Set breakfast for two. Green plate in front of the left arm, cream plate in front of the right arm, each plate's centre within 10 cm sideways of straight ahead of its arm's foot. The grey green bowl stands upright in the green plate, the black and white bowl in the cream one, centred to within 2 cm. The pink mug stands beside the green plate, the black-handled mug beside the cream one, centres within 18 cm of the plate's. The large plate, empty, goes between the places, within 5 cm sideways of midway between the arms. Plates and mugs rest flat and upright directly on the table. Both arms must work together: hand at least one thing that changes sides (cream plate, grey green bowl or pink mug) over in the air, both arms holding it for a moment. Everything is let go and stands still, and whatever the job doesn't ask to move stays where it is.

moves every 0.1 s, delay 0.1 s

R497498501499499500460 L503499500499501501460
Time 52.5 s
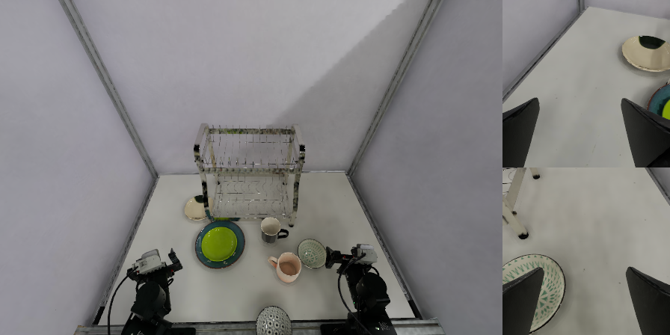C545 R582685328507513599600505492090 L414679320460506591592503540089

R493495502499498500460 L507498500498503503460
R476489507495493498460 L520499499492509509460
R460477512494489497481 L532499498487515516475
R440465520491481495486 L539501497482521523480
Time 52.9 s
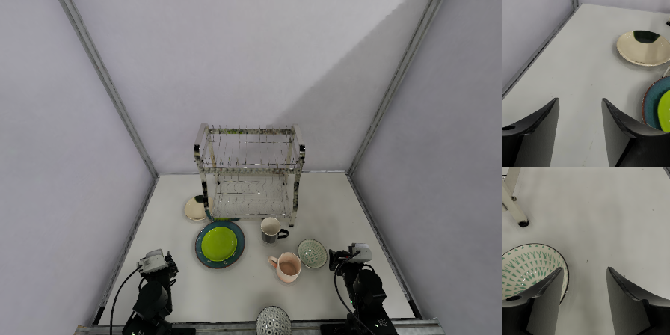C545 R578690327502523597600503498042 L418681321466509594594508534040

R431456527491478495495 L537503496481523528491
R424455532489474495500 L533507496482524530500
R418460533486470494500 L532510496483526532500
R413466531483466492500 L534510497484530532500
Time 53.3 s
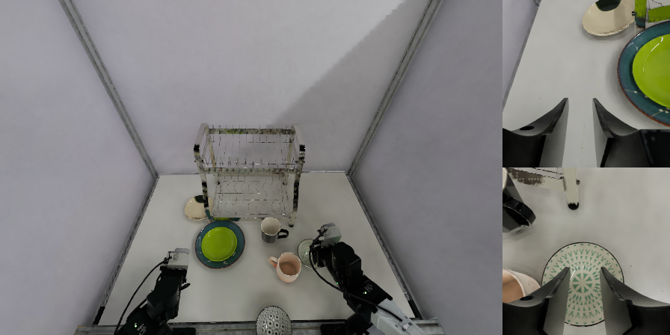C545 R556686333480545587597495524032 L431684320487522597593536504026

R409472525481462491500 L537508497485534531500
R409479519480461490500 L539507497486536530500
R413485514480462489500 L541506496487538529500
R429494507483469491500 L546506496489541527500
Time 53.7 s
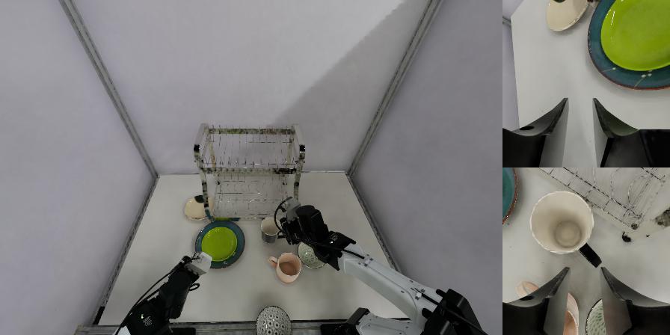C545 R528679344460564566583494556032 L441689319507539592573560469026

R444499502487475492500 L549505496491542526500
R468503494491483495500 L552504498494542522500
R483501493495489497500 L556502498496542520500
R492496494498493500500 L550502502498537515500
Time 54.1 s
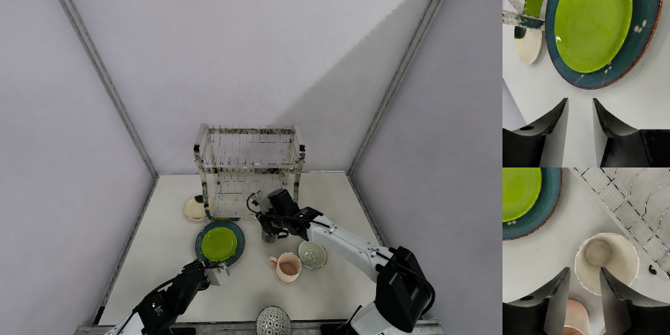C545 R512682346453577544567498574032 L454695317527560575531569434026

R493491497500496501500 L545501506500532510500
R493489499501496502500 L530500506501522506500
R493489500502497502500 L519499504500516503500
R493488500502497502500 L512492506502509499500
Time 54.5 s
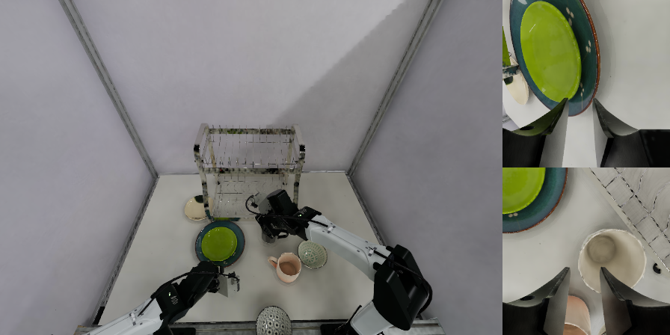C545 R512683346453577543566498575032 L462702316535570562502566425026

R493488500502497502500 L510489506503505497500
R493488500502498502500 L510488506503503496500
R494490501502498502500 L510488506503503496500
R497494500 L510488506503502496500
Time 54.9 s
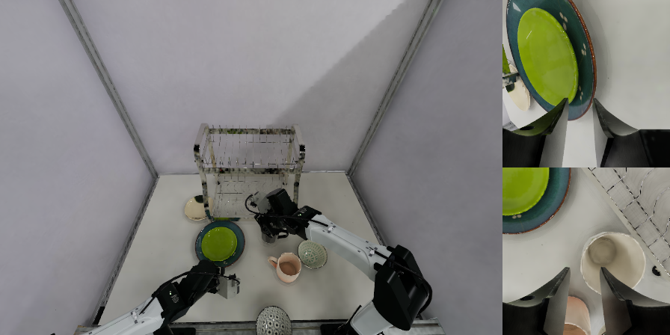C545 R510681346452576543564498577032 L462702317536571561499566425026

R499497500 L509488506503502496500
R500498500 L508489506503501496500
R500498500 L506491504502501497500
L503495503
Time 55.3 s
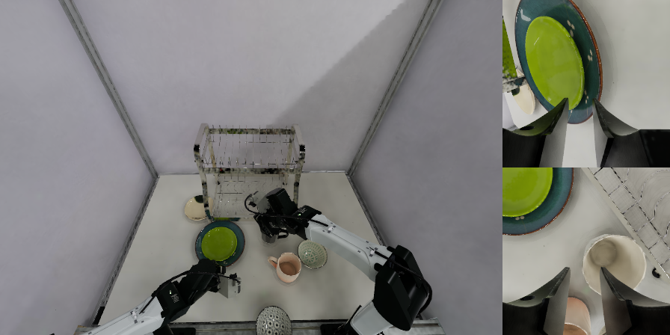C545 R510681346451576543564498577032 L464700318539568562499568426026

L501498501
hold
hold
hold
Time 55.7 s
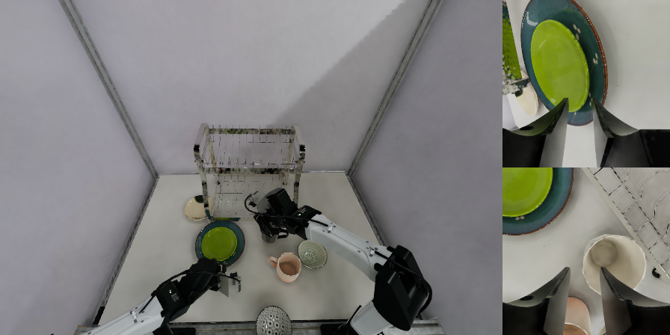C545 R510681346451576543564498577032 L465699318540567562500568427026

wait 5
R500507501 L499504504
R499515502 L500507508
R498526502 L501516512
R498538501 L502523513
R499543500 L503523512
R499543501 L501523510
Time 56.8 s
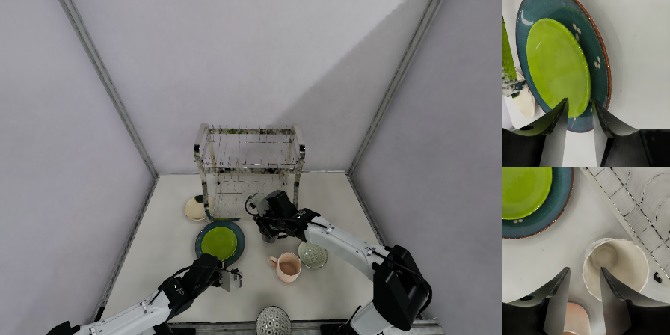C545 R510685346450575544564498577032 L464704322538569562500567425026

R499536502 L501517513
R501530501 L501513514
R501524500 L500511510
R502521499 L501509508
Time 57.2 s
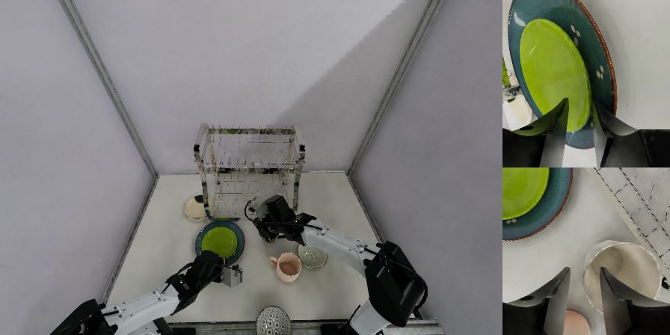C545 R509689347449574544564497577032 L464708327538568563501568426025

R503522498497501498500 L501507506
R504522497496501498500 L500507507
R504522496496501497500 L499506506
R504523496496501497500 L499506504
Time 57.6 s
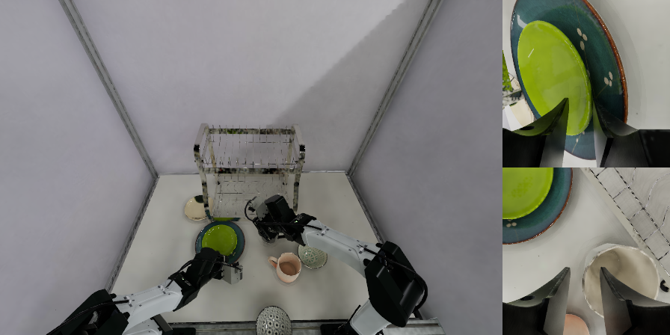C545 R508689347449573545564497577032 L465709330539567563501569427025

R504520496496501497500 L499505503
R503513498498501498500 L499503504
R501504500 L499503503
R500498502 L499503501
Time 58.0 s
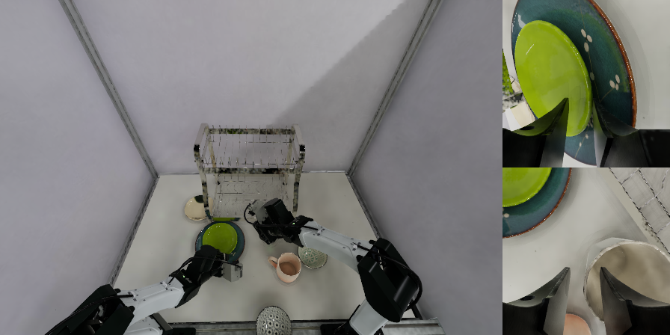C545 R509695346451576542563498577032 L465709332540567563501568427025

R500498502 L499502500
R500498501 L499502499
L499502499
L499502499
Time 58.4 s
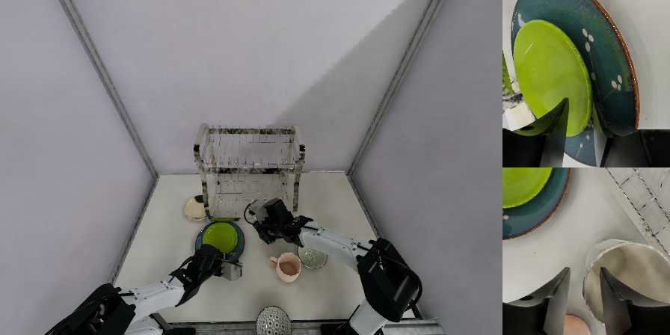C545 R509695346451576543564498577032 L465709332540567563500568427025

L499502499
L499502499
L499502499
L499502499
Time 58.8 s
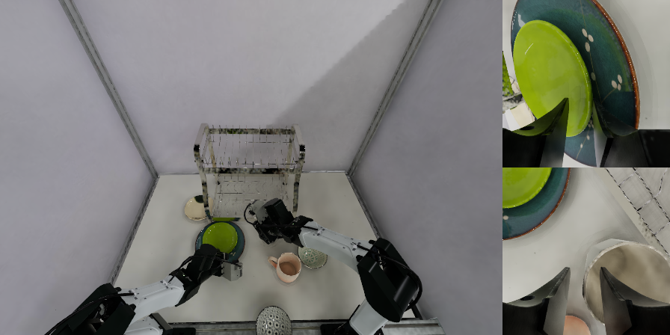C545 R509695346451576543564498577032 L465709332540567562500568427025

L499502499
L499502499
L499502499
R500499500500500500468 L499503500499500500474
R500499500500500500468 L499505502499499500474
R500499500500500500480 L500504502500499500485
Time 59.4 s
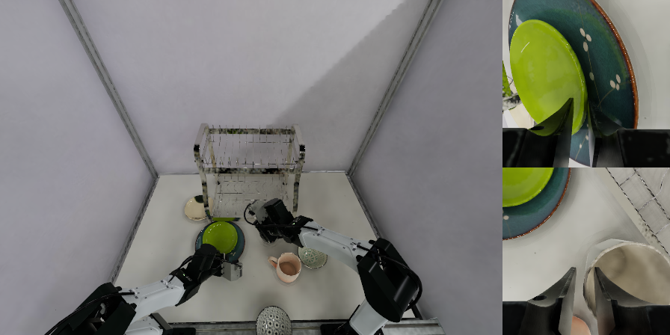C545 R509695346451576543564498577014 L465710332540568562499568426011

R501499500500499500492 L500503500500499499494
R500499500500499500492 L498504497499499500494
R500499500500499500492 L498504496499499500494
R500496500 L499499496501499499494
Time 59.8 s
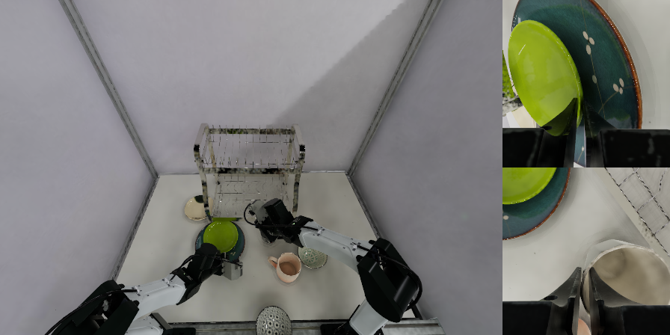C545 R509695346451576543564498576009 L465709333540567562499568427006

R500492500 L500494497502499499494
R498471504503499502492 L501477495507499498494
R495450509506499504492 L502461494512498497494
R503425507506503504492 L499451487513495497495
R509402508508507506492 L495449482511492498496
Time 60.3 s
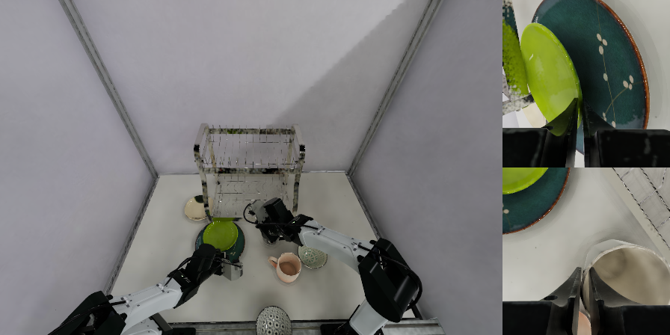C545 R510692345454579541564498577009 L467702331542563565500572431005

R533397501509513506492 L476454477509478499495
R555406493508518505492 L456459474505464499495
R580434484505522502492 L440481470500453501495
R594455482502525500492 L428499468498447503495
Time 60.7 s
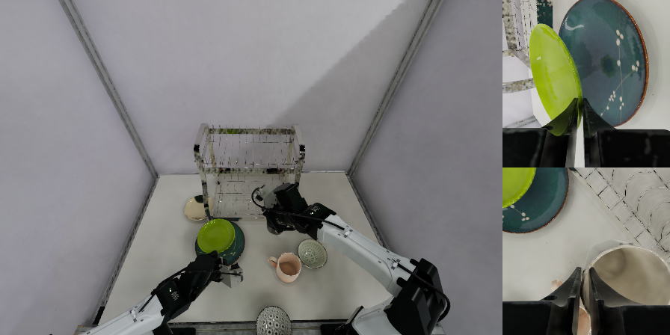C545 R521665343454573551572498569009 L463688322532556576514577438005

R597476480502526499492 L427512469498447505495
R597493477500526498492 L429514471501448505495
R595507476500526498492 L436511474504452504495
R592513478500526498492 L442509476507455502495
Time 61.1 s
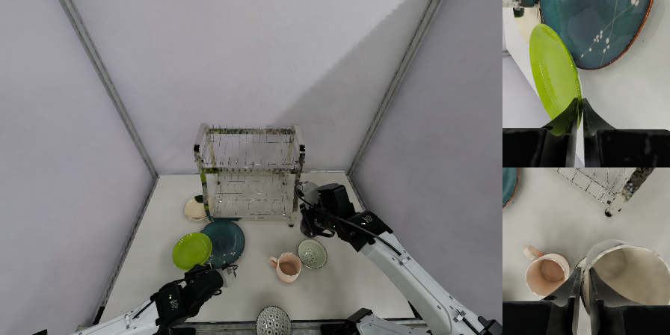C545 R552659336470573561589498545009 L446694312494564577535573442005

R590515483504524499492 L451514479509459500495
R588515487507521498492 L459518483511463498495
R585517491509517497492 L475521491513472496495
R582519495510513495492 L486523498514480494495
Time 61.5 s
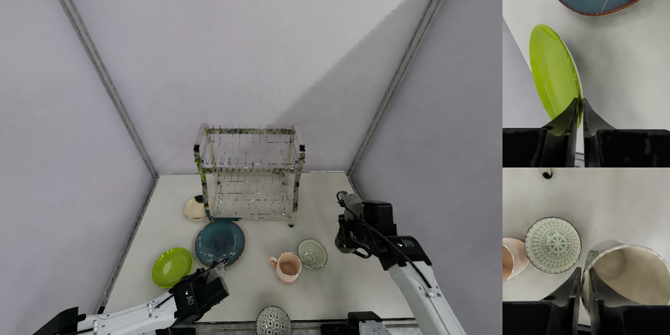C545 R583668328493575566599498513009 L436702306467564569553573457005

R570521501511508494492 L489521501513488497495
R559522505511504492492 L492518503511494499495
R538522510511499493492 L492512504510497501495
R523521514511496493492 L490509503508498503495
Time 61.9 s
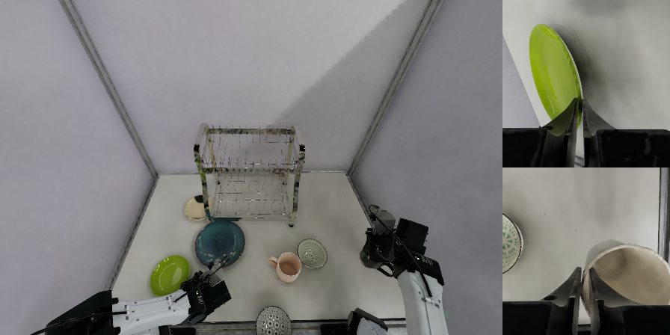C545 R603680323505575566600497496008 L435710304463563568559573465005

R511517516510495494492 L490507500506499503495
R507515515508495495492 L489508497503499502496
R505510513507496496492 L489505496502499503496
R505508512506496497492 L488504496502499503496
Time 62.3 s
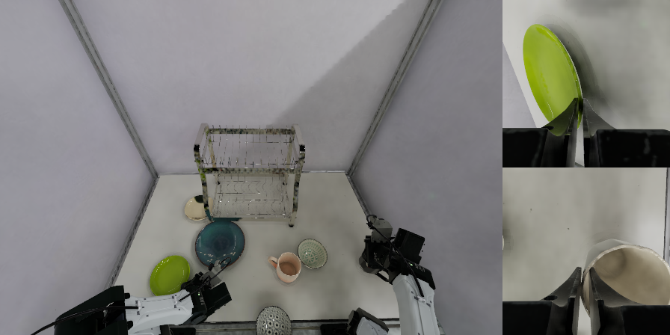C545 R604689322504574567600496498008 L434712304462562568559573466005

R501510506503497499492 L489502496502499503496
R498513501499497502492 L489502496502499503496
R498510500 L490501496502499503496
R499506501500498501492 L489501496502499503496
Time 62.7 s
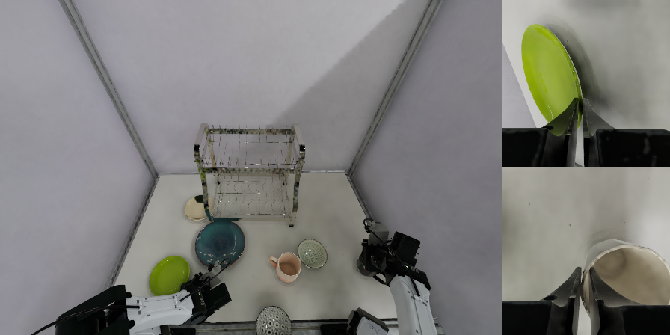C545 R603694321502576564600498499008 L434712304462563568558574465004

R499502503 L489501497502499503496
R501499504 L490501497503499503496
R501499504 L491501497502499502496
R501499504 L493500498
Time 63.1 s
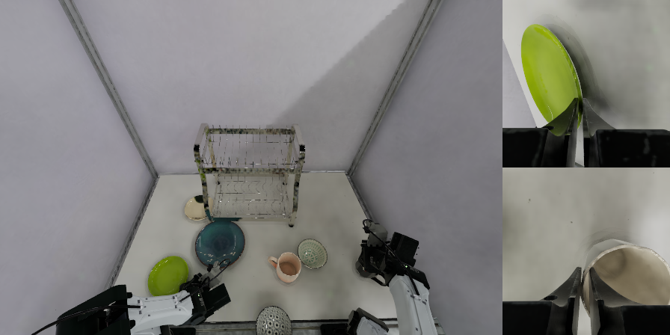C545 R602694321502577564600499499008 L433713304460561569558575467004

R501499504 L495500499
R501499504
R501499504
R501499504
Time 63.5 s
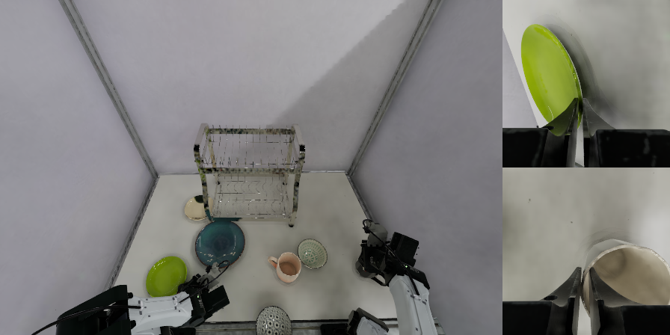C545 R602694321501577564600499500008 L431713303460560569557576468004

R501499504
R501499503
R501500502
hold
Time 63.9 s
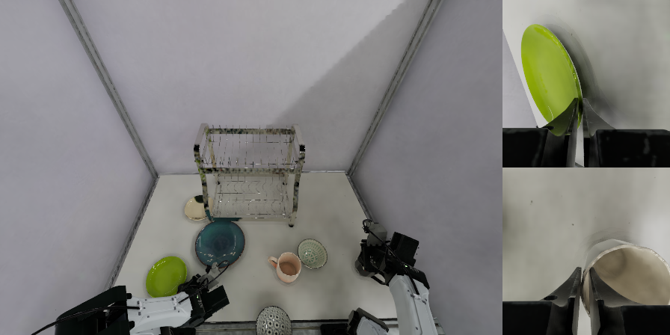C545 R602694322500576565600499501009 L431713303460560569557575468004

hold
hold
hold
hold
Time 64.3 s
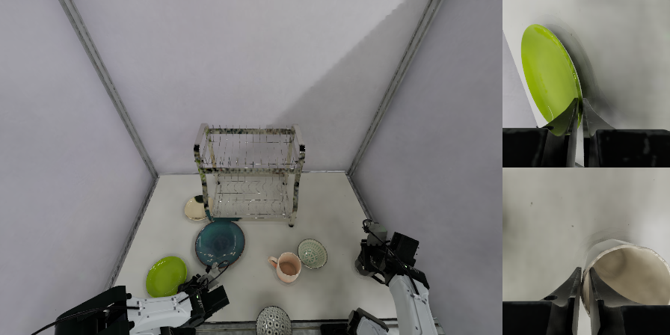C545 R602694322500575566600499501009 L431713303460560569557575467004

R501500499500500500525 L499497501500500500529
R501499499500500500525 L497493502500500500529
R500496499500500500523 L499492501501500500525
R497495497 L501494499
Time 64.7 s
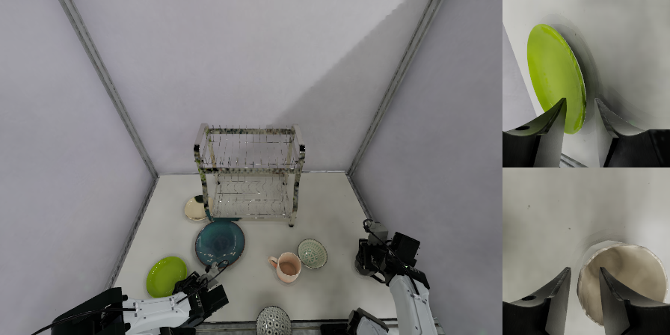C545 R603694323502574567600497501032 L431711304461561569559574468032

R496483497 L507489495
R496470497 L513483492
R492455499497499504500 L519469491
R486448500497498505500 L517460490
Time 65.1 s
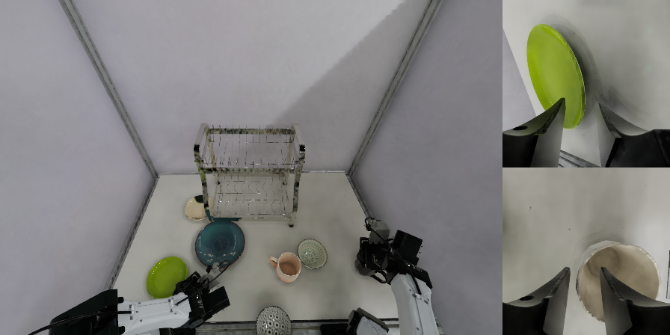C545 R604687324502574568600496501033 L436708302463562569558574466033

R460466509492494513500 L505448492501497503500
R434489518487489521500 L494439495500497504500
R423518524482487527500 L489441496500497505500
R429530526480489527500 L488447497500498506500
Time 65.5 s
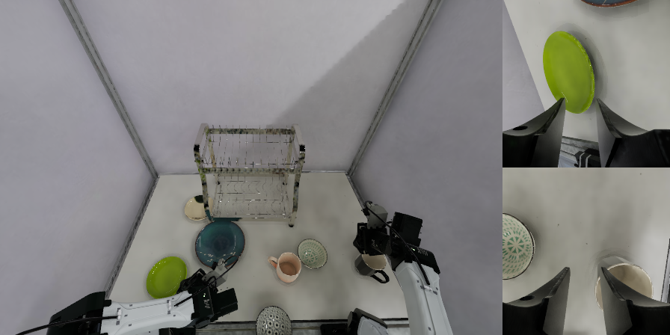C545 R590679332484576563599507515033 L441693301465562570562571467033

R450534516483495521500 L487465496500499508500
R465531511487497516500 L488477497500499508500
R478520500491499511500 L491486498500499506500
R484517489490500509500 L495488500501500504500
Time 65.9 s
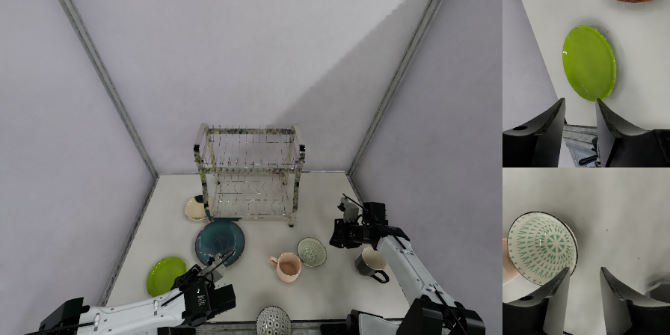C545 R579690336468581549595526519033 L438687300461562568558574466033

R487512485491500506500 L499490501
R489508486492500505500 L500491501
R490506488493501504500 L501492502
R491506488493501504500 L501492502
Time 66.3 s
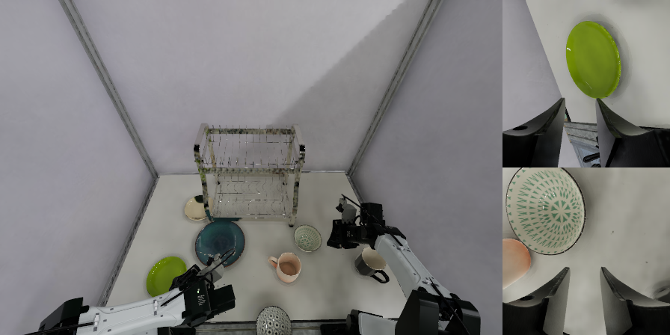C545 R578692336466581547594528519033 L437686300460562568557575466033

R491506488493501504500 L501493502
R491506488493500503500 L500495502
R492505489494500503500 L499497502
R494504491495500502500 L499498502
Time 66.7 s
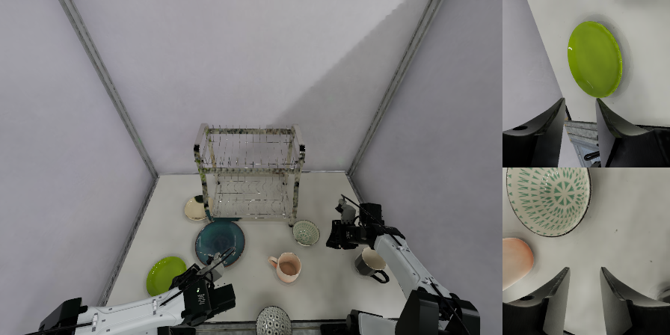C545 R576692334465582545594530518033 L437685300460562568558575466033

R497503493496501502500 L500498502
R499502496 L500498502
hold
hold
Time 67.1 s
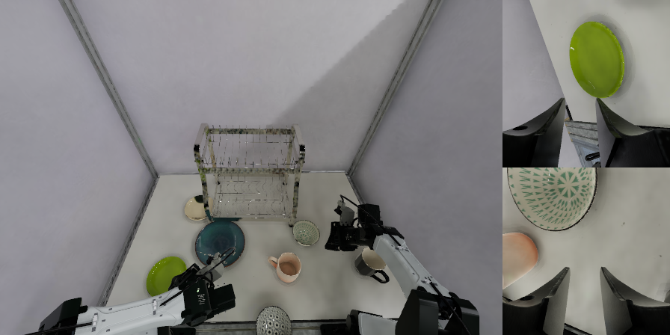C545 R575693332464583543593533516033 L437684300459561568557575467033

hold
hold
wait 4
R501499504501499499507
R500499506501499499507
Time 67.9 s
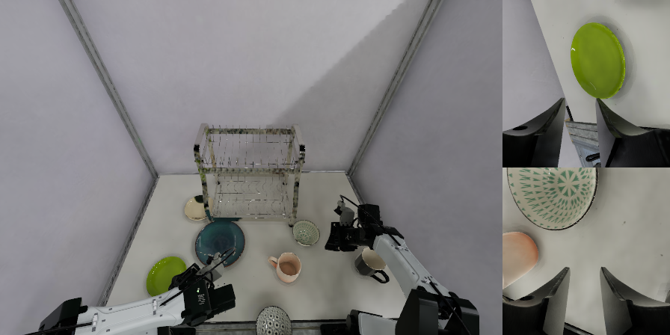C545 R575693332464583542593533516034 L437684300459560569557576468033

R500499513501500499505
R499497520
R499494529
R501489538505500498500
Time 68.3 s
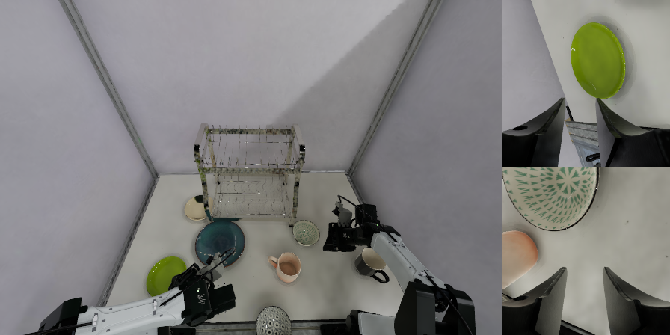C545 R574696333462585538593535515039 L437684300459560569557576468033

R502486545506501498500
R502487546506501498500
R502488544506501498500
R501489542506501497500
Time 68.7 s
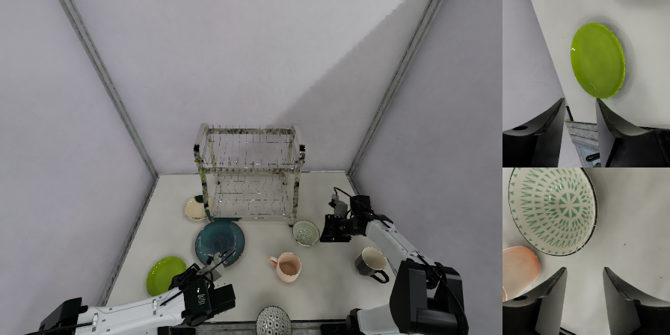C545 R573696343461584538592535516039 L437684300459560569557576468033

R500495539506501497500
R498502537505502497500
R498510530505502497500
R499511525505502497500
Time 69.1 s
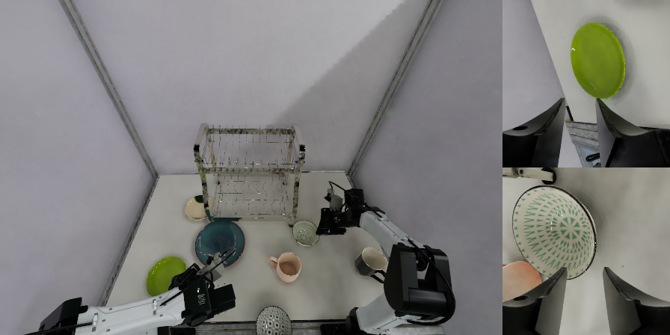C545 R571699350460584537592536516039 L437684300459560569557576468033

R500508522506502496500
R501505518506502496500
R501507513505502496500
R502508509503502497500
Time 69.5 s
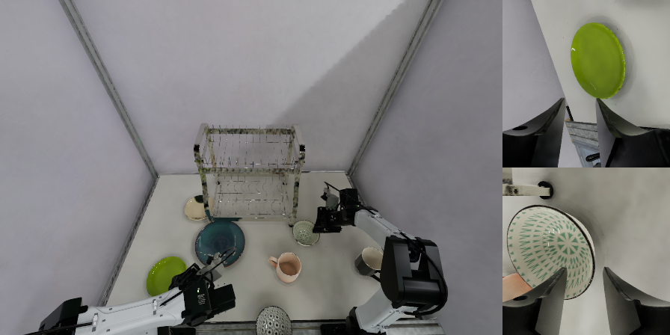C545 R569701353461583540592535517039 L437684300459560569557576468033

R502510507503502497500
R502509507502502497500
R502508506503502497500
R502507507503502497500
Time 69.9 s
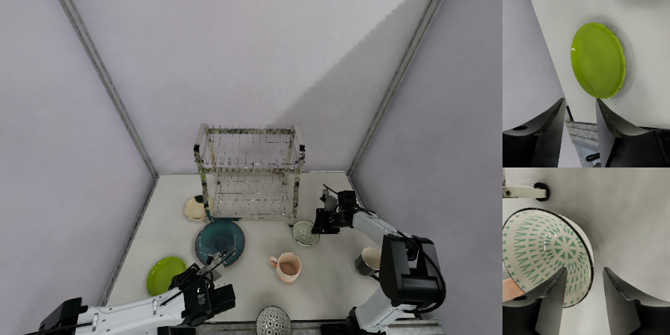C545 R569704353461583540592535517039 L437684300459560569557576468033

R502506507503501497500
R503504507502501497500
R503502507502501497500
R503500506502501497500
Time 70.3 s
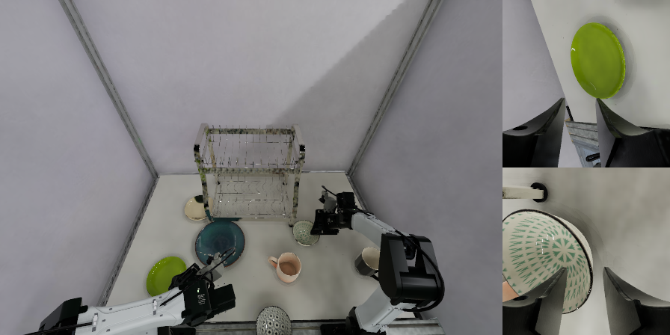C545 R569706353461583540592535517039 L437684300459560569557576467033

R503499507503501497500
R503499507503501497500
R503499506503501497500
R503499505502501497500
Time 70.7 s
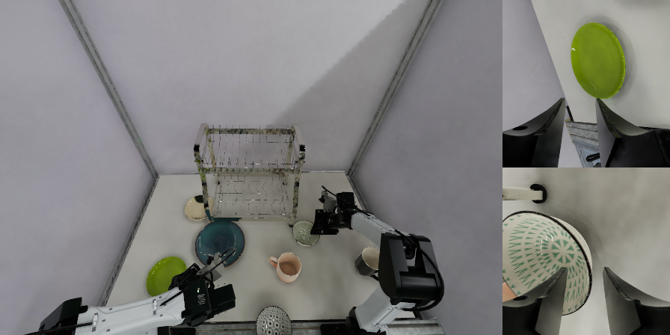C545 R569706354462583541592534517039 L437684300459560569557576467033

R503500503
R502500502
hold
hold
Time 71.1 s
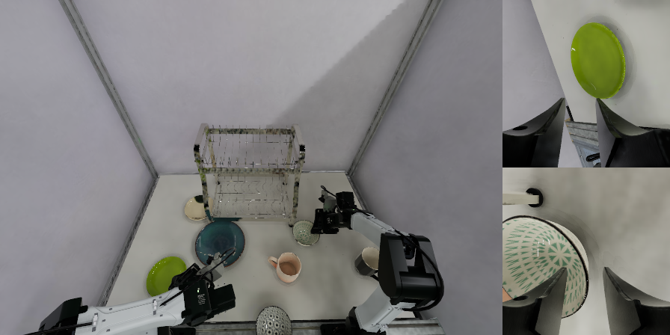C545 R569706355464583542593532517039 L437684300459560569557576467033

hold
hold
R499500500500500501460 L503497501499499498507
R499500500500500501460 L506493502498499497507
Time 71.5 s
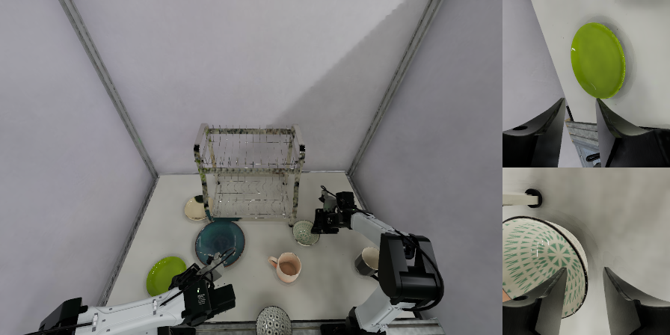C545 R570706355464583542593532516025 L437684301460560569557576467035

R499500500500500500475 L520482508490496489505
R499500500500500500494 L531473512483493483500
R499500500500500500494 L540469515476489476500
R499500500500500500494 L546472515472488472500
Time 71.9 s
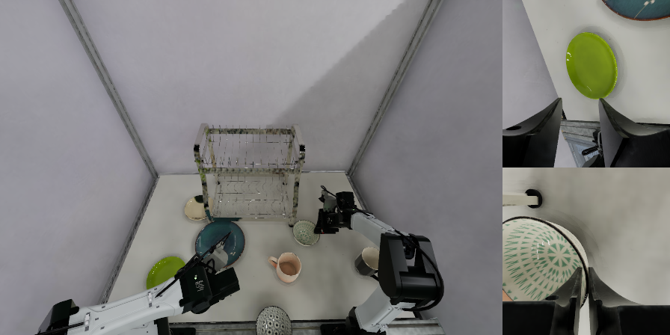C545 R570706355464583542593532516007 L446674306466571562572562468039

R499497498 L546480510469489470500
R499494497 L545484506468488467500
R498479493501500502494 L548484504471489463500
R496464490503500503494 L552481504474489460500
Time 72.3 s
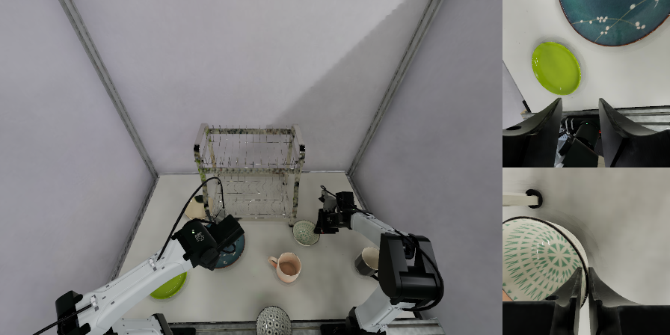C545 R569706355464583542593532516007 L458667314482589542589533470039

R495447475503500503494 L559476510479490456500
R495432465504500502494 L566472516484491454500
R489423454503499502494 L562479514488492460500
R482422445 L558485511491495465500
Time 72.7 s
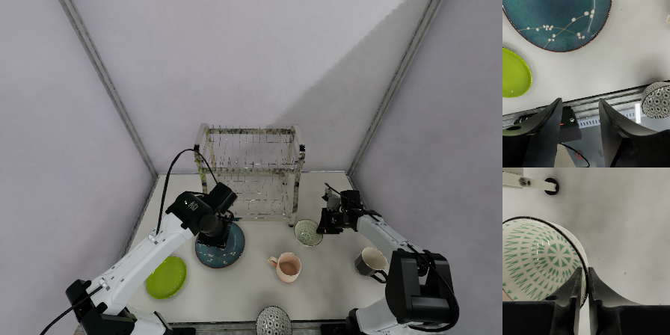C545 R569691347464582546593531517007 L474658321516595527597489480039

R466426447498499503494 L541495502492497476500
R454426454498500503494 L525499497492498484500
R437435469500502503494 L513500496494498490500
R427444480501504504494 L507501495495498493500
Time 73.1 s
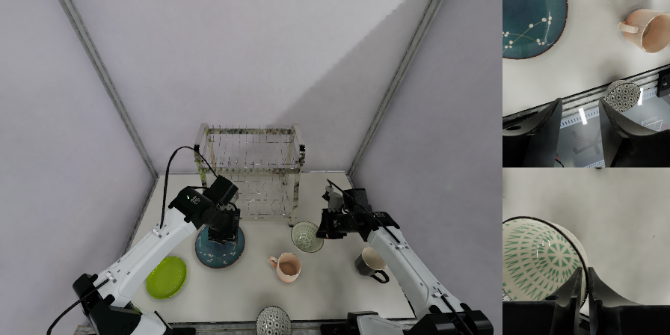C545 R558673335462581544592532522007 L482658321529593522595474482039

R418459493503506506494 L505502497496498495500
R414468504505509507494 L504502498496499495500
R420492507503511506494 L504502498496499495500
R426508506503512505494 L504502498497499495500
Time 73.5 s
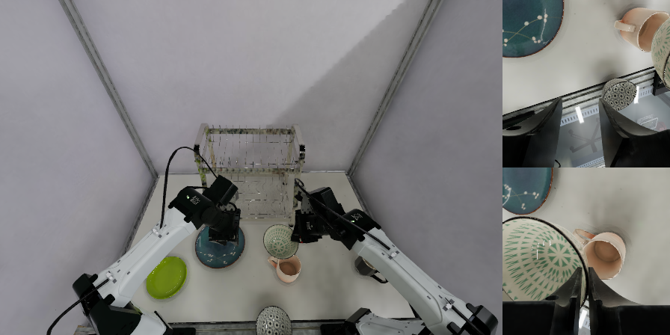C545 R527665326458581540590533527007 L483658320531593521595472483039

R446513499501512502494 L504502498497499496500
R462512492500511499494 L504502498497499496500
R480505495500510499494 L504502499498499496500
R490498500501509499494 L503501500499499497500
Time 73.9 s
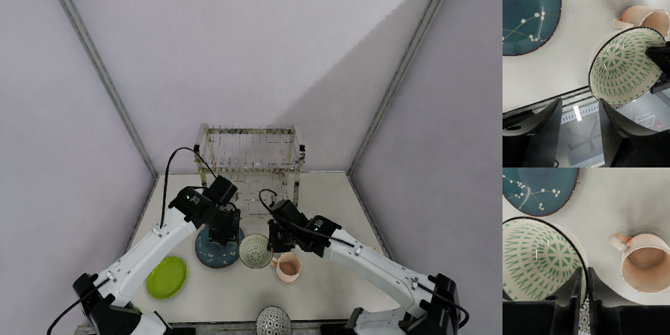C545 R512673320463585538593531522007 L483658320532593519594470485039

R497492506503507501494 L502499500
R499490508503506501494 L502497501
R498489508504504502494 L501497501
R498488507504503502494 L500498500
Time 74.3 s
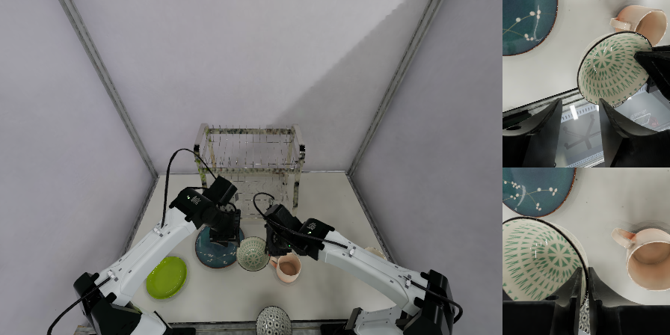C545 R512674320466585539594529517007 L484659320534592518594469486039

R497488507504502503494 L499498500
R497488507504502503494 L499498499
R497488507503501503494 L499498499
R497488506503501503494 L499498499
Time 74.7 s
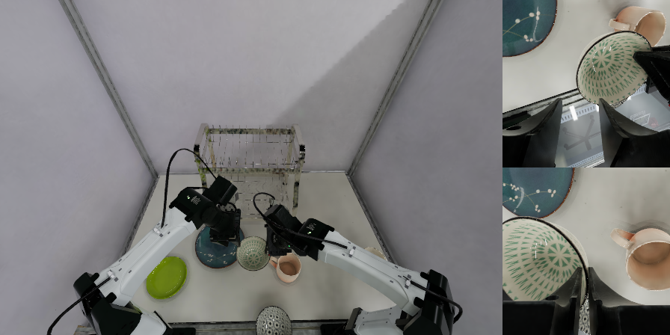C545 R512674320467585540594529517007 L484659320534592518594468485039

R497489506503501503494
R498493504
R500496503
R500497502
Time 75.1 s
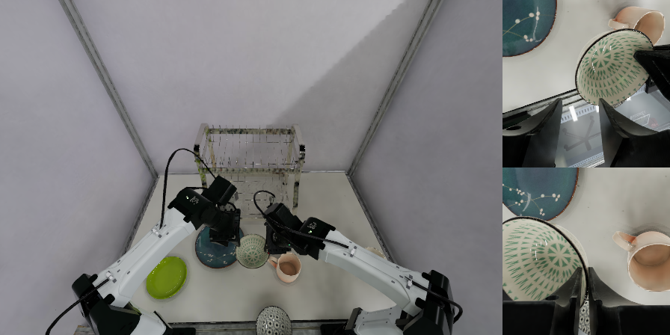C545 R511672321466584542594530517007 L484658320534592519594468485039

R500497502
R499497501
R499497500
R499498500
R500498500
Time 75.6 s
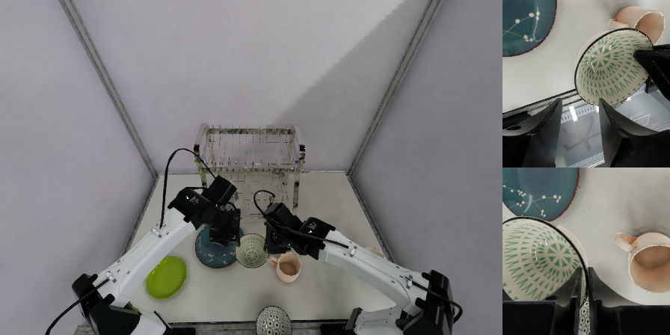C545 R511672322465584542594531517007 L484658320534592519594468485039

R501498500
hold
hold
hold
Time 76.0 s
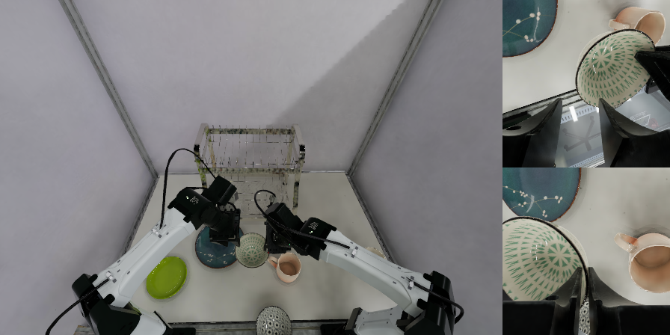C545 R511671322464583543593531517007 L484658320534592519594468485039

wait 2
L501506500
L503512500
L505519500
L506522501
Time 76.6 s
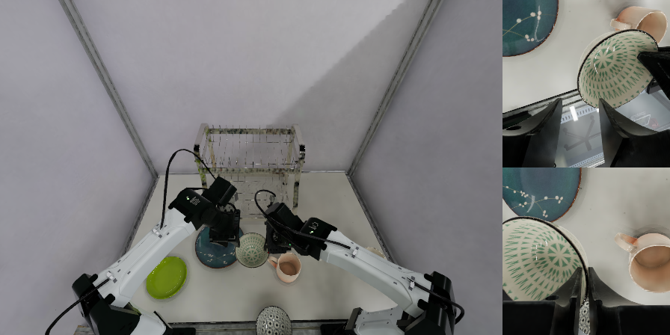C545 R511671322464583543593531517007 L483661320533593518594469486039

L508520503
L508512504
L508508505503500497500
L508507505503500498500
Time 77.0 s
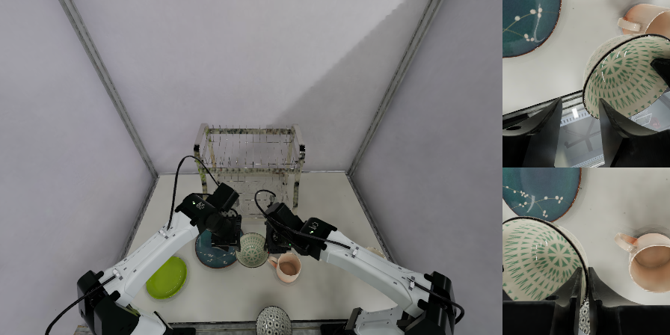C545 R511671322464583543593531517007 L484666319532593517594470486039

L507509503
L507511502
L506511502
L505509502
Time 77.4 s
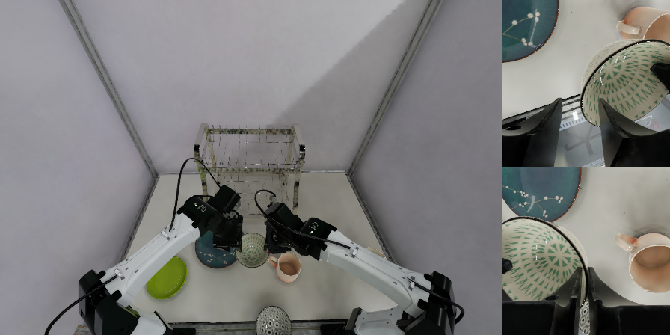C545 R511671322464583543593531517007 L485668319532593518594470486039

L505507503
L505505502
L505504502
L504503502
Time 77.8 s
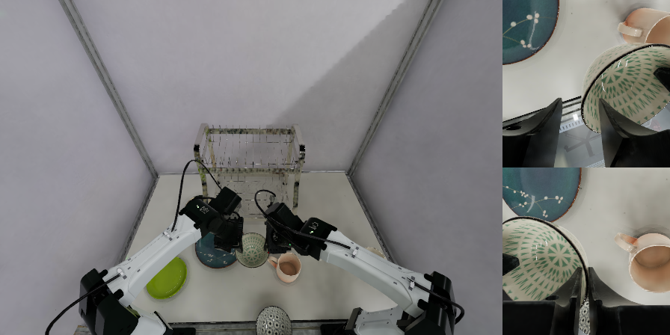C545 R511671322464583543593531517007 L486670320532593518594470486039

L503502502
L503502501
L503502501
L502502501
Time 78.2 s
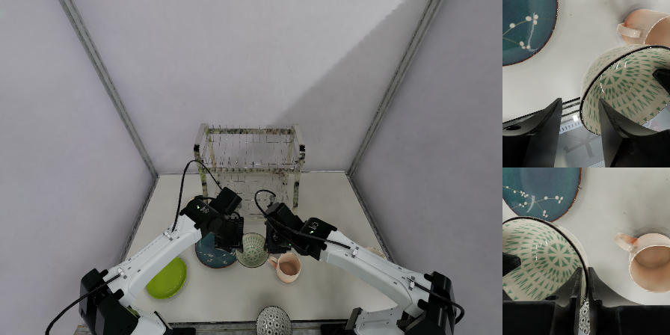C545 R511671322464583543593531517007 L486670320533593518594469486039

L502501501
hold
hold
hold
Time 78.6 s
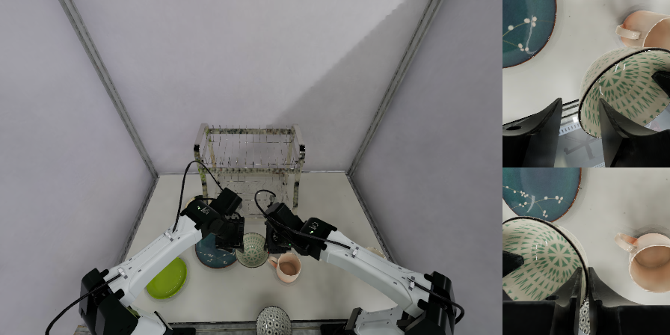C545 R511671322464583543593531517007 L486670320533592519594469486039

hold
hold
L499500499499500500460
L499500499499500500460
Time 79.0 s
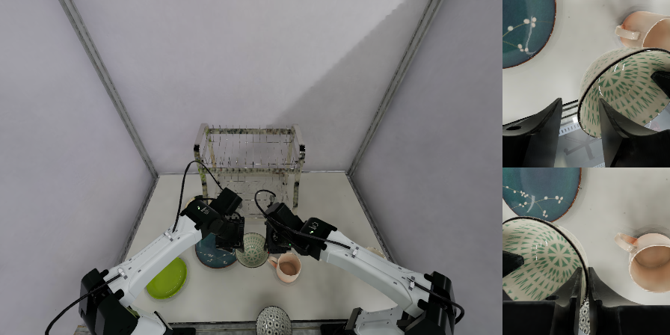C545 R511671322464583543593531517007 L487670320534592519594469486032

L499500499499500500475
L499500499500501500493
L499500499500501500493
L499500499499500500493
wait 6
R500500500500500499534
R500500500500500499534
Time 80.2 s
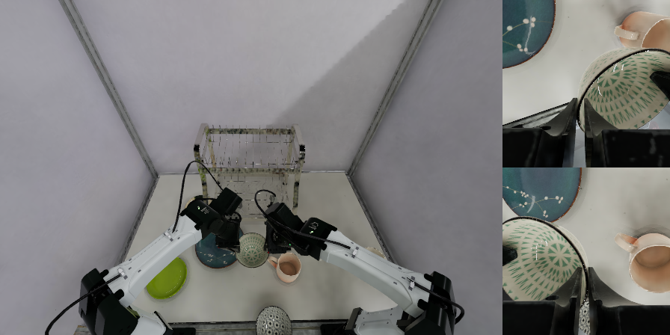C545 R511671322464583543593531517011 L487670320534592519594469486007

R501497500500500499529
R503494501 L502500501
R507481502 L502499502
R511470501 L503499502
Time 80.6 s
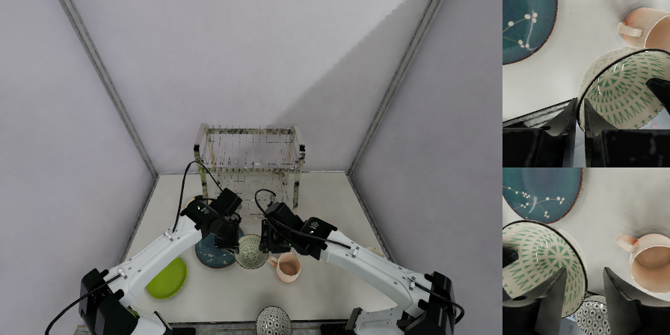C545 R510669322464582543593532517040 L486671319533593518594470486007

R522467501502500497500 L498497502
R533470500504500494500 L494495502502501498493
R545502499511500490500 L474492501502501497493
R551526501519501487500 L455489500503500495493
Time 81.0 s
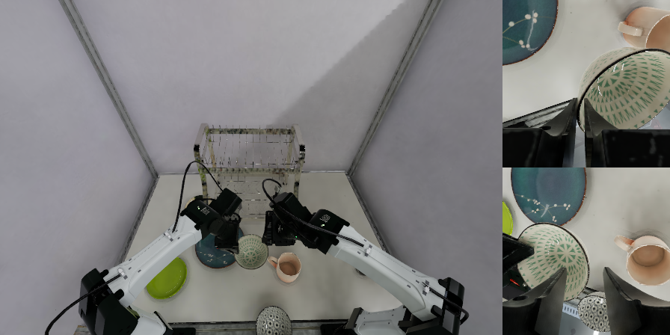C545 R515659324463580548593532518040 L484671319533593517594469485007

R560551498521503481500 L433494498503500496493
R564561499521504476500 L422500494502501497493
R553554503517504478500 L419512489500504499493
R544547504514504480500 L420520487498506500493
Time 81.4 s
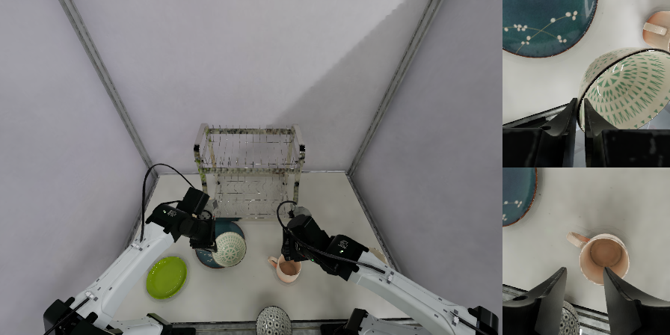C545 R532674320476577559597516520040 L464670320534591523594467490007

R530532503509502485500 L422525485498508500493
R522524500505501487500 L424525485499509499493
R515514499502501490500 L426526485500510498493
R512510498501500492500 L428526486500511497493
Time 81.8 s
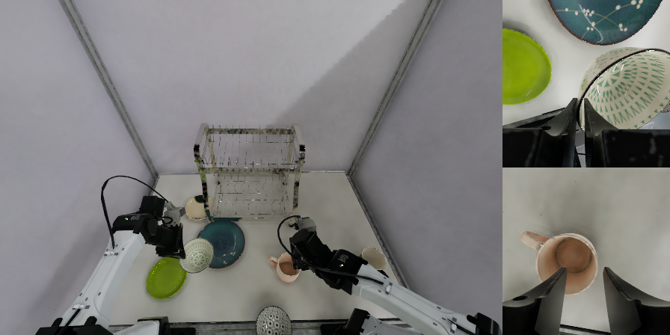C545 R541684320487575565598502518040 L432678316531592523595469494007

R511509497501500493500 L429530491501511498493
R510509497500500493500 L430536495501511499493
R510509497500500494500 L445537496501511499493
R509508497500500494500 L458535497502511499493
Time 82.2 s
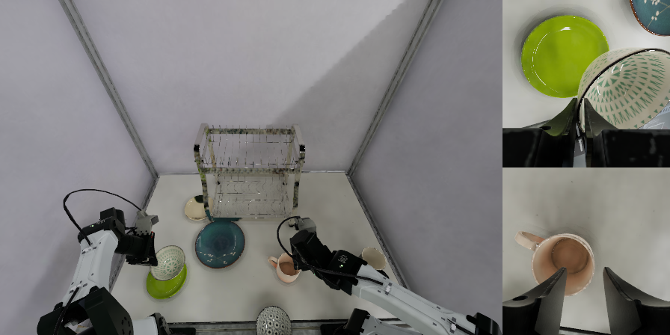C545 R541684320488575565598500518040 L408688314530593522595471493007

R508508497500500494500 L481525495500509497493
R508508497500500494500 L498517491497507495493
R508507497500500495500 L506509491497504495493
R506505498500500496500 L508505492497502495493
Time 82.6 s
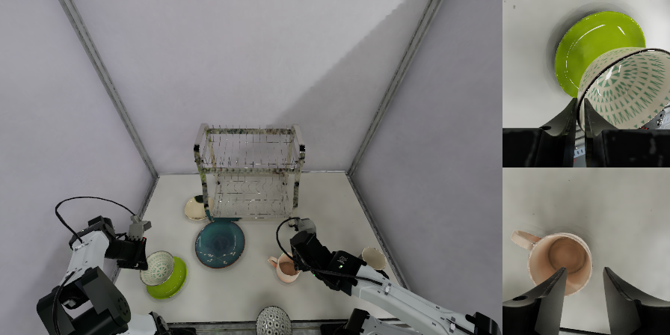C545 R542685320489575565598498519040 L402693313530593522595472485007

R504503499 L507504493497501495493
R502501499 L506502494497500495493
L506502494497500495493
L507502494496499495493
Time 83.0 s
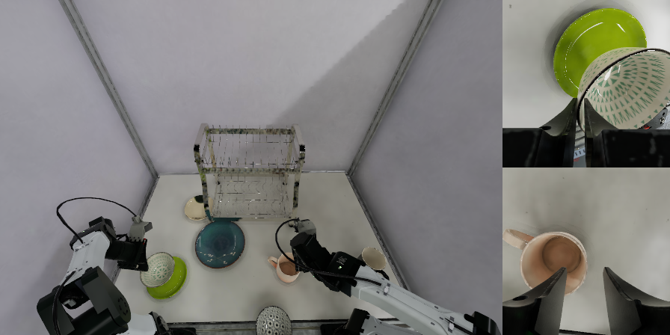C545 R543686320491575566598495518040 L402694313531593521595472484007

L507502495496499495493
L507502495497499495493
L506501495497499496493
L504499496498499497493
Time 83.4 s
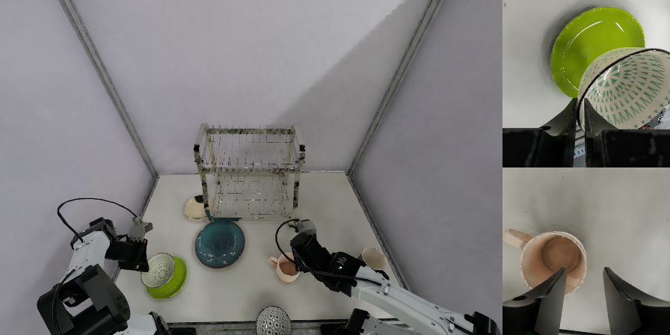C545 R543686320491575566598495518040 L402695313533592520594470484007

L503499497
L502500499
L500500500
hold
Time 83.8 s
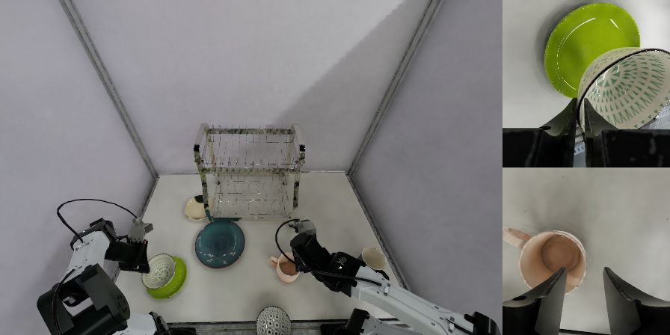C545 R544686319492575565598495518040 L404695312535592519593467485007

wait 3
R500508502500500501492 L500506501
R500517503500500501492 L500513502
R500524505500500501494 L500518502
R497522508 L500520504500500502493
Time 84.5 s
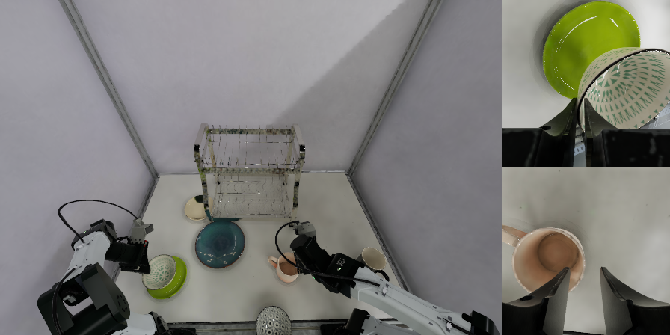C545 R545691318493576564598493519033 L404697311537592517593466486007

R494518510501500503500 L498517507501500503493
R494514511502500503500 L497513508502500504493
R494511509501500503500 L496512507502500504493
R494509508501500503500 L497511506502501503493
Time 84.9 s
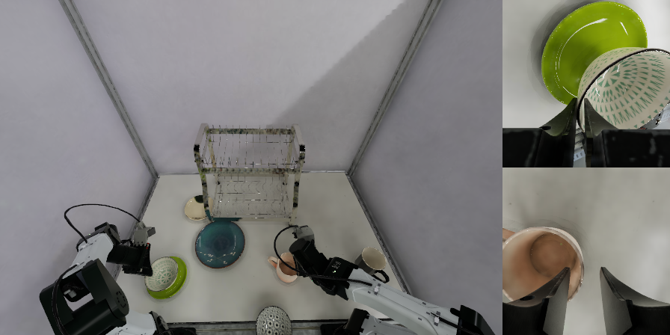C545 R545696319493576564598493519033 L404701311536592517593466487007

R494509507 L497511505501501503493
R495510506 L497510505501501503493
R496510505 L498509505501501503493
R496508505 L498508505501501503493
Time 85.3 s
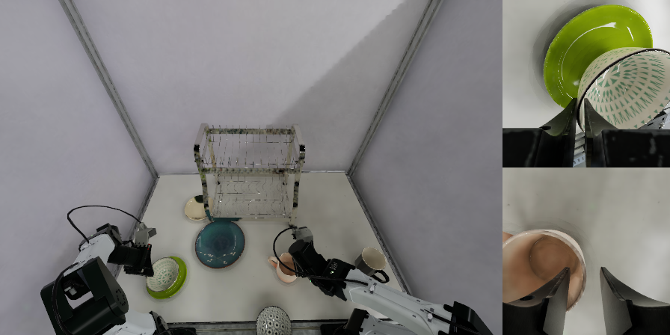C545 R545699319493576565598494519033 L404703311536592517593466487007

R496507506 L498508504501501503493
R496505506 L498507504501501503493
R496503505 L498505504501501503493
R497502504 L498504504501501503493
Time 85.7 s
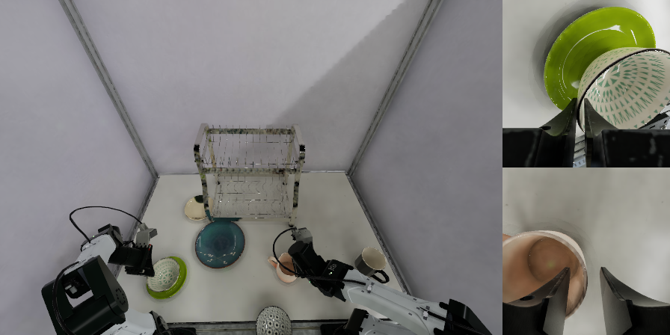C545 R544700320492576565598494519033 L405705311536592517593466487007

R497502504 L497503503501501503493
R497502504 L497503503501501503493
R498502504 L498503503501501503493
R498502503 L498503502
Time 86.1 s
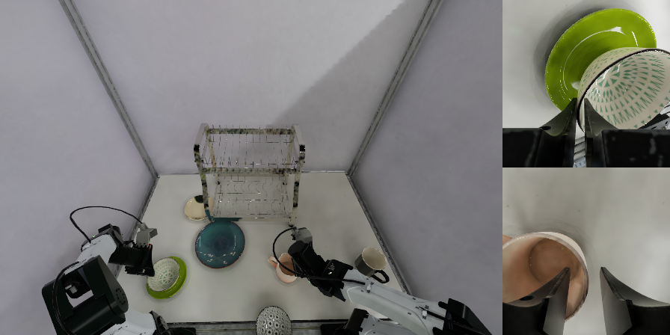C545 R544701320492576565598495519033 L404705312536592518593467486007

R499501502 L498502501
L497501501
L497501500
L497501500
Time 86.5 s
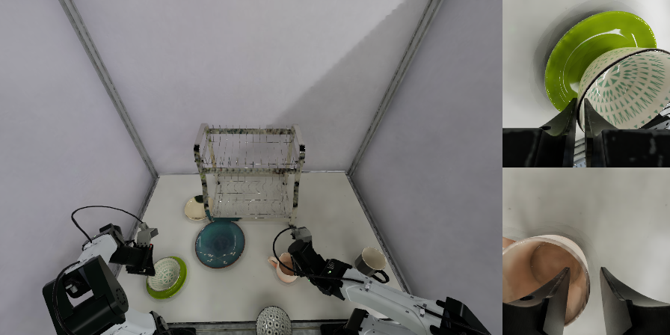C545 R543701321491575565598496519033 L405705312536592518593467486007

L497501500
L498501500
L498501499
L498501499
L498501499
L498501499
L498501499
R500500500500500500467 L499501499499500501533
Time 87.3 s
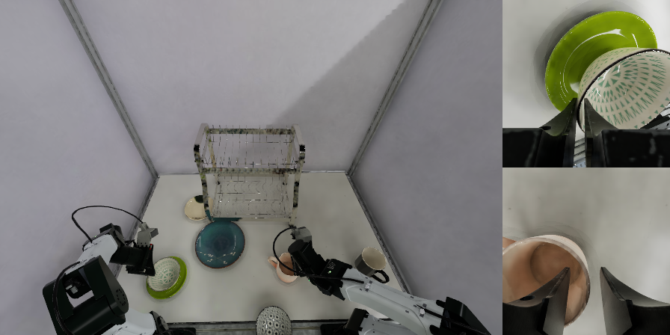C545 R543701321491576565598496519033 L405705312535592518593467486007

R500500500500500500467 L499501499499500501533
R500500500500500500481 L499500500499500500529
R501501499500500500492 L501497502
R501501499500501500492 L501497503
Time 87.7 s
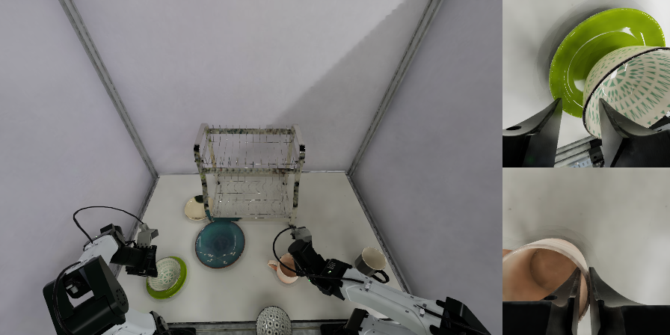C545 R543701321491575565598496519009 L404706312532593517594470486040

R500500499500500500492 L502497503
R500497499 L502497503
R500494500 L502497503
R496475504503501501492 L502497502
R493456507505501503492 L502498502
R474441506505495503492 L503498500
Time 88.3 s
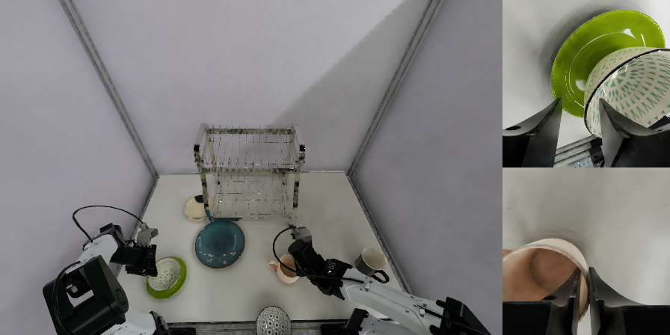C545 R545701320493577563598493519009 L403706312533593517594470486040

R453428508508490506492 L502499500
R419431509510480510492
R399445507510474511492 L500499500
R394463502508468508492 L499496501
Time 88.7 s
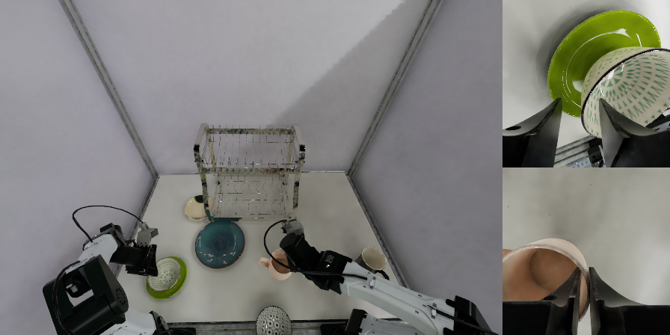C545 R527685320480574564594496535009 L404705312534592517594468486040

R391469499507464508492 L498494501
R390468497507460509492 L494483501
R388465496507458510492 L491474501
R388468493506456510492 L489462506501499500500
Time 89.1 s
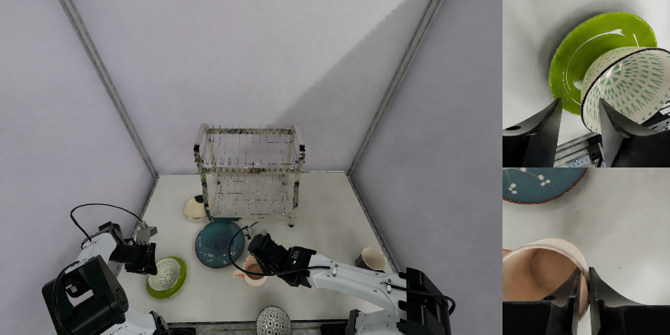C545 R501687318462577552576494565009 L403702314534592518594468486040

R389471489504455508492 L488456509501497499500
R390474488504456509492 L491471540507493498500
R390475487504458510492 L494488569513488497500
R401477487504464511492 L504506584514484491500
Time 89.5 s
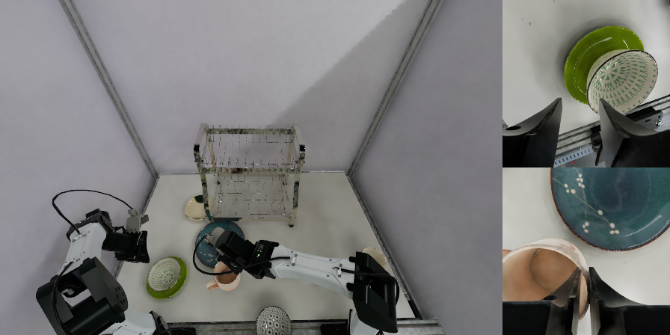C545 R471688316446577533545494589009 L398690323533591525594469488040

R411478487504469511492 L509513592514482488500
R431482489504476512492 L510510593514480484500
R446485493505482514492 L508506595514479482500
R464489494504488513492 L508505593513480479500
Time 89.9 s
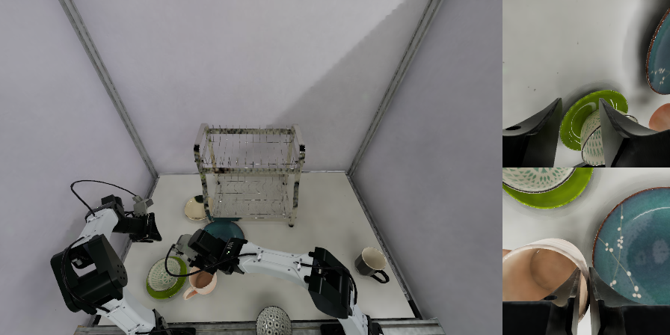C545 R453693314439577519524495597009 L402696348540584537590457500040

R470489496504492513492 L509505591511482477500
R476490495503494511492 L508506587509485477500
R482495493501495509492 L507506584507488478500
R489504492500495504492 L509505569506491482500
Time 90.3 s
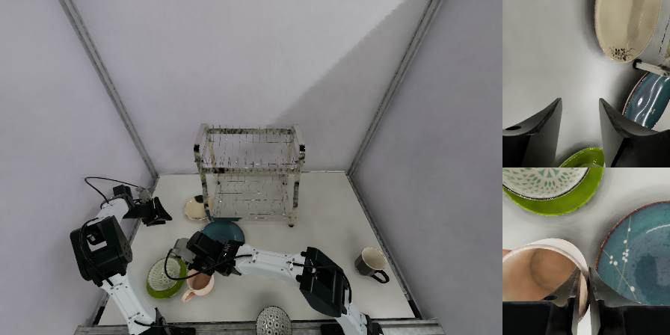C545 R451697314437575519521494598009 L404702372551572548578438511040

R495511490499495500492 L511505556505494485500
R494505491499496501492 L513502531503496489500
R492498491499496502492 L512500516501497492500
R492495492500496503492 L507497508501498496500
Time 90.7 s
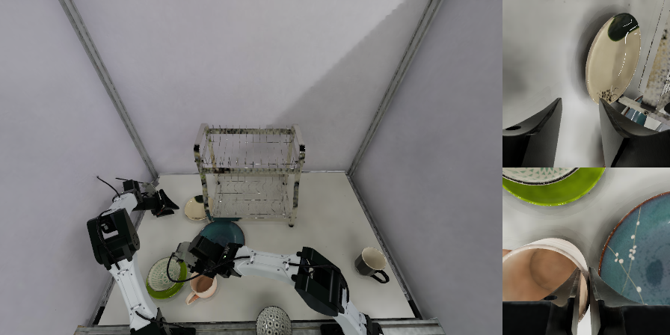C545 R452701313439578517520494598009 L407705384557565550568428515040

R491495492500496503492 L502496507503498498500
R492495492500496503492 L500497506503499500500
R492495492500496503492 L500498506504500500500
R491495492500496503492 L499498506504500501500
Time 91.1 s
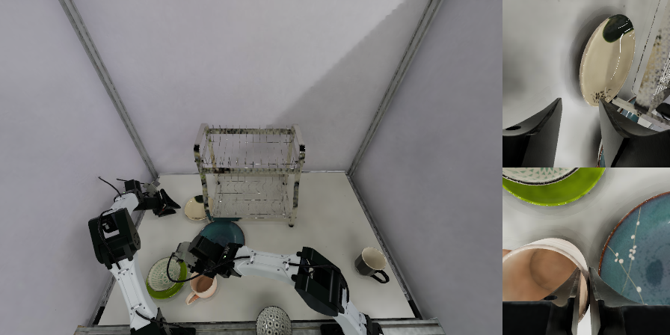C545 R452701313439578517520494598009 L408705384558564550566427517040

R491495492500496503492 L499498506504500501500
R492495492500496503492 L499499505504500501500
R492495493499497503492 L500499504
R494495495499498503492
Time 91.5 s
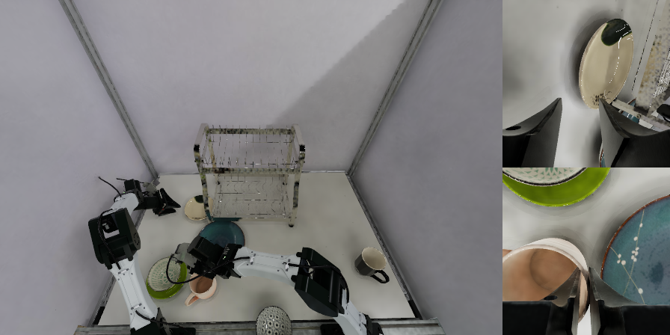C545 R451701311438577516517494598009 L408704386557563552567427515040

R495495500
R497495503 L501500498
R497495504 L501499498
R497495504 L500498499
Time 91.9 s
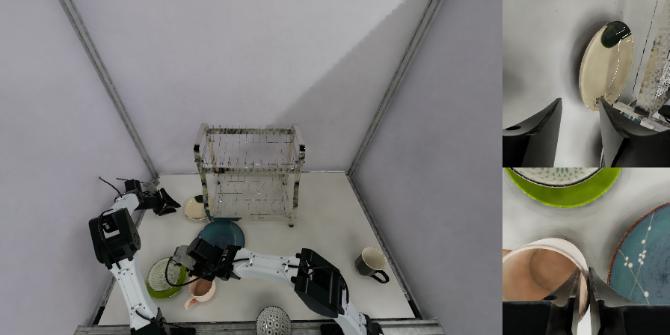C545 R451701310438577514516495599009 L408705386558563552567427514040

R498495504 L500498499
R498496504 L500498499
R499496503 L500498499
R499496502 L500498500
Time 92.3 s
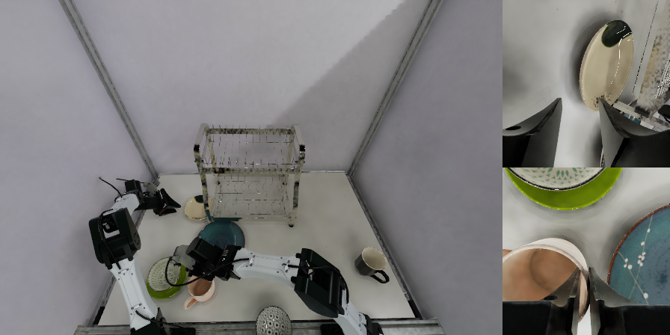C545 R450701310437576514516495599009 L408705385558563552567427515040

R499497501 L499497500
R499497500 L499497500
R499497500 L499497500
R499497500 L500497500
R499497501 L500497500
R499497501 L500497500
R499497501 L500498500
R499497500 L500498500
R499497500 L500498500
R499497500 L499498500
R499497501 L504504502500500500493
R499498501 L508510504500500500493
R499497501 L513517506500499501495
R499497500 L515523507500499502500
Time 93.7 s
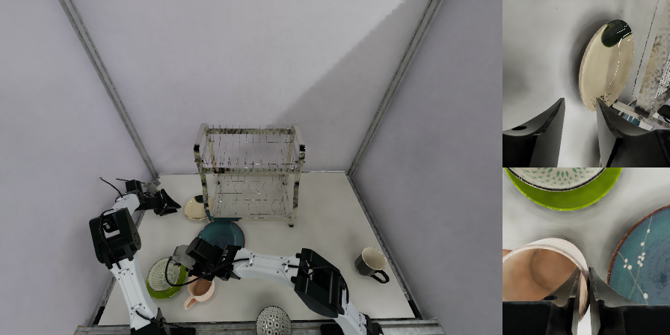C545 R450701310437576514516495599009 L409706385558563552566427515033

R499497500 L510520507500499503500
R499498500 L506519509500498504500
R499498501 L503519510500497505500
R499498501 L501520507500497505500
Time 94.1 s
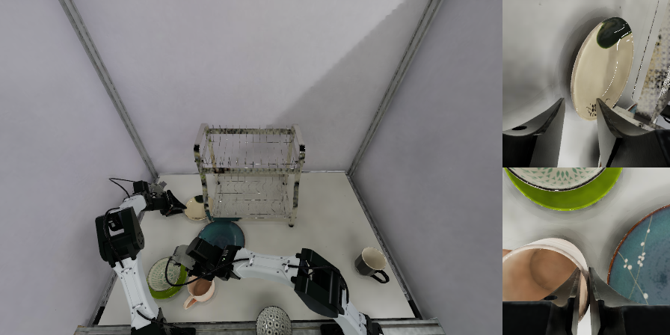C545 R450701310437576514516495599009 L415708387559562551566426514033

R499498501 L504520505499497505500
L504518505499498504500
L504515506499498504500
L501512506500498504500
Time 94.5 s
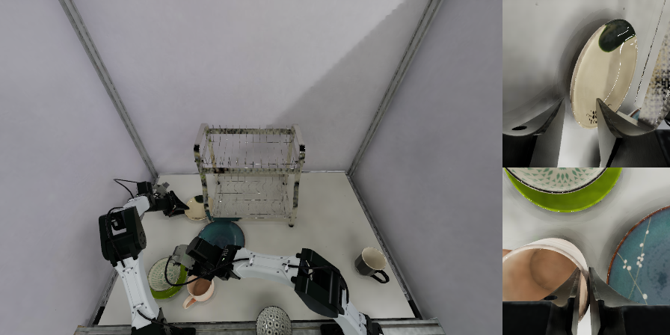C545 R450700310437576514516495599009 L418711387558563551566427515033

L501511505500498503500
L502510503500499502500
L502508503501499501500
L501507503
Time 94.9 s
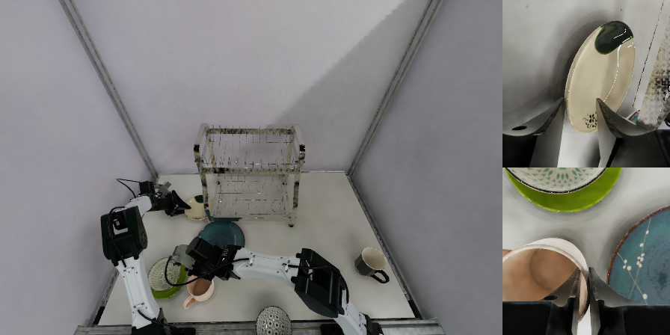C545 R450700310437576514516495599009 L419711388558563551566426515033

L500507503
L499506503
L499505503
L499505503
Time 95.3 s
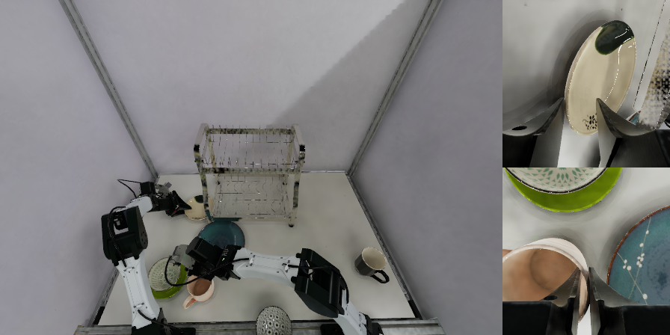C545 R450700310437576514516495599009 L420712388558563552566426515033

L499505503
L499504503
L499504502
L498504501
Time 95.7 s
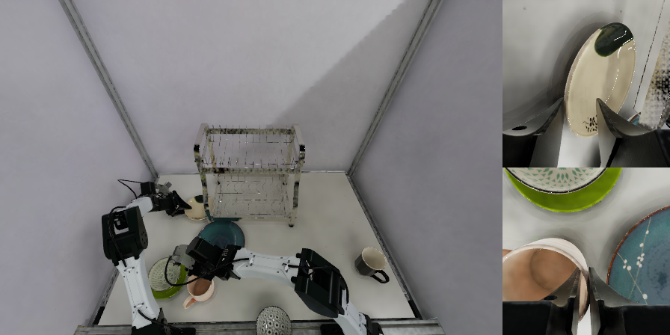C545 R450700310437576514516495599009 L420712388558562553566426514033

L498504500
L498504500
L498504500
L498504499
L498503499
L498503500
L498503500
L498503499
L498503499
L499503499
L499503499
L499503499
L499503500
L499503500
L499502499
L500502499
L500502499
hold
L500502499
L500502500
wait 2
R500499499500500500525 L500502500499500500467
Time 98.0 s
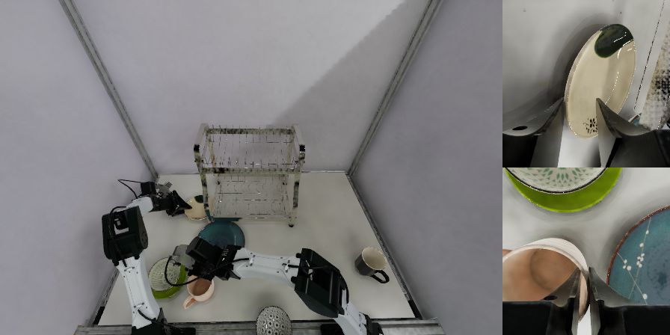C545 R450700310437576514516495599009 L420712389558562553566426514033

R500499500500500500525 L501503500499500500467
R501496500500500500522 L502502499500501499480
R503496499 L502501499500501498494
R505486498 L502502499500501498494
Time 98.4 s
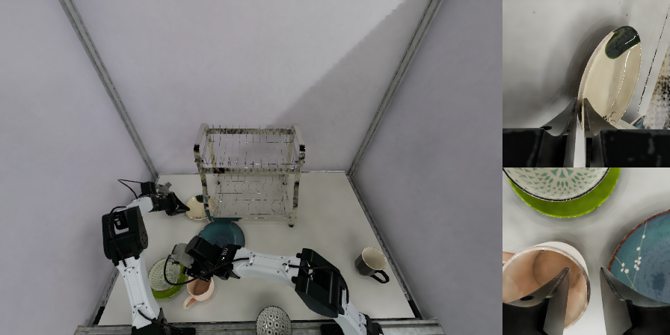C545 R448699311435575515516495598033 L419713389556564553568428516006

R505473497 L501502499500502498494
R507461497499500497500 L500498499501502497494
R510455496499500496500 L498495500501502496494
R533454500500506498500 L491480501503503491494
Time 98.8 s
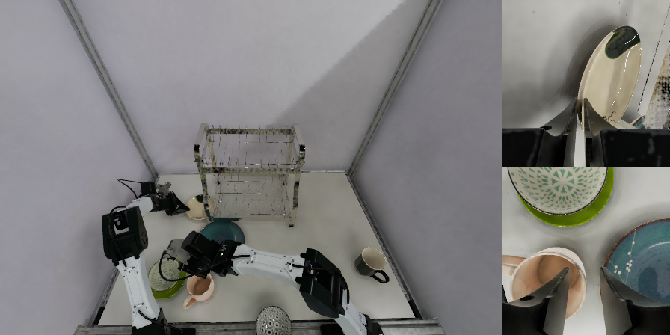C545 R446687312432572516517494598033 L419713389556564553568428516006

R555457503500512501500 L483465502505504487494
R583473505499520500500 L474454498506504484494
R596486511499525499500 L470446492506503482495
R601501514499530497500 L486436466506505482495
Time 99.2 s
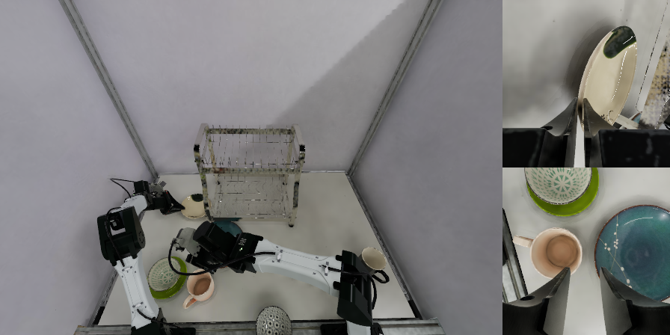C545 R460671311430568522526496597033 L411710389557563554566426517006

R602512512498531495500 L503430443505508484495
R601515511498533495500 L518426422505509486495
R599512512499535497500 L524415416508509487495
R599509513500537498500 L530413418512509488495
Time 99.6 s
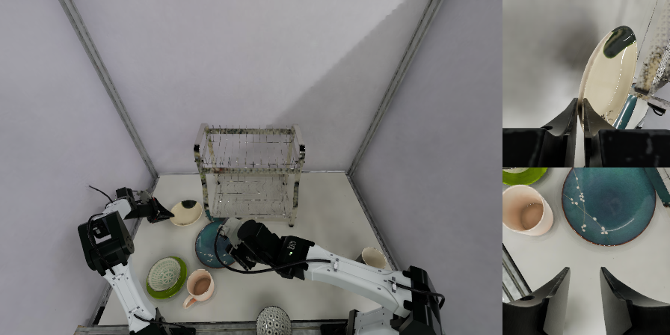C545 R492665315437565544556498583033 L407700368561562549561424520006

R600510512499538497500 L533422419511508488495
R602514512499538496500 L545437425511508489495
R603517511498537495500 L556447432512509490495
R604521509497536493500 L571453448515509491495
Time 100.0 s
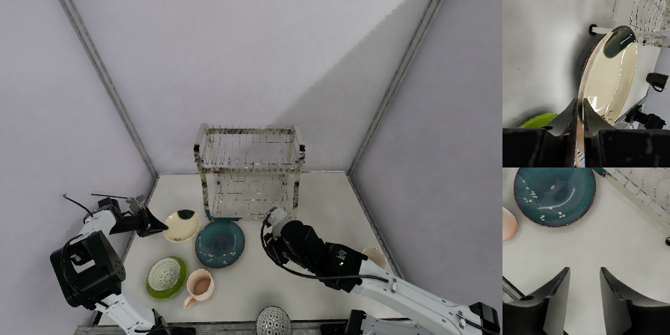C545 R520658320451557566581502559033 L415686344563561549564424513006

R604522507496535493500 L580455462518509492495
R602523505495533492500 L593457475518510490495
R601526504494531492500 L597459485517509489495
R594527502493526492500 L600462491513507486495
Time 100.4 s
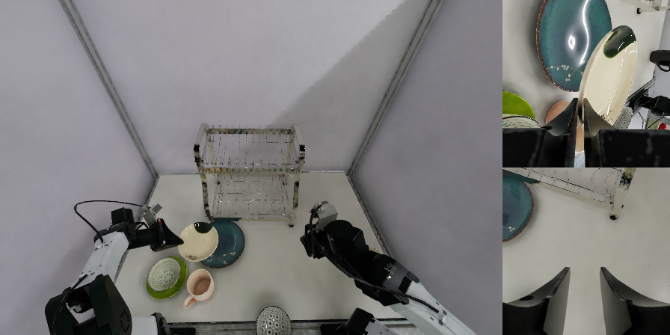C545 R547654325472552581595505530033 L436680332566558547567425499006

R586528501492521492500 L600465494509505485495
R564530499491512492500 L600469497505502484495
R545531498489504493500 L600471500503500483495
R521533497488497495500 L599474503502498484495
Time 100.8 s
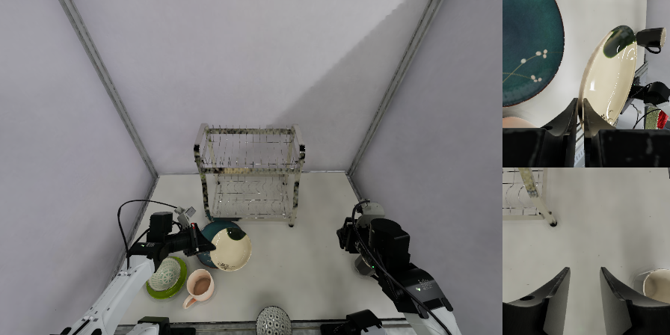C545 R578652328501548588600504496033 L472678324575552540561422486006

R509531497488495496500 L598475506501497484495
R501531497488494497500 L597479510500496485495
R499531496488495497500 L597481511500496486495
R499531496488496497500 L599476514502497486495
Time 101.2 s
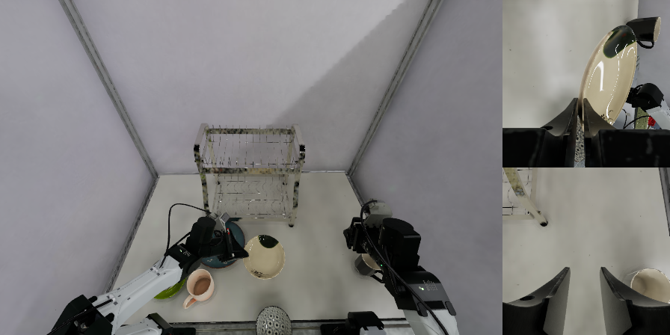C545 R579652328499549587600503500033 L500685320576556533561421491006

R501531497489498497500 L603469517505498484495
R502531497489499497500 L605468518505499483495
R502531497489499497500 L604473515504500484495
R502526497490499498500 L602480511503501485495
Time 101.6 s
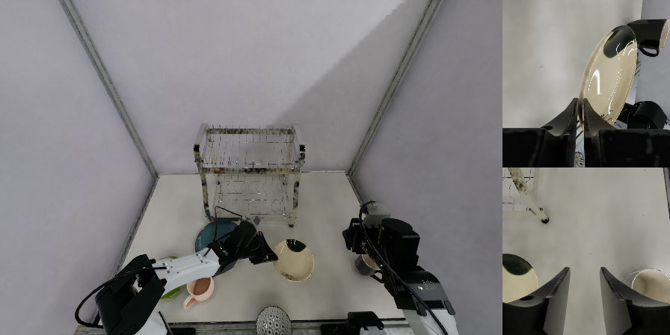C545 R579655327498551586600502501033 L528691322576557531562422492006

R502516497493499498500 L600483509503501485495
R501509499496500499500 L592483508504501483495
R500504499 L584481508504501482495
L564481509504501481495
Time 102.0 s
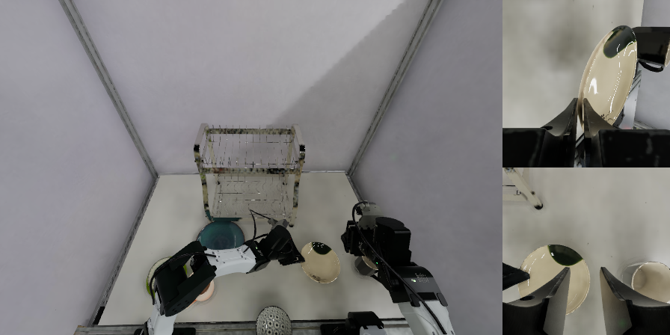C545 R580660327499558581600500502033 L553701323576558530562422491006

R500498500 L549480509504501481495
R500497500 L533480507504501482495
R500497500 L526480506503502483495
R501497500 L523478504503502485495
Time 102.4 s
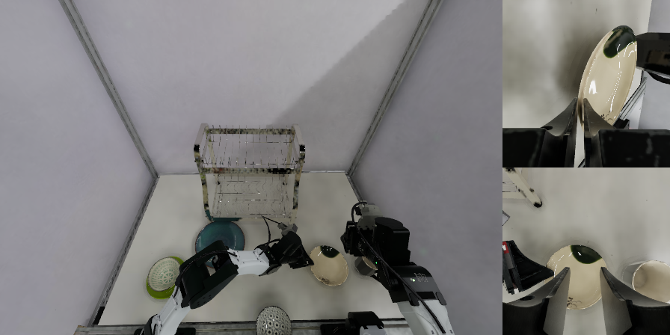C545 R580660327499558581600500502033 L559709323576557531562422491006

R501498500 L520478503502502486495
L513490500500502491495
L507502498498501496495
L506500497498502496495
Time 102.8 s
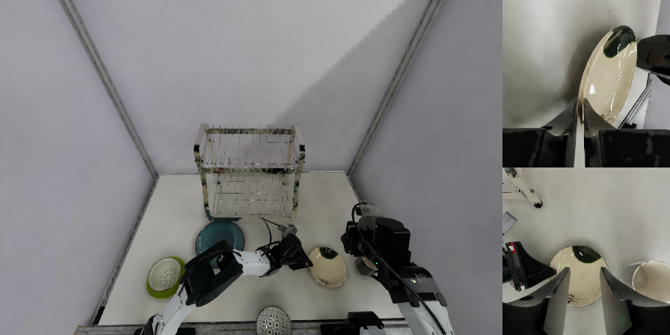C545 R580660327499558582600500502033 L559713323576557530562422492006

L506498496499502497495
L506497496499502497495
L506497496499502497495
L505497497499502497495
L505497497499502497495
L505497497499502497495
L505496497499502497495
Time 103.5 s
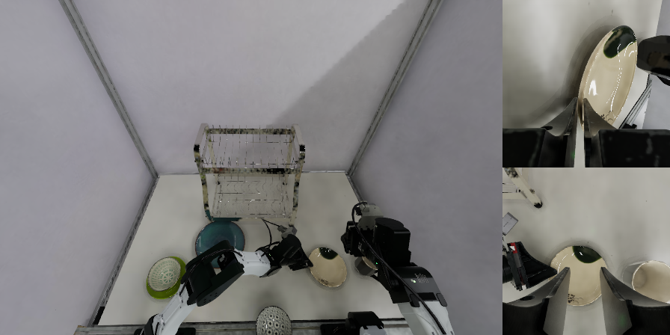C545 R580660327499558582600500502033 L560714323576557530562422492006

L504496498499502497495
L503496498
L503496498
L503496498
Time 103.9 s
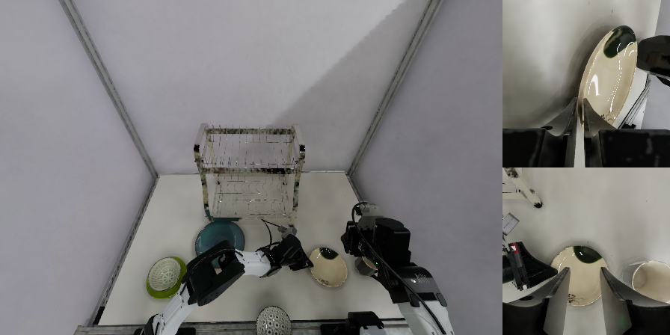C545 R580660327499558582600500502033 L560714323577556530561421492006

L503496499
L502496499
L502496500
L502495500
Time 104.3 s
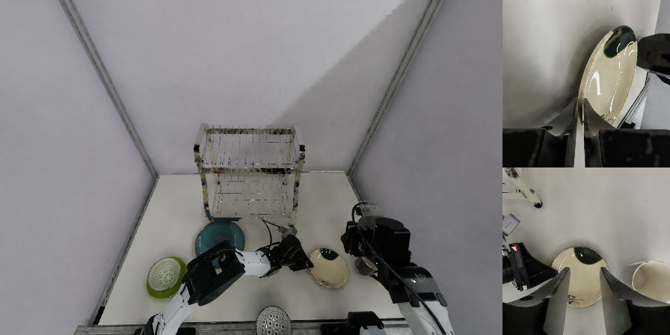C545 R580660327499558582600500502033 L560714323578556529560421492006

L502496501
L502496501
L502496501
R500499501501500500507 L504492500501500499528
R500499501501500500507 L505489500501500499528
R495498497500499500506 L503487501501500499524
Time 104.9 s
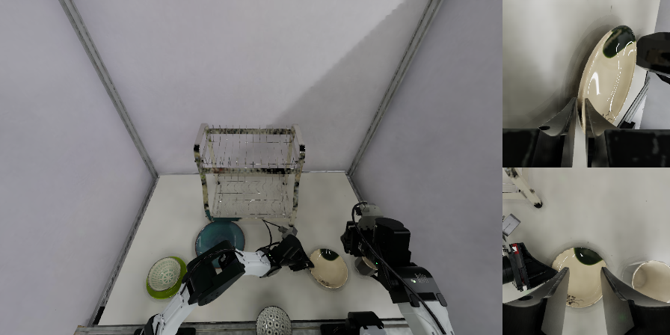C545 R580660327499558582600500502036 L561713323579555528559420491020

R491498494499497501500 L493494503500498503500
R473505481494490503500 L481488504500498503500
R458513468488483505500 L471481505500498503500
R443524455481474506500 L449468507501499507500
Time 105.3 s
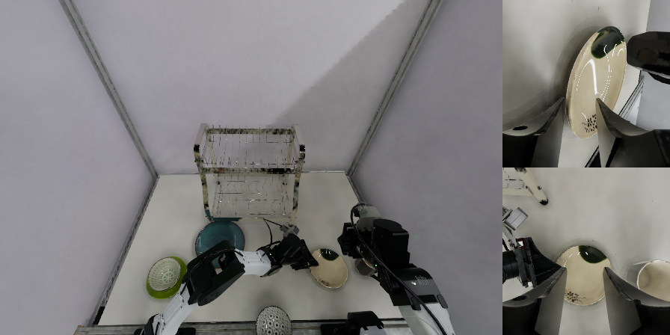C545 R573661323490560580599502511040 L560711322580554527558419491033

R439533447475469507500 L431456514502500510500
R438540443470466505500 L416454515502501514500
R436544441466464503500 L407460511502503517500
R431545443466463500500 L400477498498505520500
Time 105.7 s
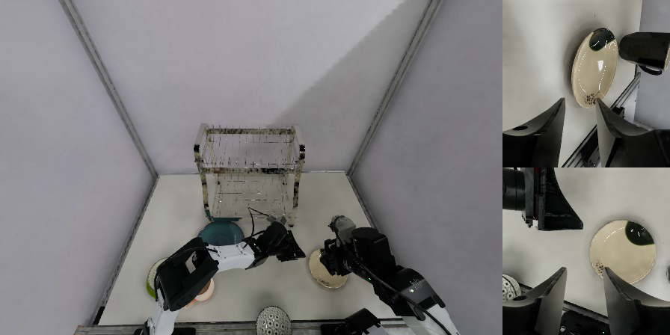C545 R557667311466571562591510539040 L544696328577556530561422489033

R428546447467463498500 L396493486495507523500
R430546447470467497500 L393503477491508523500
R434544449474472496500 L393504472490509522500
R448539456479479496500 L393504468488510518500
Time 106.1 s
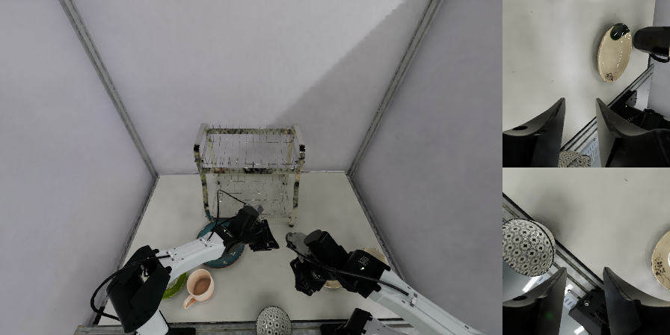C545 R532683293455588514568524569040 L513686330569567528572432487033

R462536463483485496500 L394503466487510514500
R482527474487493496500 L395506465485510509500
R496520479490496495500 L397507463484511506500
R505513484492498495500 L400510464485511501500
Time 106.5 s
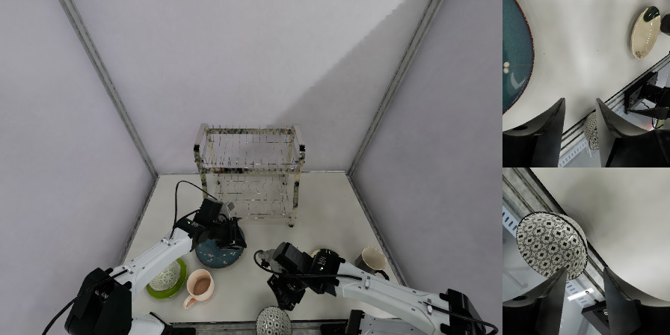C545 R523691285458591498560530574040 L482682329564573524577437489033

R508510486494499495500 L405510465486511496500
R508509488494499496500 L411511473488510491500
R508509488494499496500 L418512481490510487500
R508509488495499496500 L429516499493509484500
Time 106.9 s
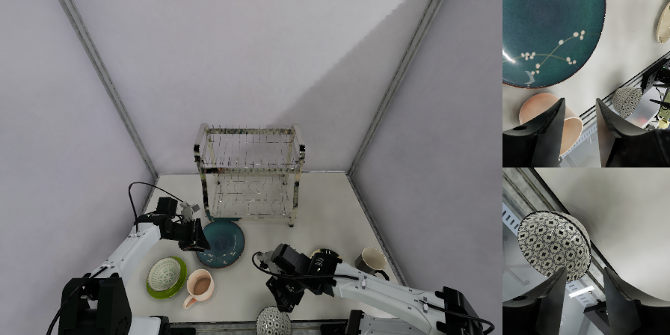C545 R523692284459591497560530574040 L449687328566573518575434494033

R508509488495499496500 L438518513497507481500
R508509489495499496500 L455523533504505482500
R507507490495499496500 L469528549509503484500
R505504493496499497500 L494522545508502486500
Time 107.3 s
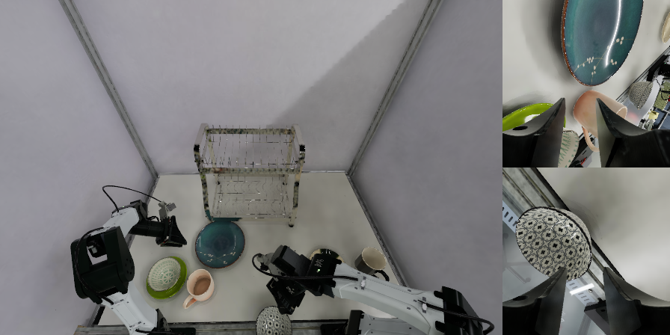C545 R524693283460592494561531573040 L427698341574564520566426492033

R504503495498499498500 L512516538506500487500
R503501497 L521502515499499488500
R502501499 L523493499493499488500
L517490492490498490500
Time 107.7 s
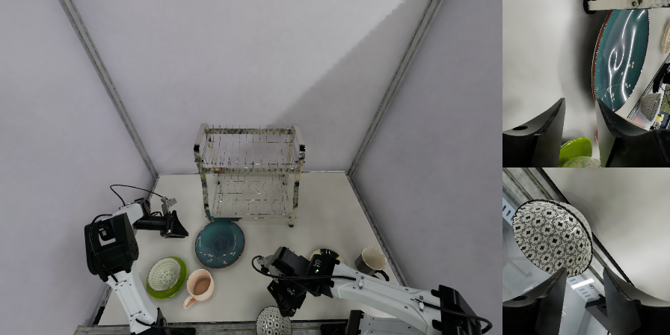C545 R525694281462592492561531573040 L429704351578558523562423484033

L512491490490498491500
L509492490490498492500
L509493490491499493500
L509493489491499493500
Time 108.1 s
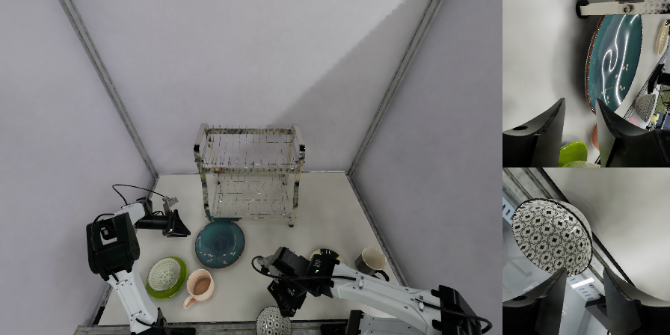C545 R525694281462592492561531573040 L429703352579556524560422485033

L509493488491499493500
L508494488491499494500
L507495489492499495500
L505496491494500497500
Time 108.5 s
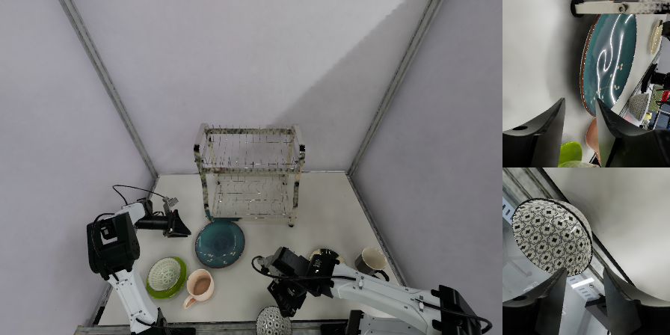C545 R525694281462592492561531573040 L431702350581554522557418490033

L503498494496500498500
L502499496
hold
hold
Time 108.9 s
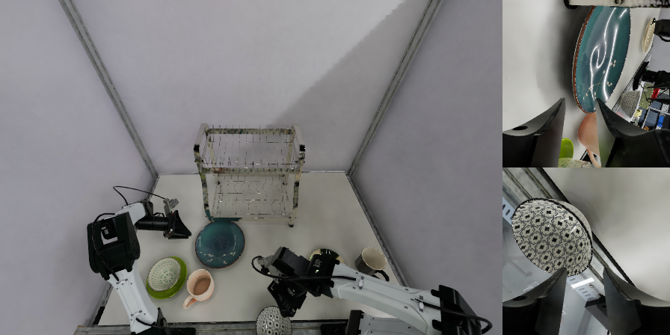C545 R525694281462592492561531573040 L432701349582553520555417493033

hold
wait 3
R499506499 L504507500501500501507
R498513498 L509512499501500501507
R497522497 L517518498501500501505
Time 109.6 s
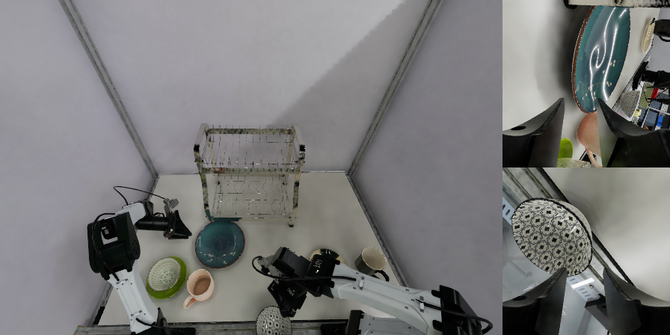C545 R525695281463592492561531573040 L433702349583553520555417493039

R494527497 L521520498
R492520499 L514513501503499501500
R490518500 L512509504505499501500
R489515501 L510505506506498501500
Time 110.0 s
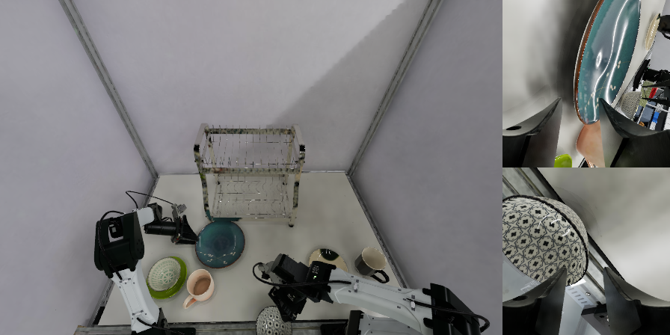C545 R526702279463592491560532574040 L440708346583553516554416495039

R491515500 L512504505505499501500
R494513500 L512501504505499501500
R495509502 L511497506506499501500
R495506502 L509495506506499501500
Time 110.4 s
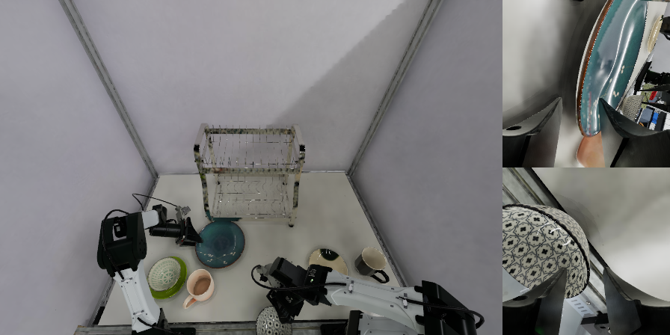C545 R524705279461592491559532574040 L444711345584553516554416496039

R496506502 L507495506506499502500
R497506501 L506495506506499502500
R498506500 L505495504506499502500
R499505500 L505495504506499502500
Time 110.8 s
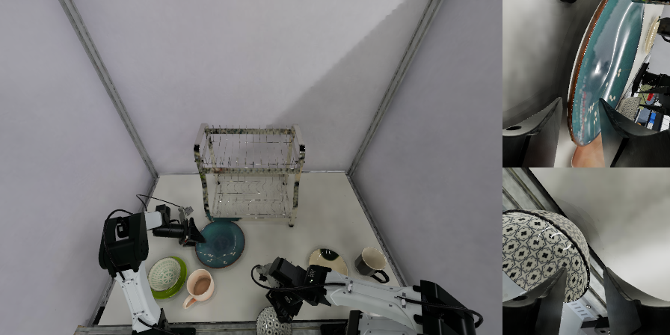C545 R524705279461592492559532574040 L446711345584552516553415497039

R499505500 L502495504506499503500
R499504501 L501495505506499503500
R499504501 L499495505506499503500
R499502500 L497495506506499503500
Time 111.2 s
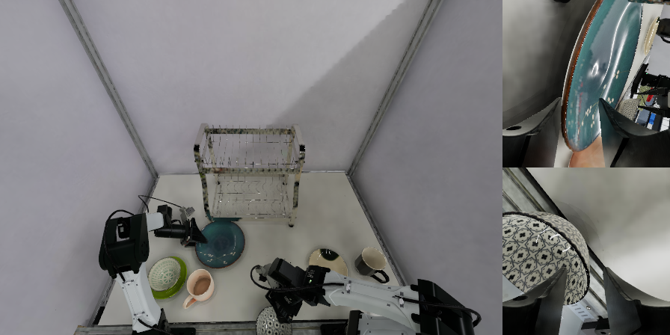C545 R524706279462592492560531573040 L448711345584552517553415497039

L497495505506500503500
L497495505506500503500
L497495504505500503500
L497497503504500503500
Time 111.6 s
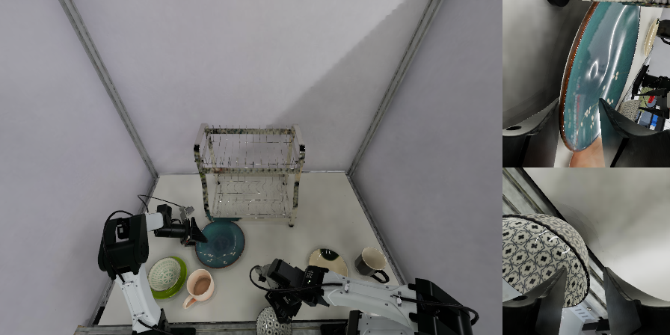C545 R523707279462592492561531573040 L448710346583552519554416494039

L498500501
hold
hold
hold
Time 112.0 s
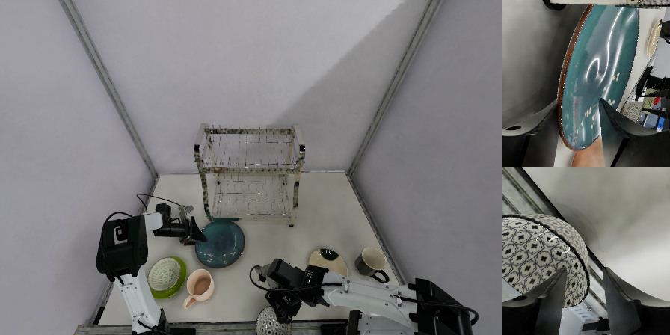C545 R523707279462592492561531573040 L447710346582553520555417493039

hold
hold
R500500500500500500460 L500501500500500500460
R500501500500500500460 L501502500500500500460
R500501500500500500475 L501501500500500499475
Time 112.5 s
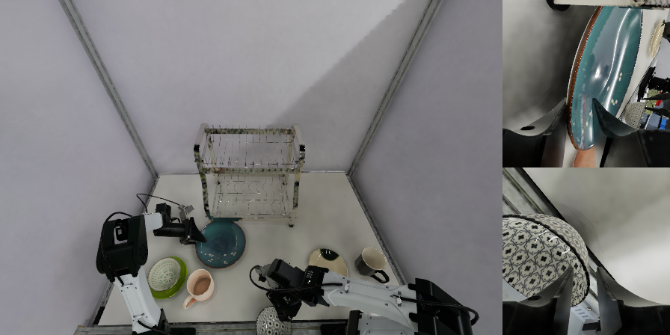C545 R523707279462592493561531573016 L447710346582554520556418493017

R500501500499500500494 L500502499500500499491
R500501500499500500494 L499503500500500499491
R500500500499500500494 L499503500500500498491
R500497500 L502498497500500497491
R499494499 L505494495500501495491
R497478499499499502494 L514472488499501487491
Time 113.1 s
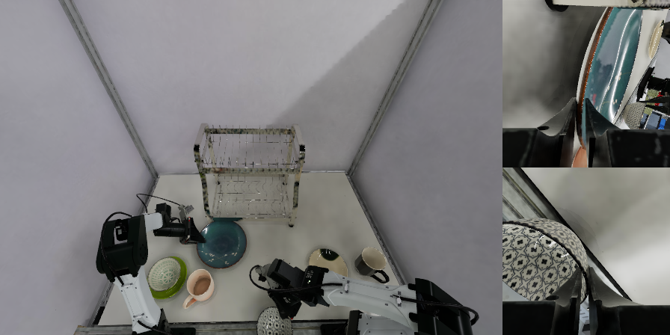C545 R523707279462592493561531573007 L447710346582554520556417493009

R494462499499499503494 L522450482498501480491
R508448511499500504494 L525437482498501478491
R520438524500500506494 L528426484497502476491
R546449538500499505494 L529419487497503476491
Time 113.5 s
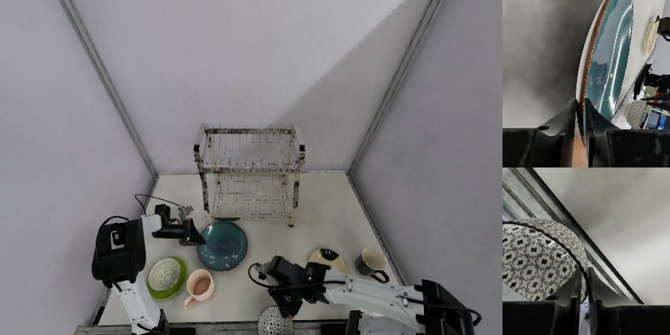C545 R525698282462592493562531572007 L449704342583553520555417491010

R565465544499497502494 L528413489497503477491
R575480542497493500494 L525400484495503478491
R575486539497490501494 L523388479494504479491
R570487540498487503494 L535406473502506479491
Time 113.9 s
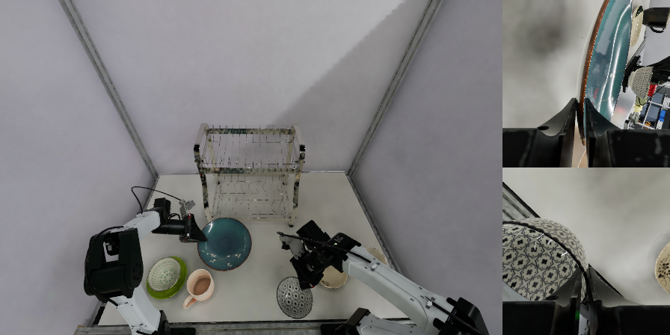C545 R547691301463593496570530565007 L453687340584551517553416488010

R567488541499486505494 L549430468510509480491
R564489543500486505494 L563467464510511480491
R563491543500487505494 L569493468506512480491
R555498543502488505494 L566508477502511481491
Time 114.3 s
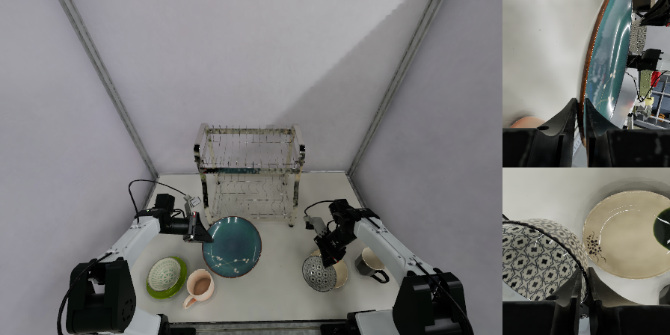C545 R570691319463593494568531567007 L468679328587547514549417473010

R549503542505489504494 L561512486501509482491
R531513528505491503494 L552511490500506484491
R517519518505493502494 L545513493498505486491
R505520506503494502494 L530516498496503489491
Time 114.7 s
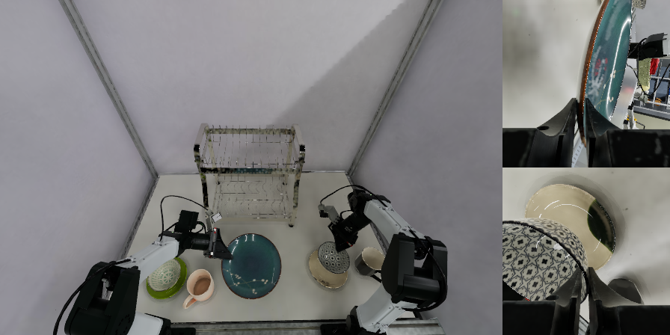C545 R583696331462592496564530571007 L482689320590542506542414472010

R500520498500496502494 L519519502494501491491
R497518490497498502494 L511514504496501492491
R496514487495499502494 L508510505497501492491
R497510488496499502494 L507506504498502493491
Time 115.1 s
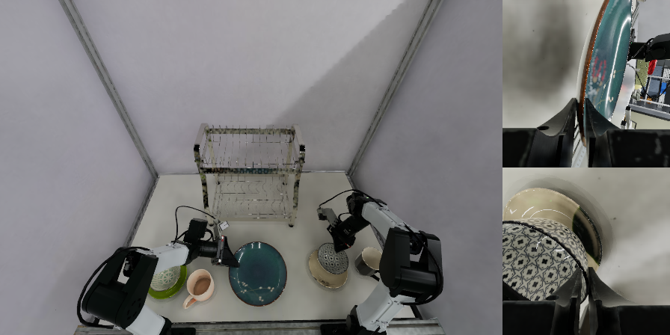C545 R584703332462592496561528574007 L486700318590543504542412477010

R499507489496499501494 L506506503497501493491
R499504489495499501494 L501515502496499499491
R499501488495499501494 L496524501495497505491
R499500488495499501494 L497519501495497504491
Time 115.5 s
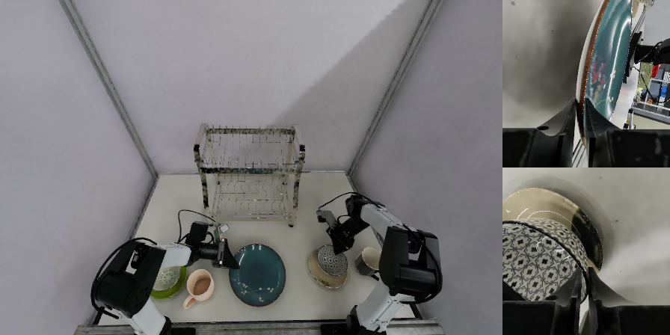C545 R583705331462592496561529574007 L485707318588547505547414481010

R499500488495499501494 L499511499496499501491
R499500488495499501494 L502502498497501498491
R499500488495499501494 L502502498497501498491
R499500488495499501494 L502502498497500498491
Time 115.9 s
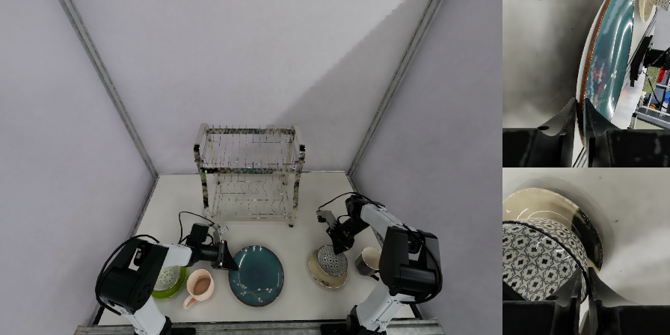C545 R583705331462592496561529574007 L485709318587550506550415482009

R499500488495499501494 L502502499496500498491
R499500489495499501494 L501502499497500498491
R499500491496500501494 L501502499497500498491
R499499495 L502501499498501498491
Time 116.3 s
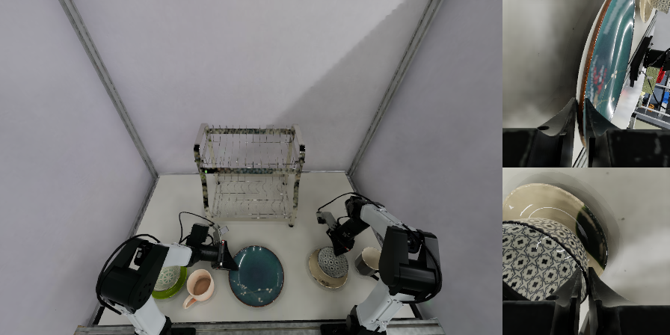C545 R583706329461592492560532573007 L485710318587550506550415484009

R499499498 L502499499
R499498500 L502498499
R499498501 L501497500
R499498501 L501497500
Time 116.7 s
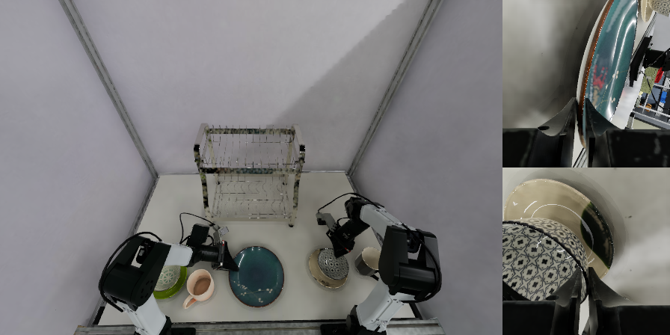C545 R583706328461592491560533573007 L485711318587549505549414485009

R499498501 L501497500
R500498502 L501497500
R500499501 L501497500
R500499501 L501497500
R499499501 L501497500
R499499501 L501497500
R499498501500500500534 L503493499500501499531
R500498501500500500534 L504490499500501499531
R501495503501500500529 L501489500500500499528
R502493506 L496492505
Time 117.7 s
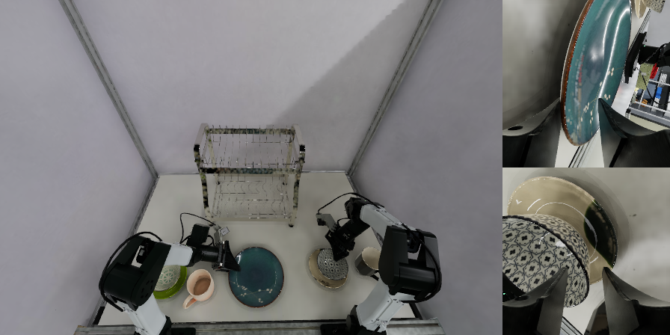C545 R583705327461591489560535572040 L486709317589546502546412486040

R504482510 L485488510502498503500
R506471514503500500500 L476482514502498503500
R510458520507503497500 L462475519505497504500
R512452521509507494500 L454471518507497506500
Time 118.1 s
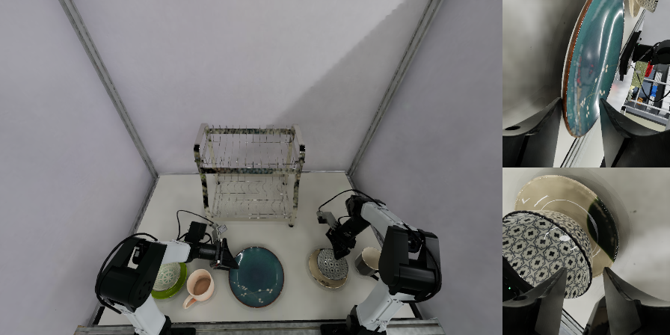C545 R584700329461591490560534572040 L481704321589545504545412487041

R513450520519517489500 L444463508513493516500
R514448523529526483500 L438457498519488526500
R514450517533534483500 L434459489522482536500
R513456512534538485500 L431465489524477542500
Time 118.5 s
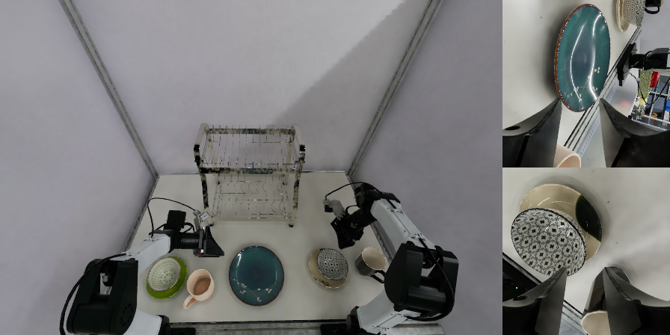C545 R586686332468594511572517567040 L468688325586547519551417476041

R512463509532540490500 L428477493520471545500
R511466511532540494500 L424485497516466545500
R511464512534540498500 L419488500514462545500
R512461512536539501500 L415485503514458544500
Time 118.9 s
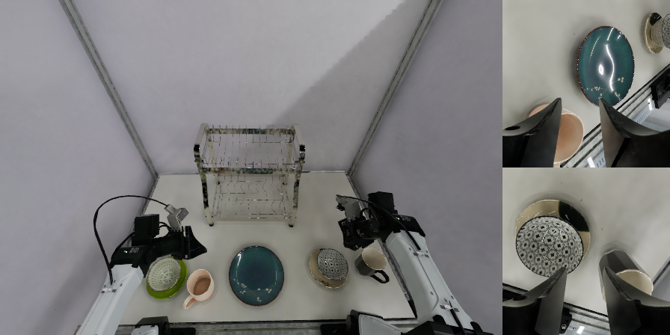C545 R587675329486588545592494539040 L453672322562559552578445470041

R513460510537537504500 L409481506515456543500
R513459508537535507500 L403476508515454541500
R512464507531530508500 L408478507512458535500
R511469506526525508500 L414481504508463530500
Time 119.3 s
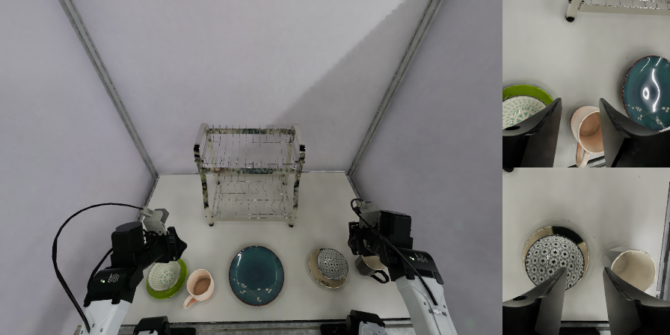C545 R588665324504568573600494501040 L432663323517559579598479494041

R510478508517518505500 L433488500504472523500
R509487508511513503500 L449492499501479518500
R509490511508509501500 L464495498500484514500
R508491512507506499500 L471497498499487512500
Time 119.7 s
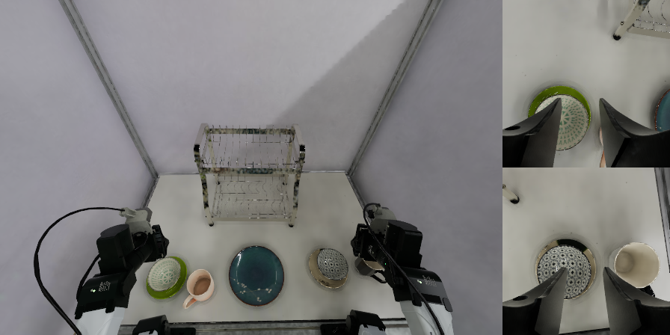C545 R589662323509562578599501488040 L422660323499557582599490508041

R508490513507504498500 L473497498500488511500
R508490513507504497500 L475498498500488510500
R508490513507504497500 L475498498500488510500
R508490513507503497500 L475499498499488509500
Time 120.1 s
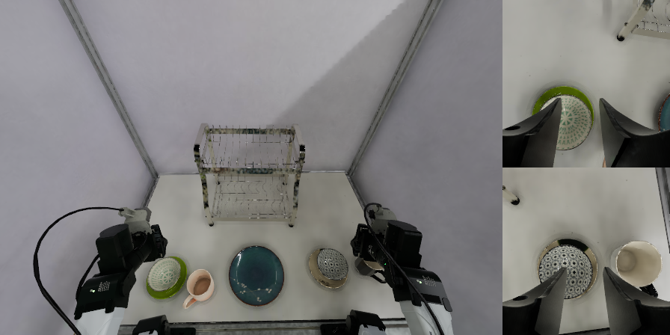C545 R589662323510562578599502486040 L421660323497557582599491509041

R507489512507503497500 L477499499499489509500
R505490511506502498500 L480499499499490508500
R504492509505501498500 L483498499500492506500
R501494507503500499500 L487498499500493505500
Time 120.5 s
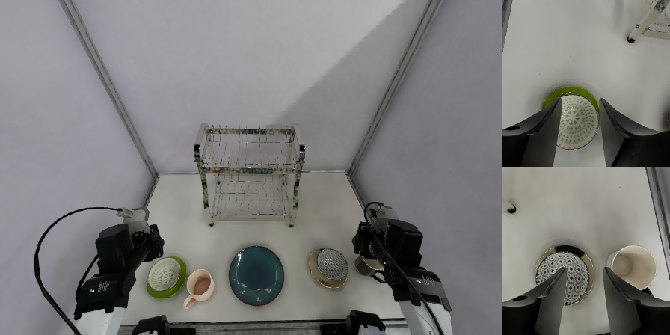C545 R591660325513559580599501484040 L417660323490558581599496515041

R500497504 L491498499500495503500
L494499500500497502500
L498499500
hold
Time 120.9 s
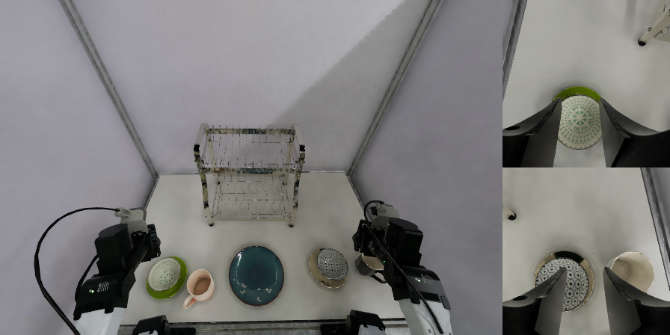C545 R591660326513557581599500484040 L415659323485557581598499518041

hold
hold
hold
hold
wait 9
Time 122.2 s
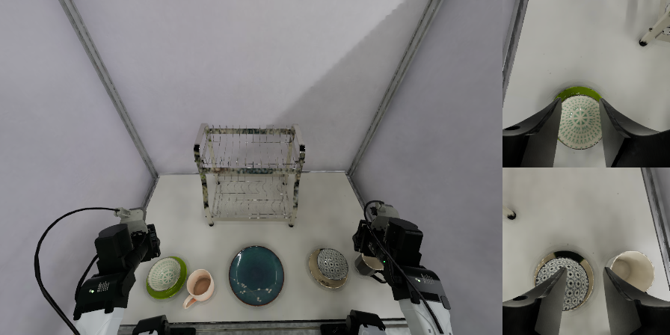C545 R591660326513558581599500484040 L415659322485557581598499519041

hold
hold
hold
hold
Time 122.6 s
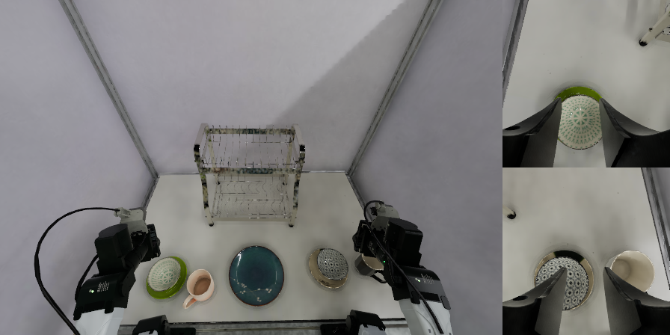C545 R591660326513558581599500484040 L415659322485557581598499519041

done
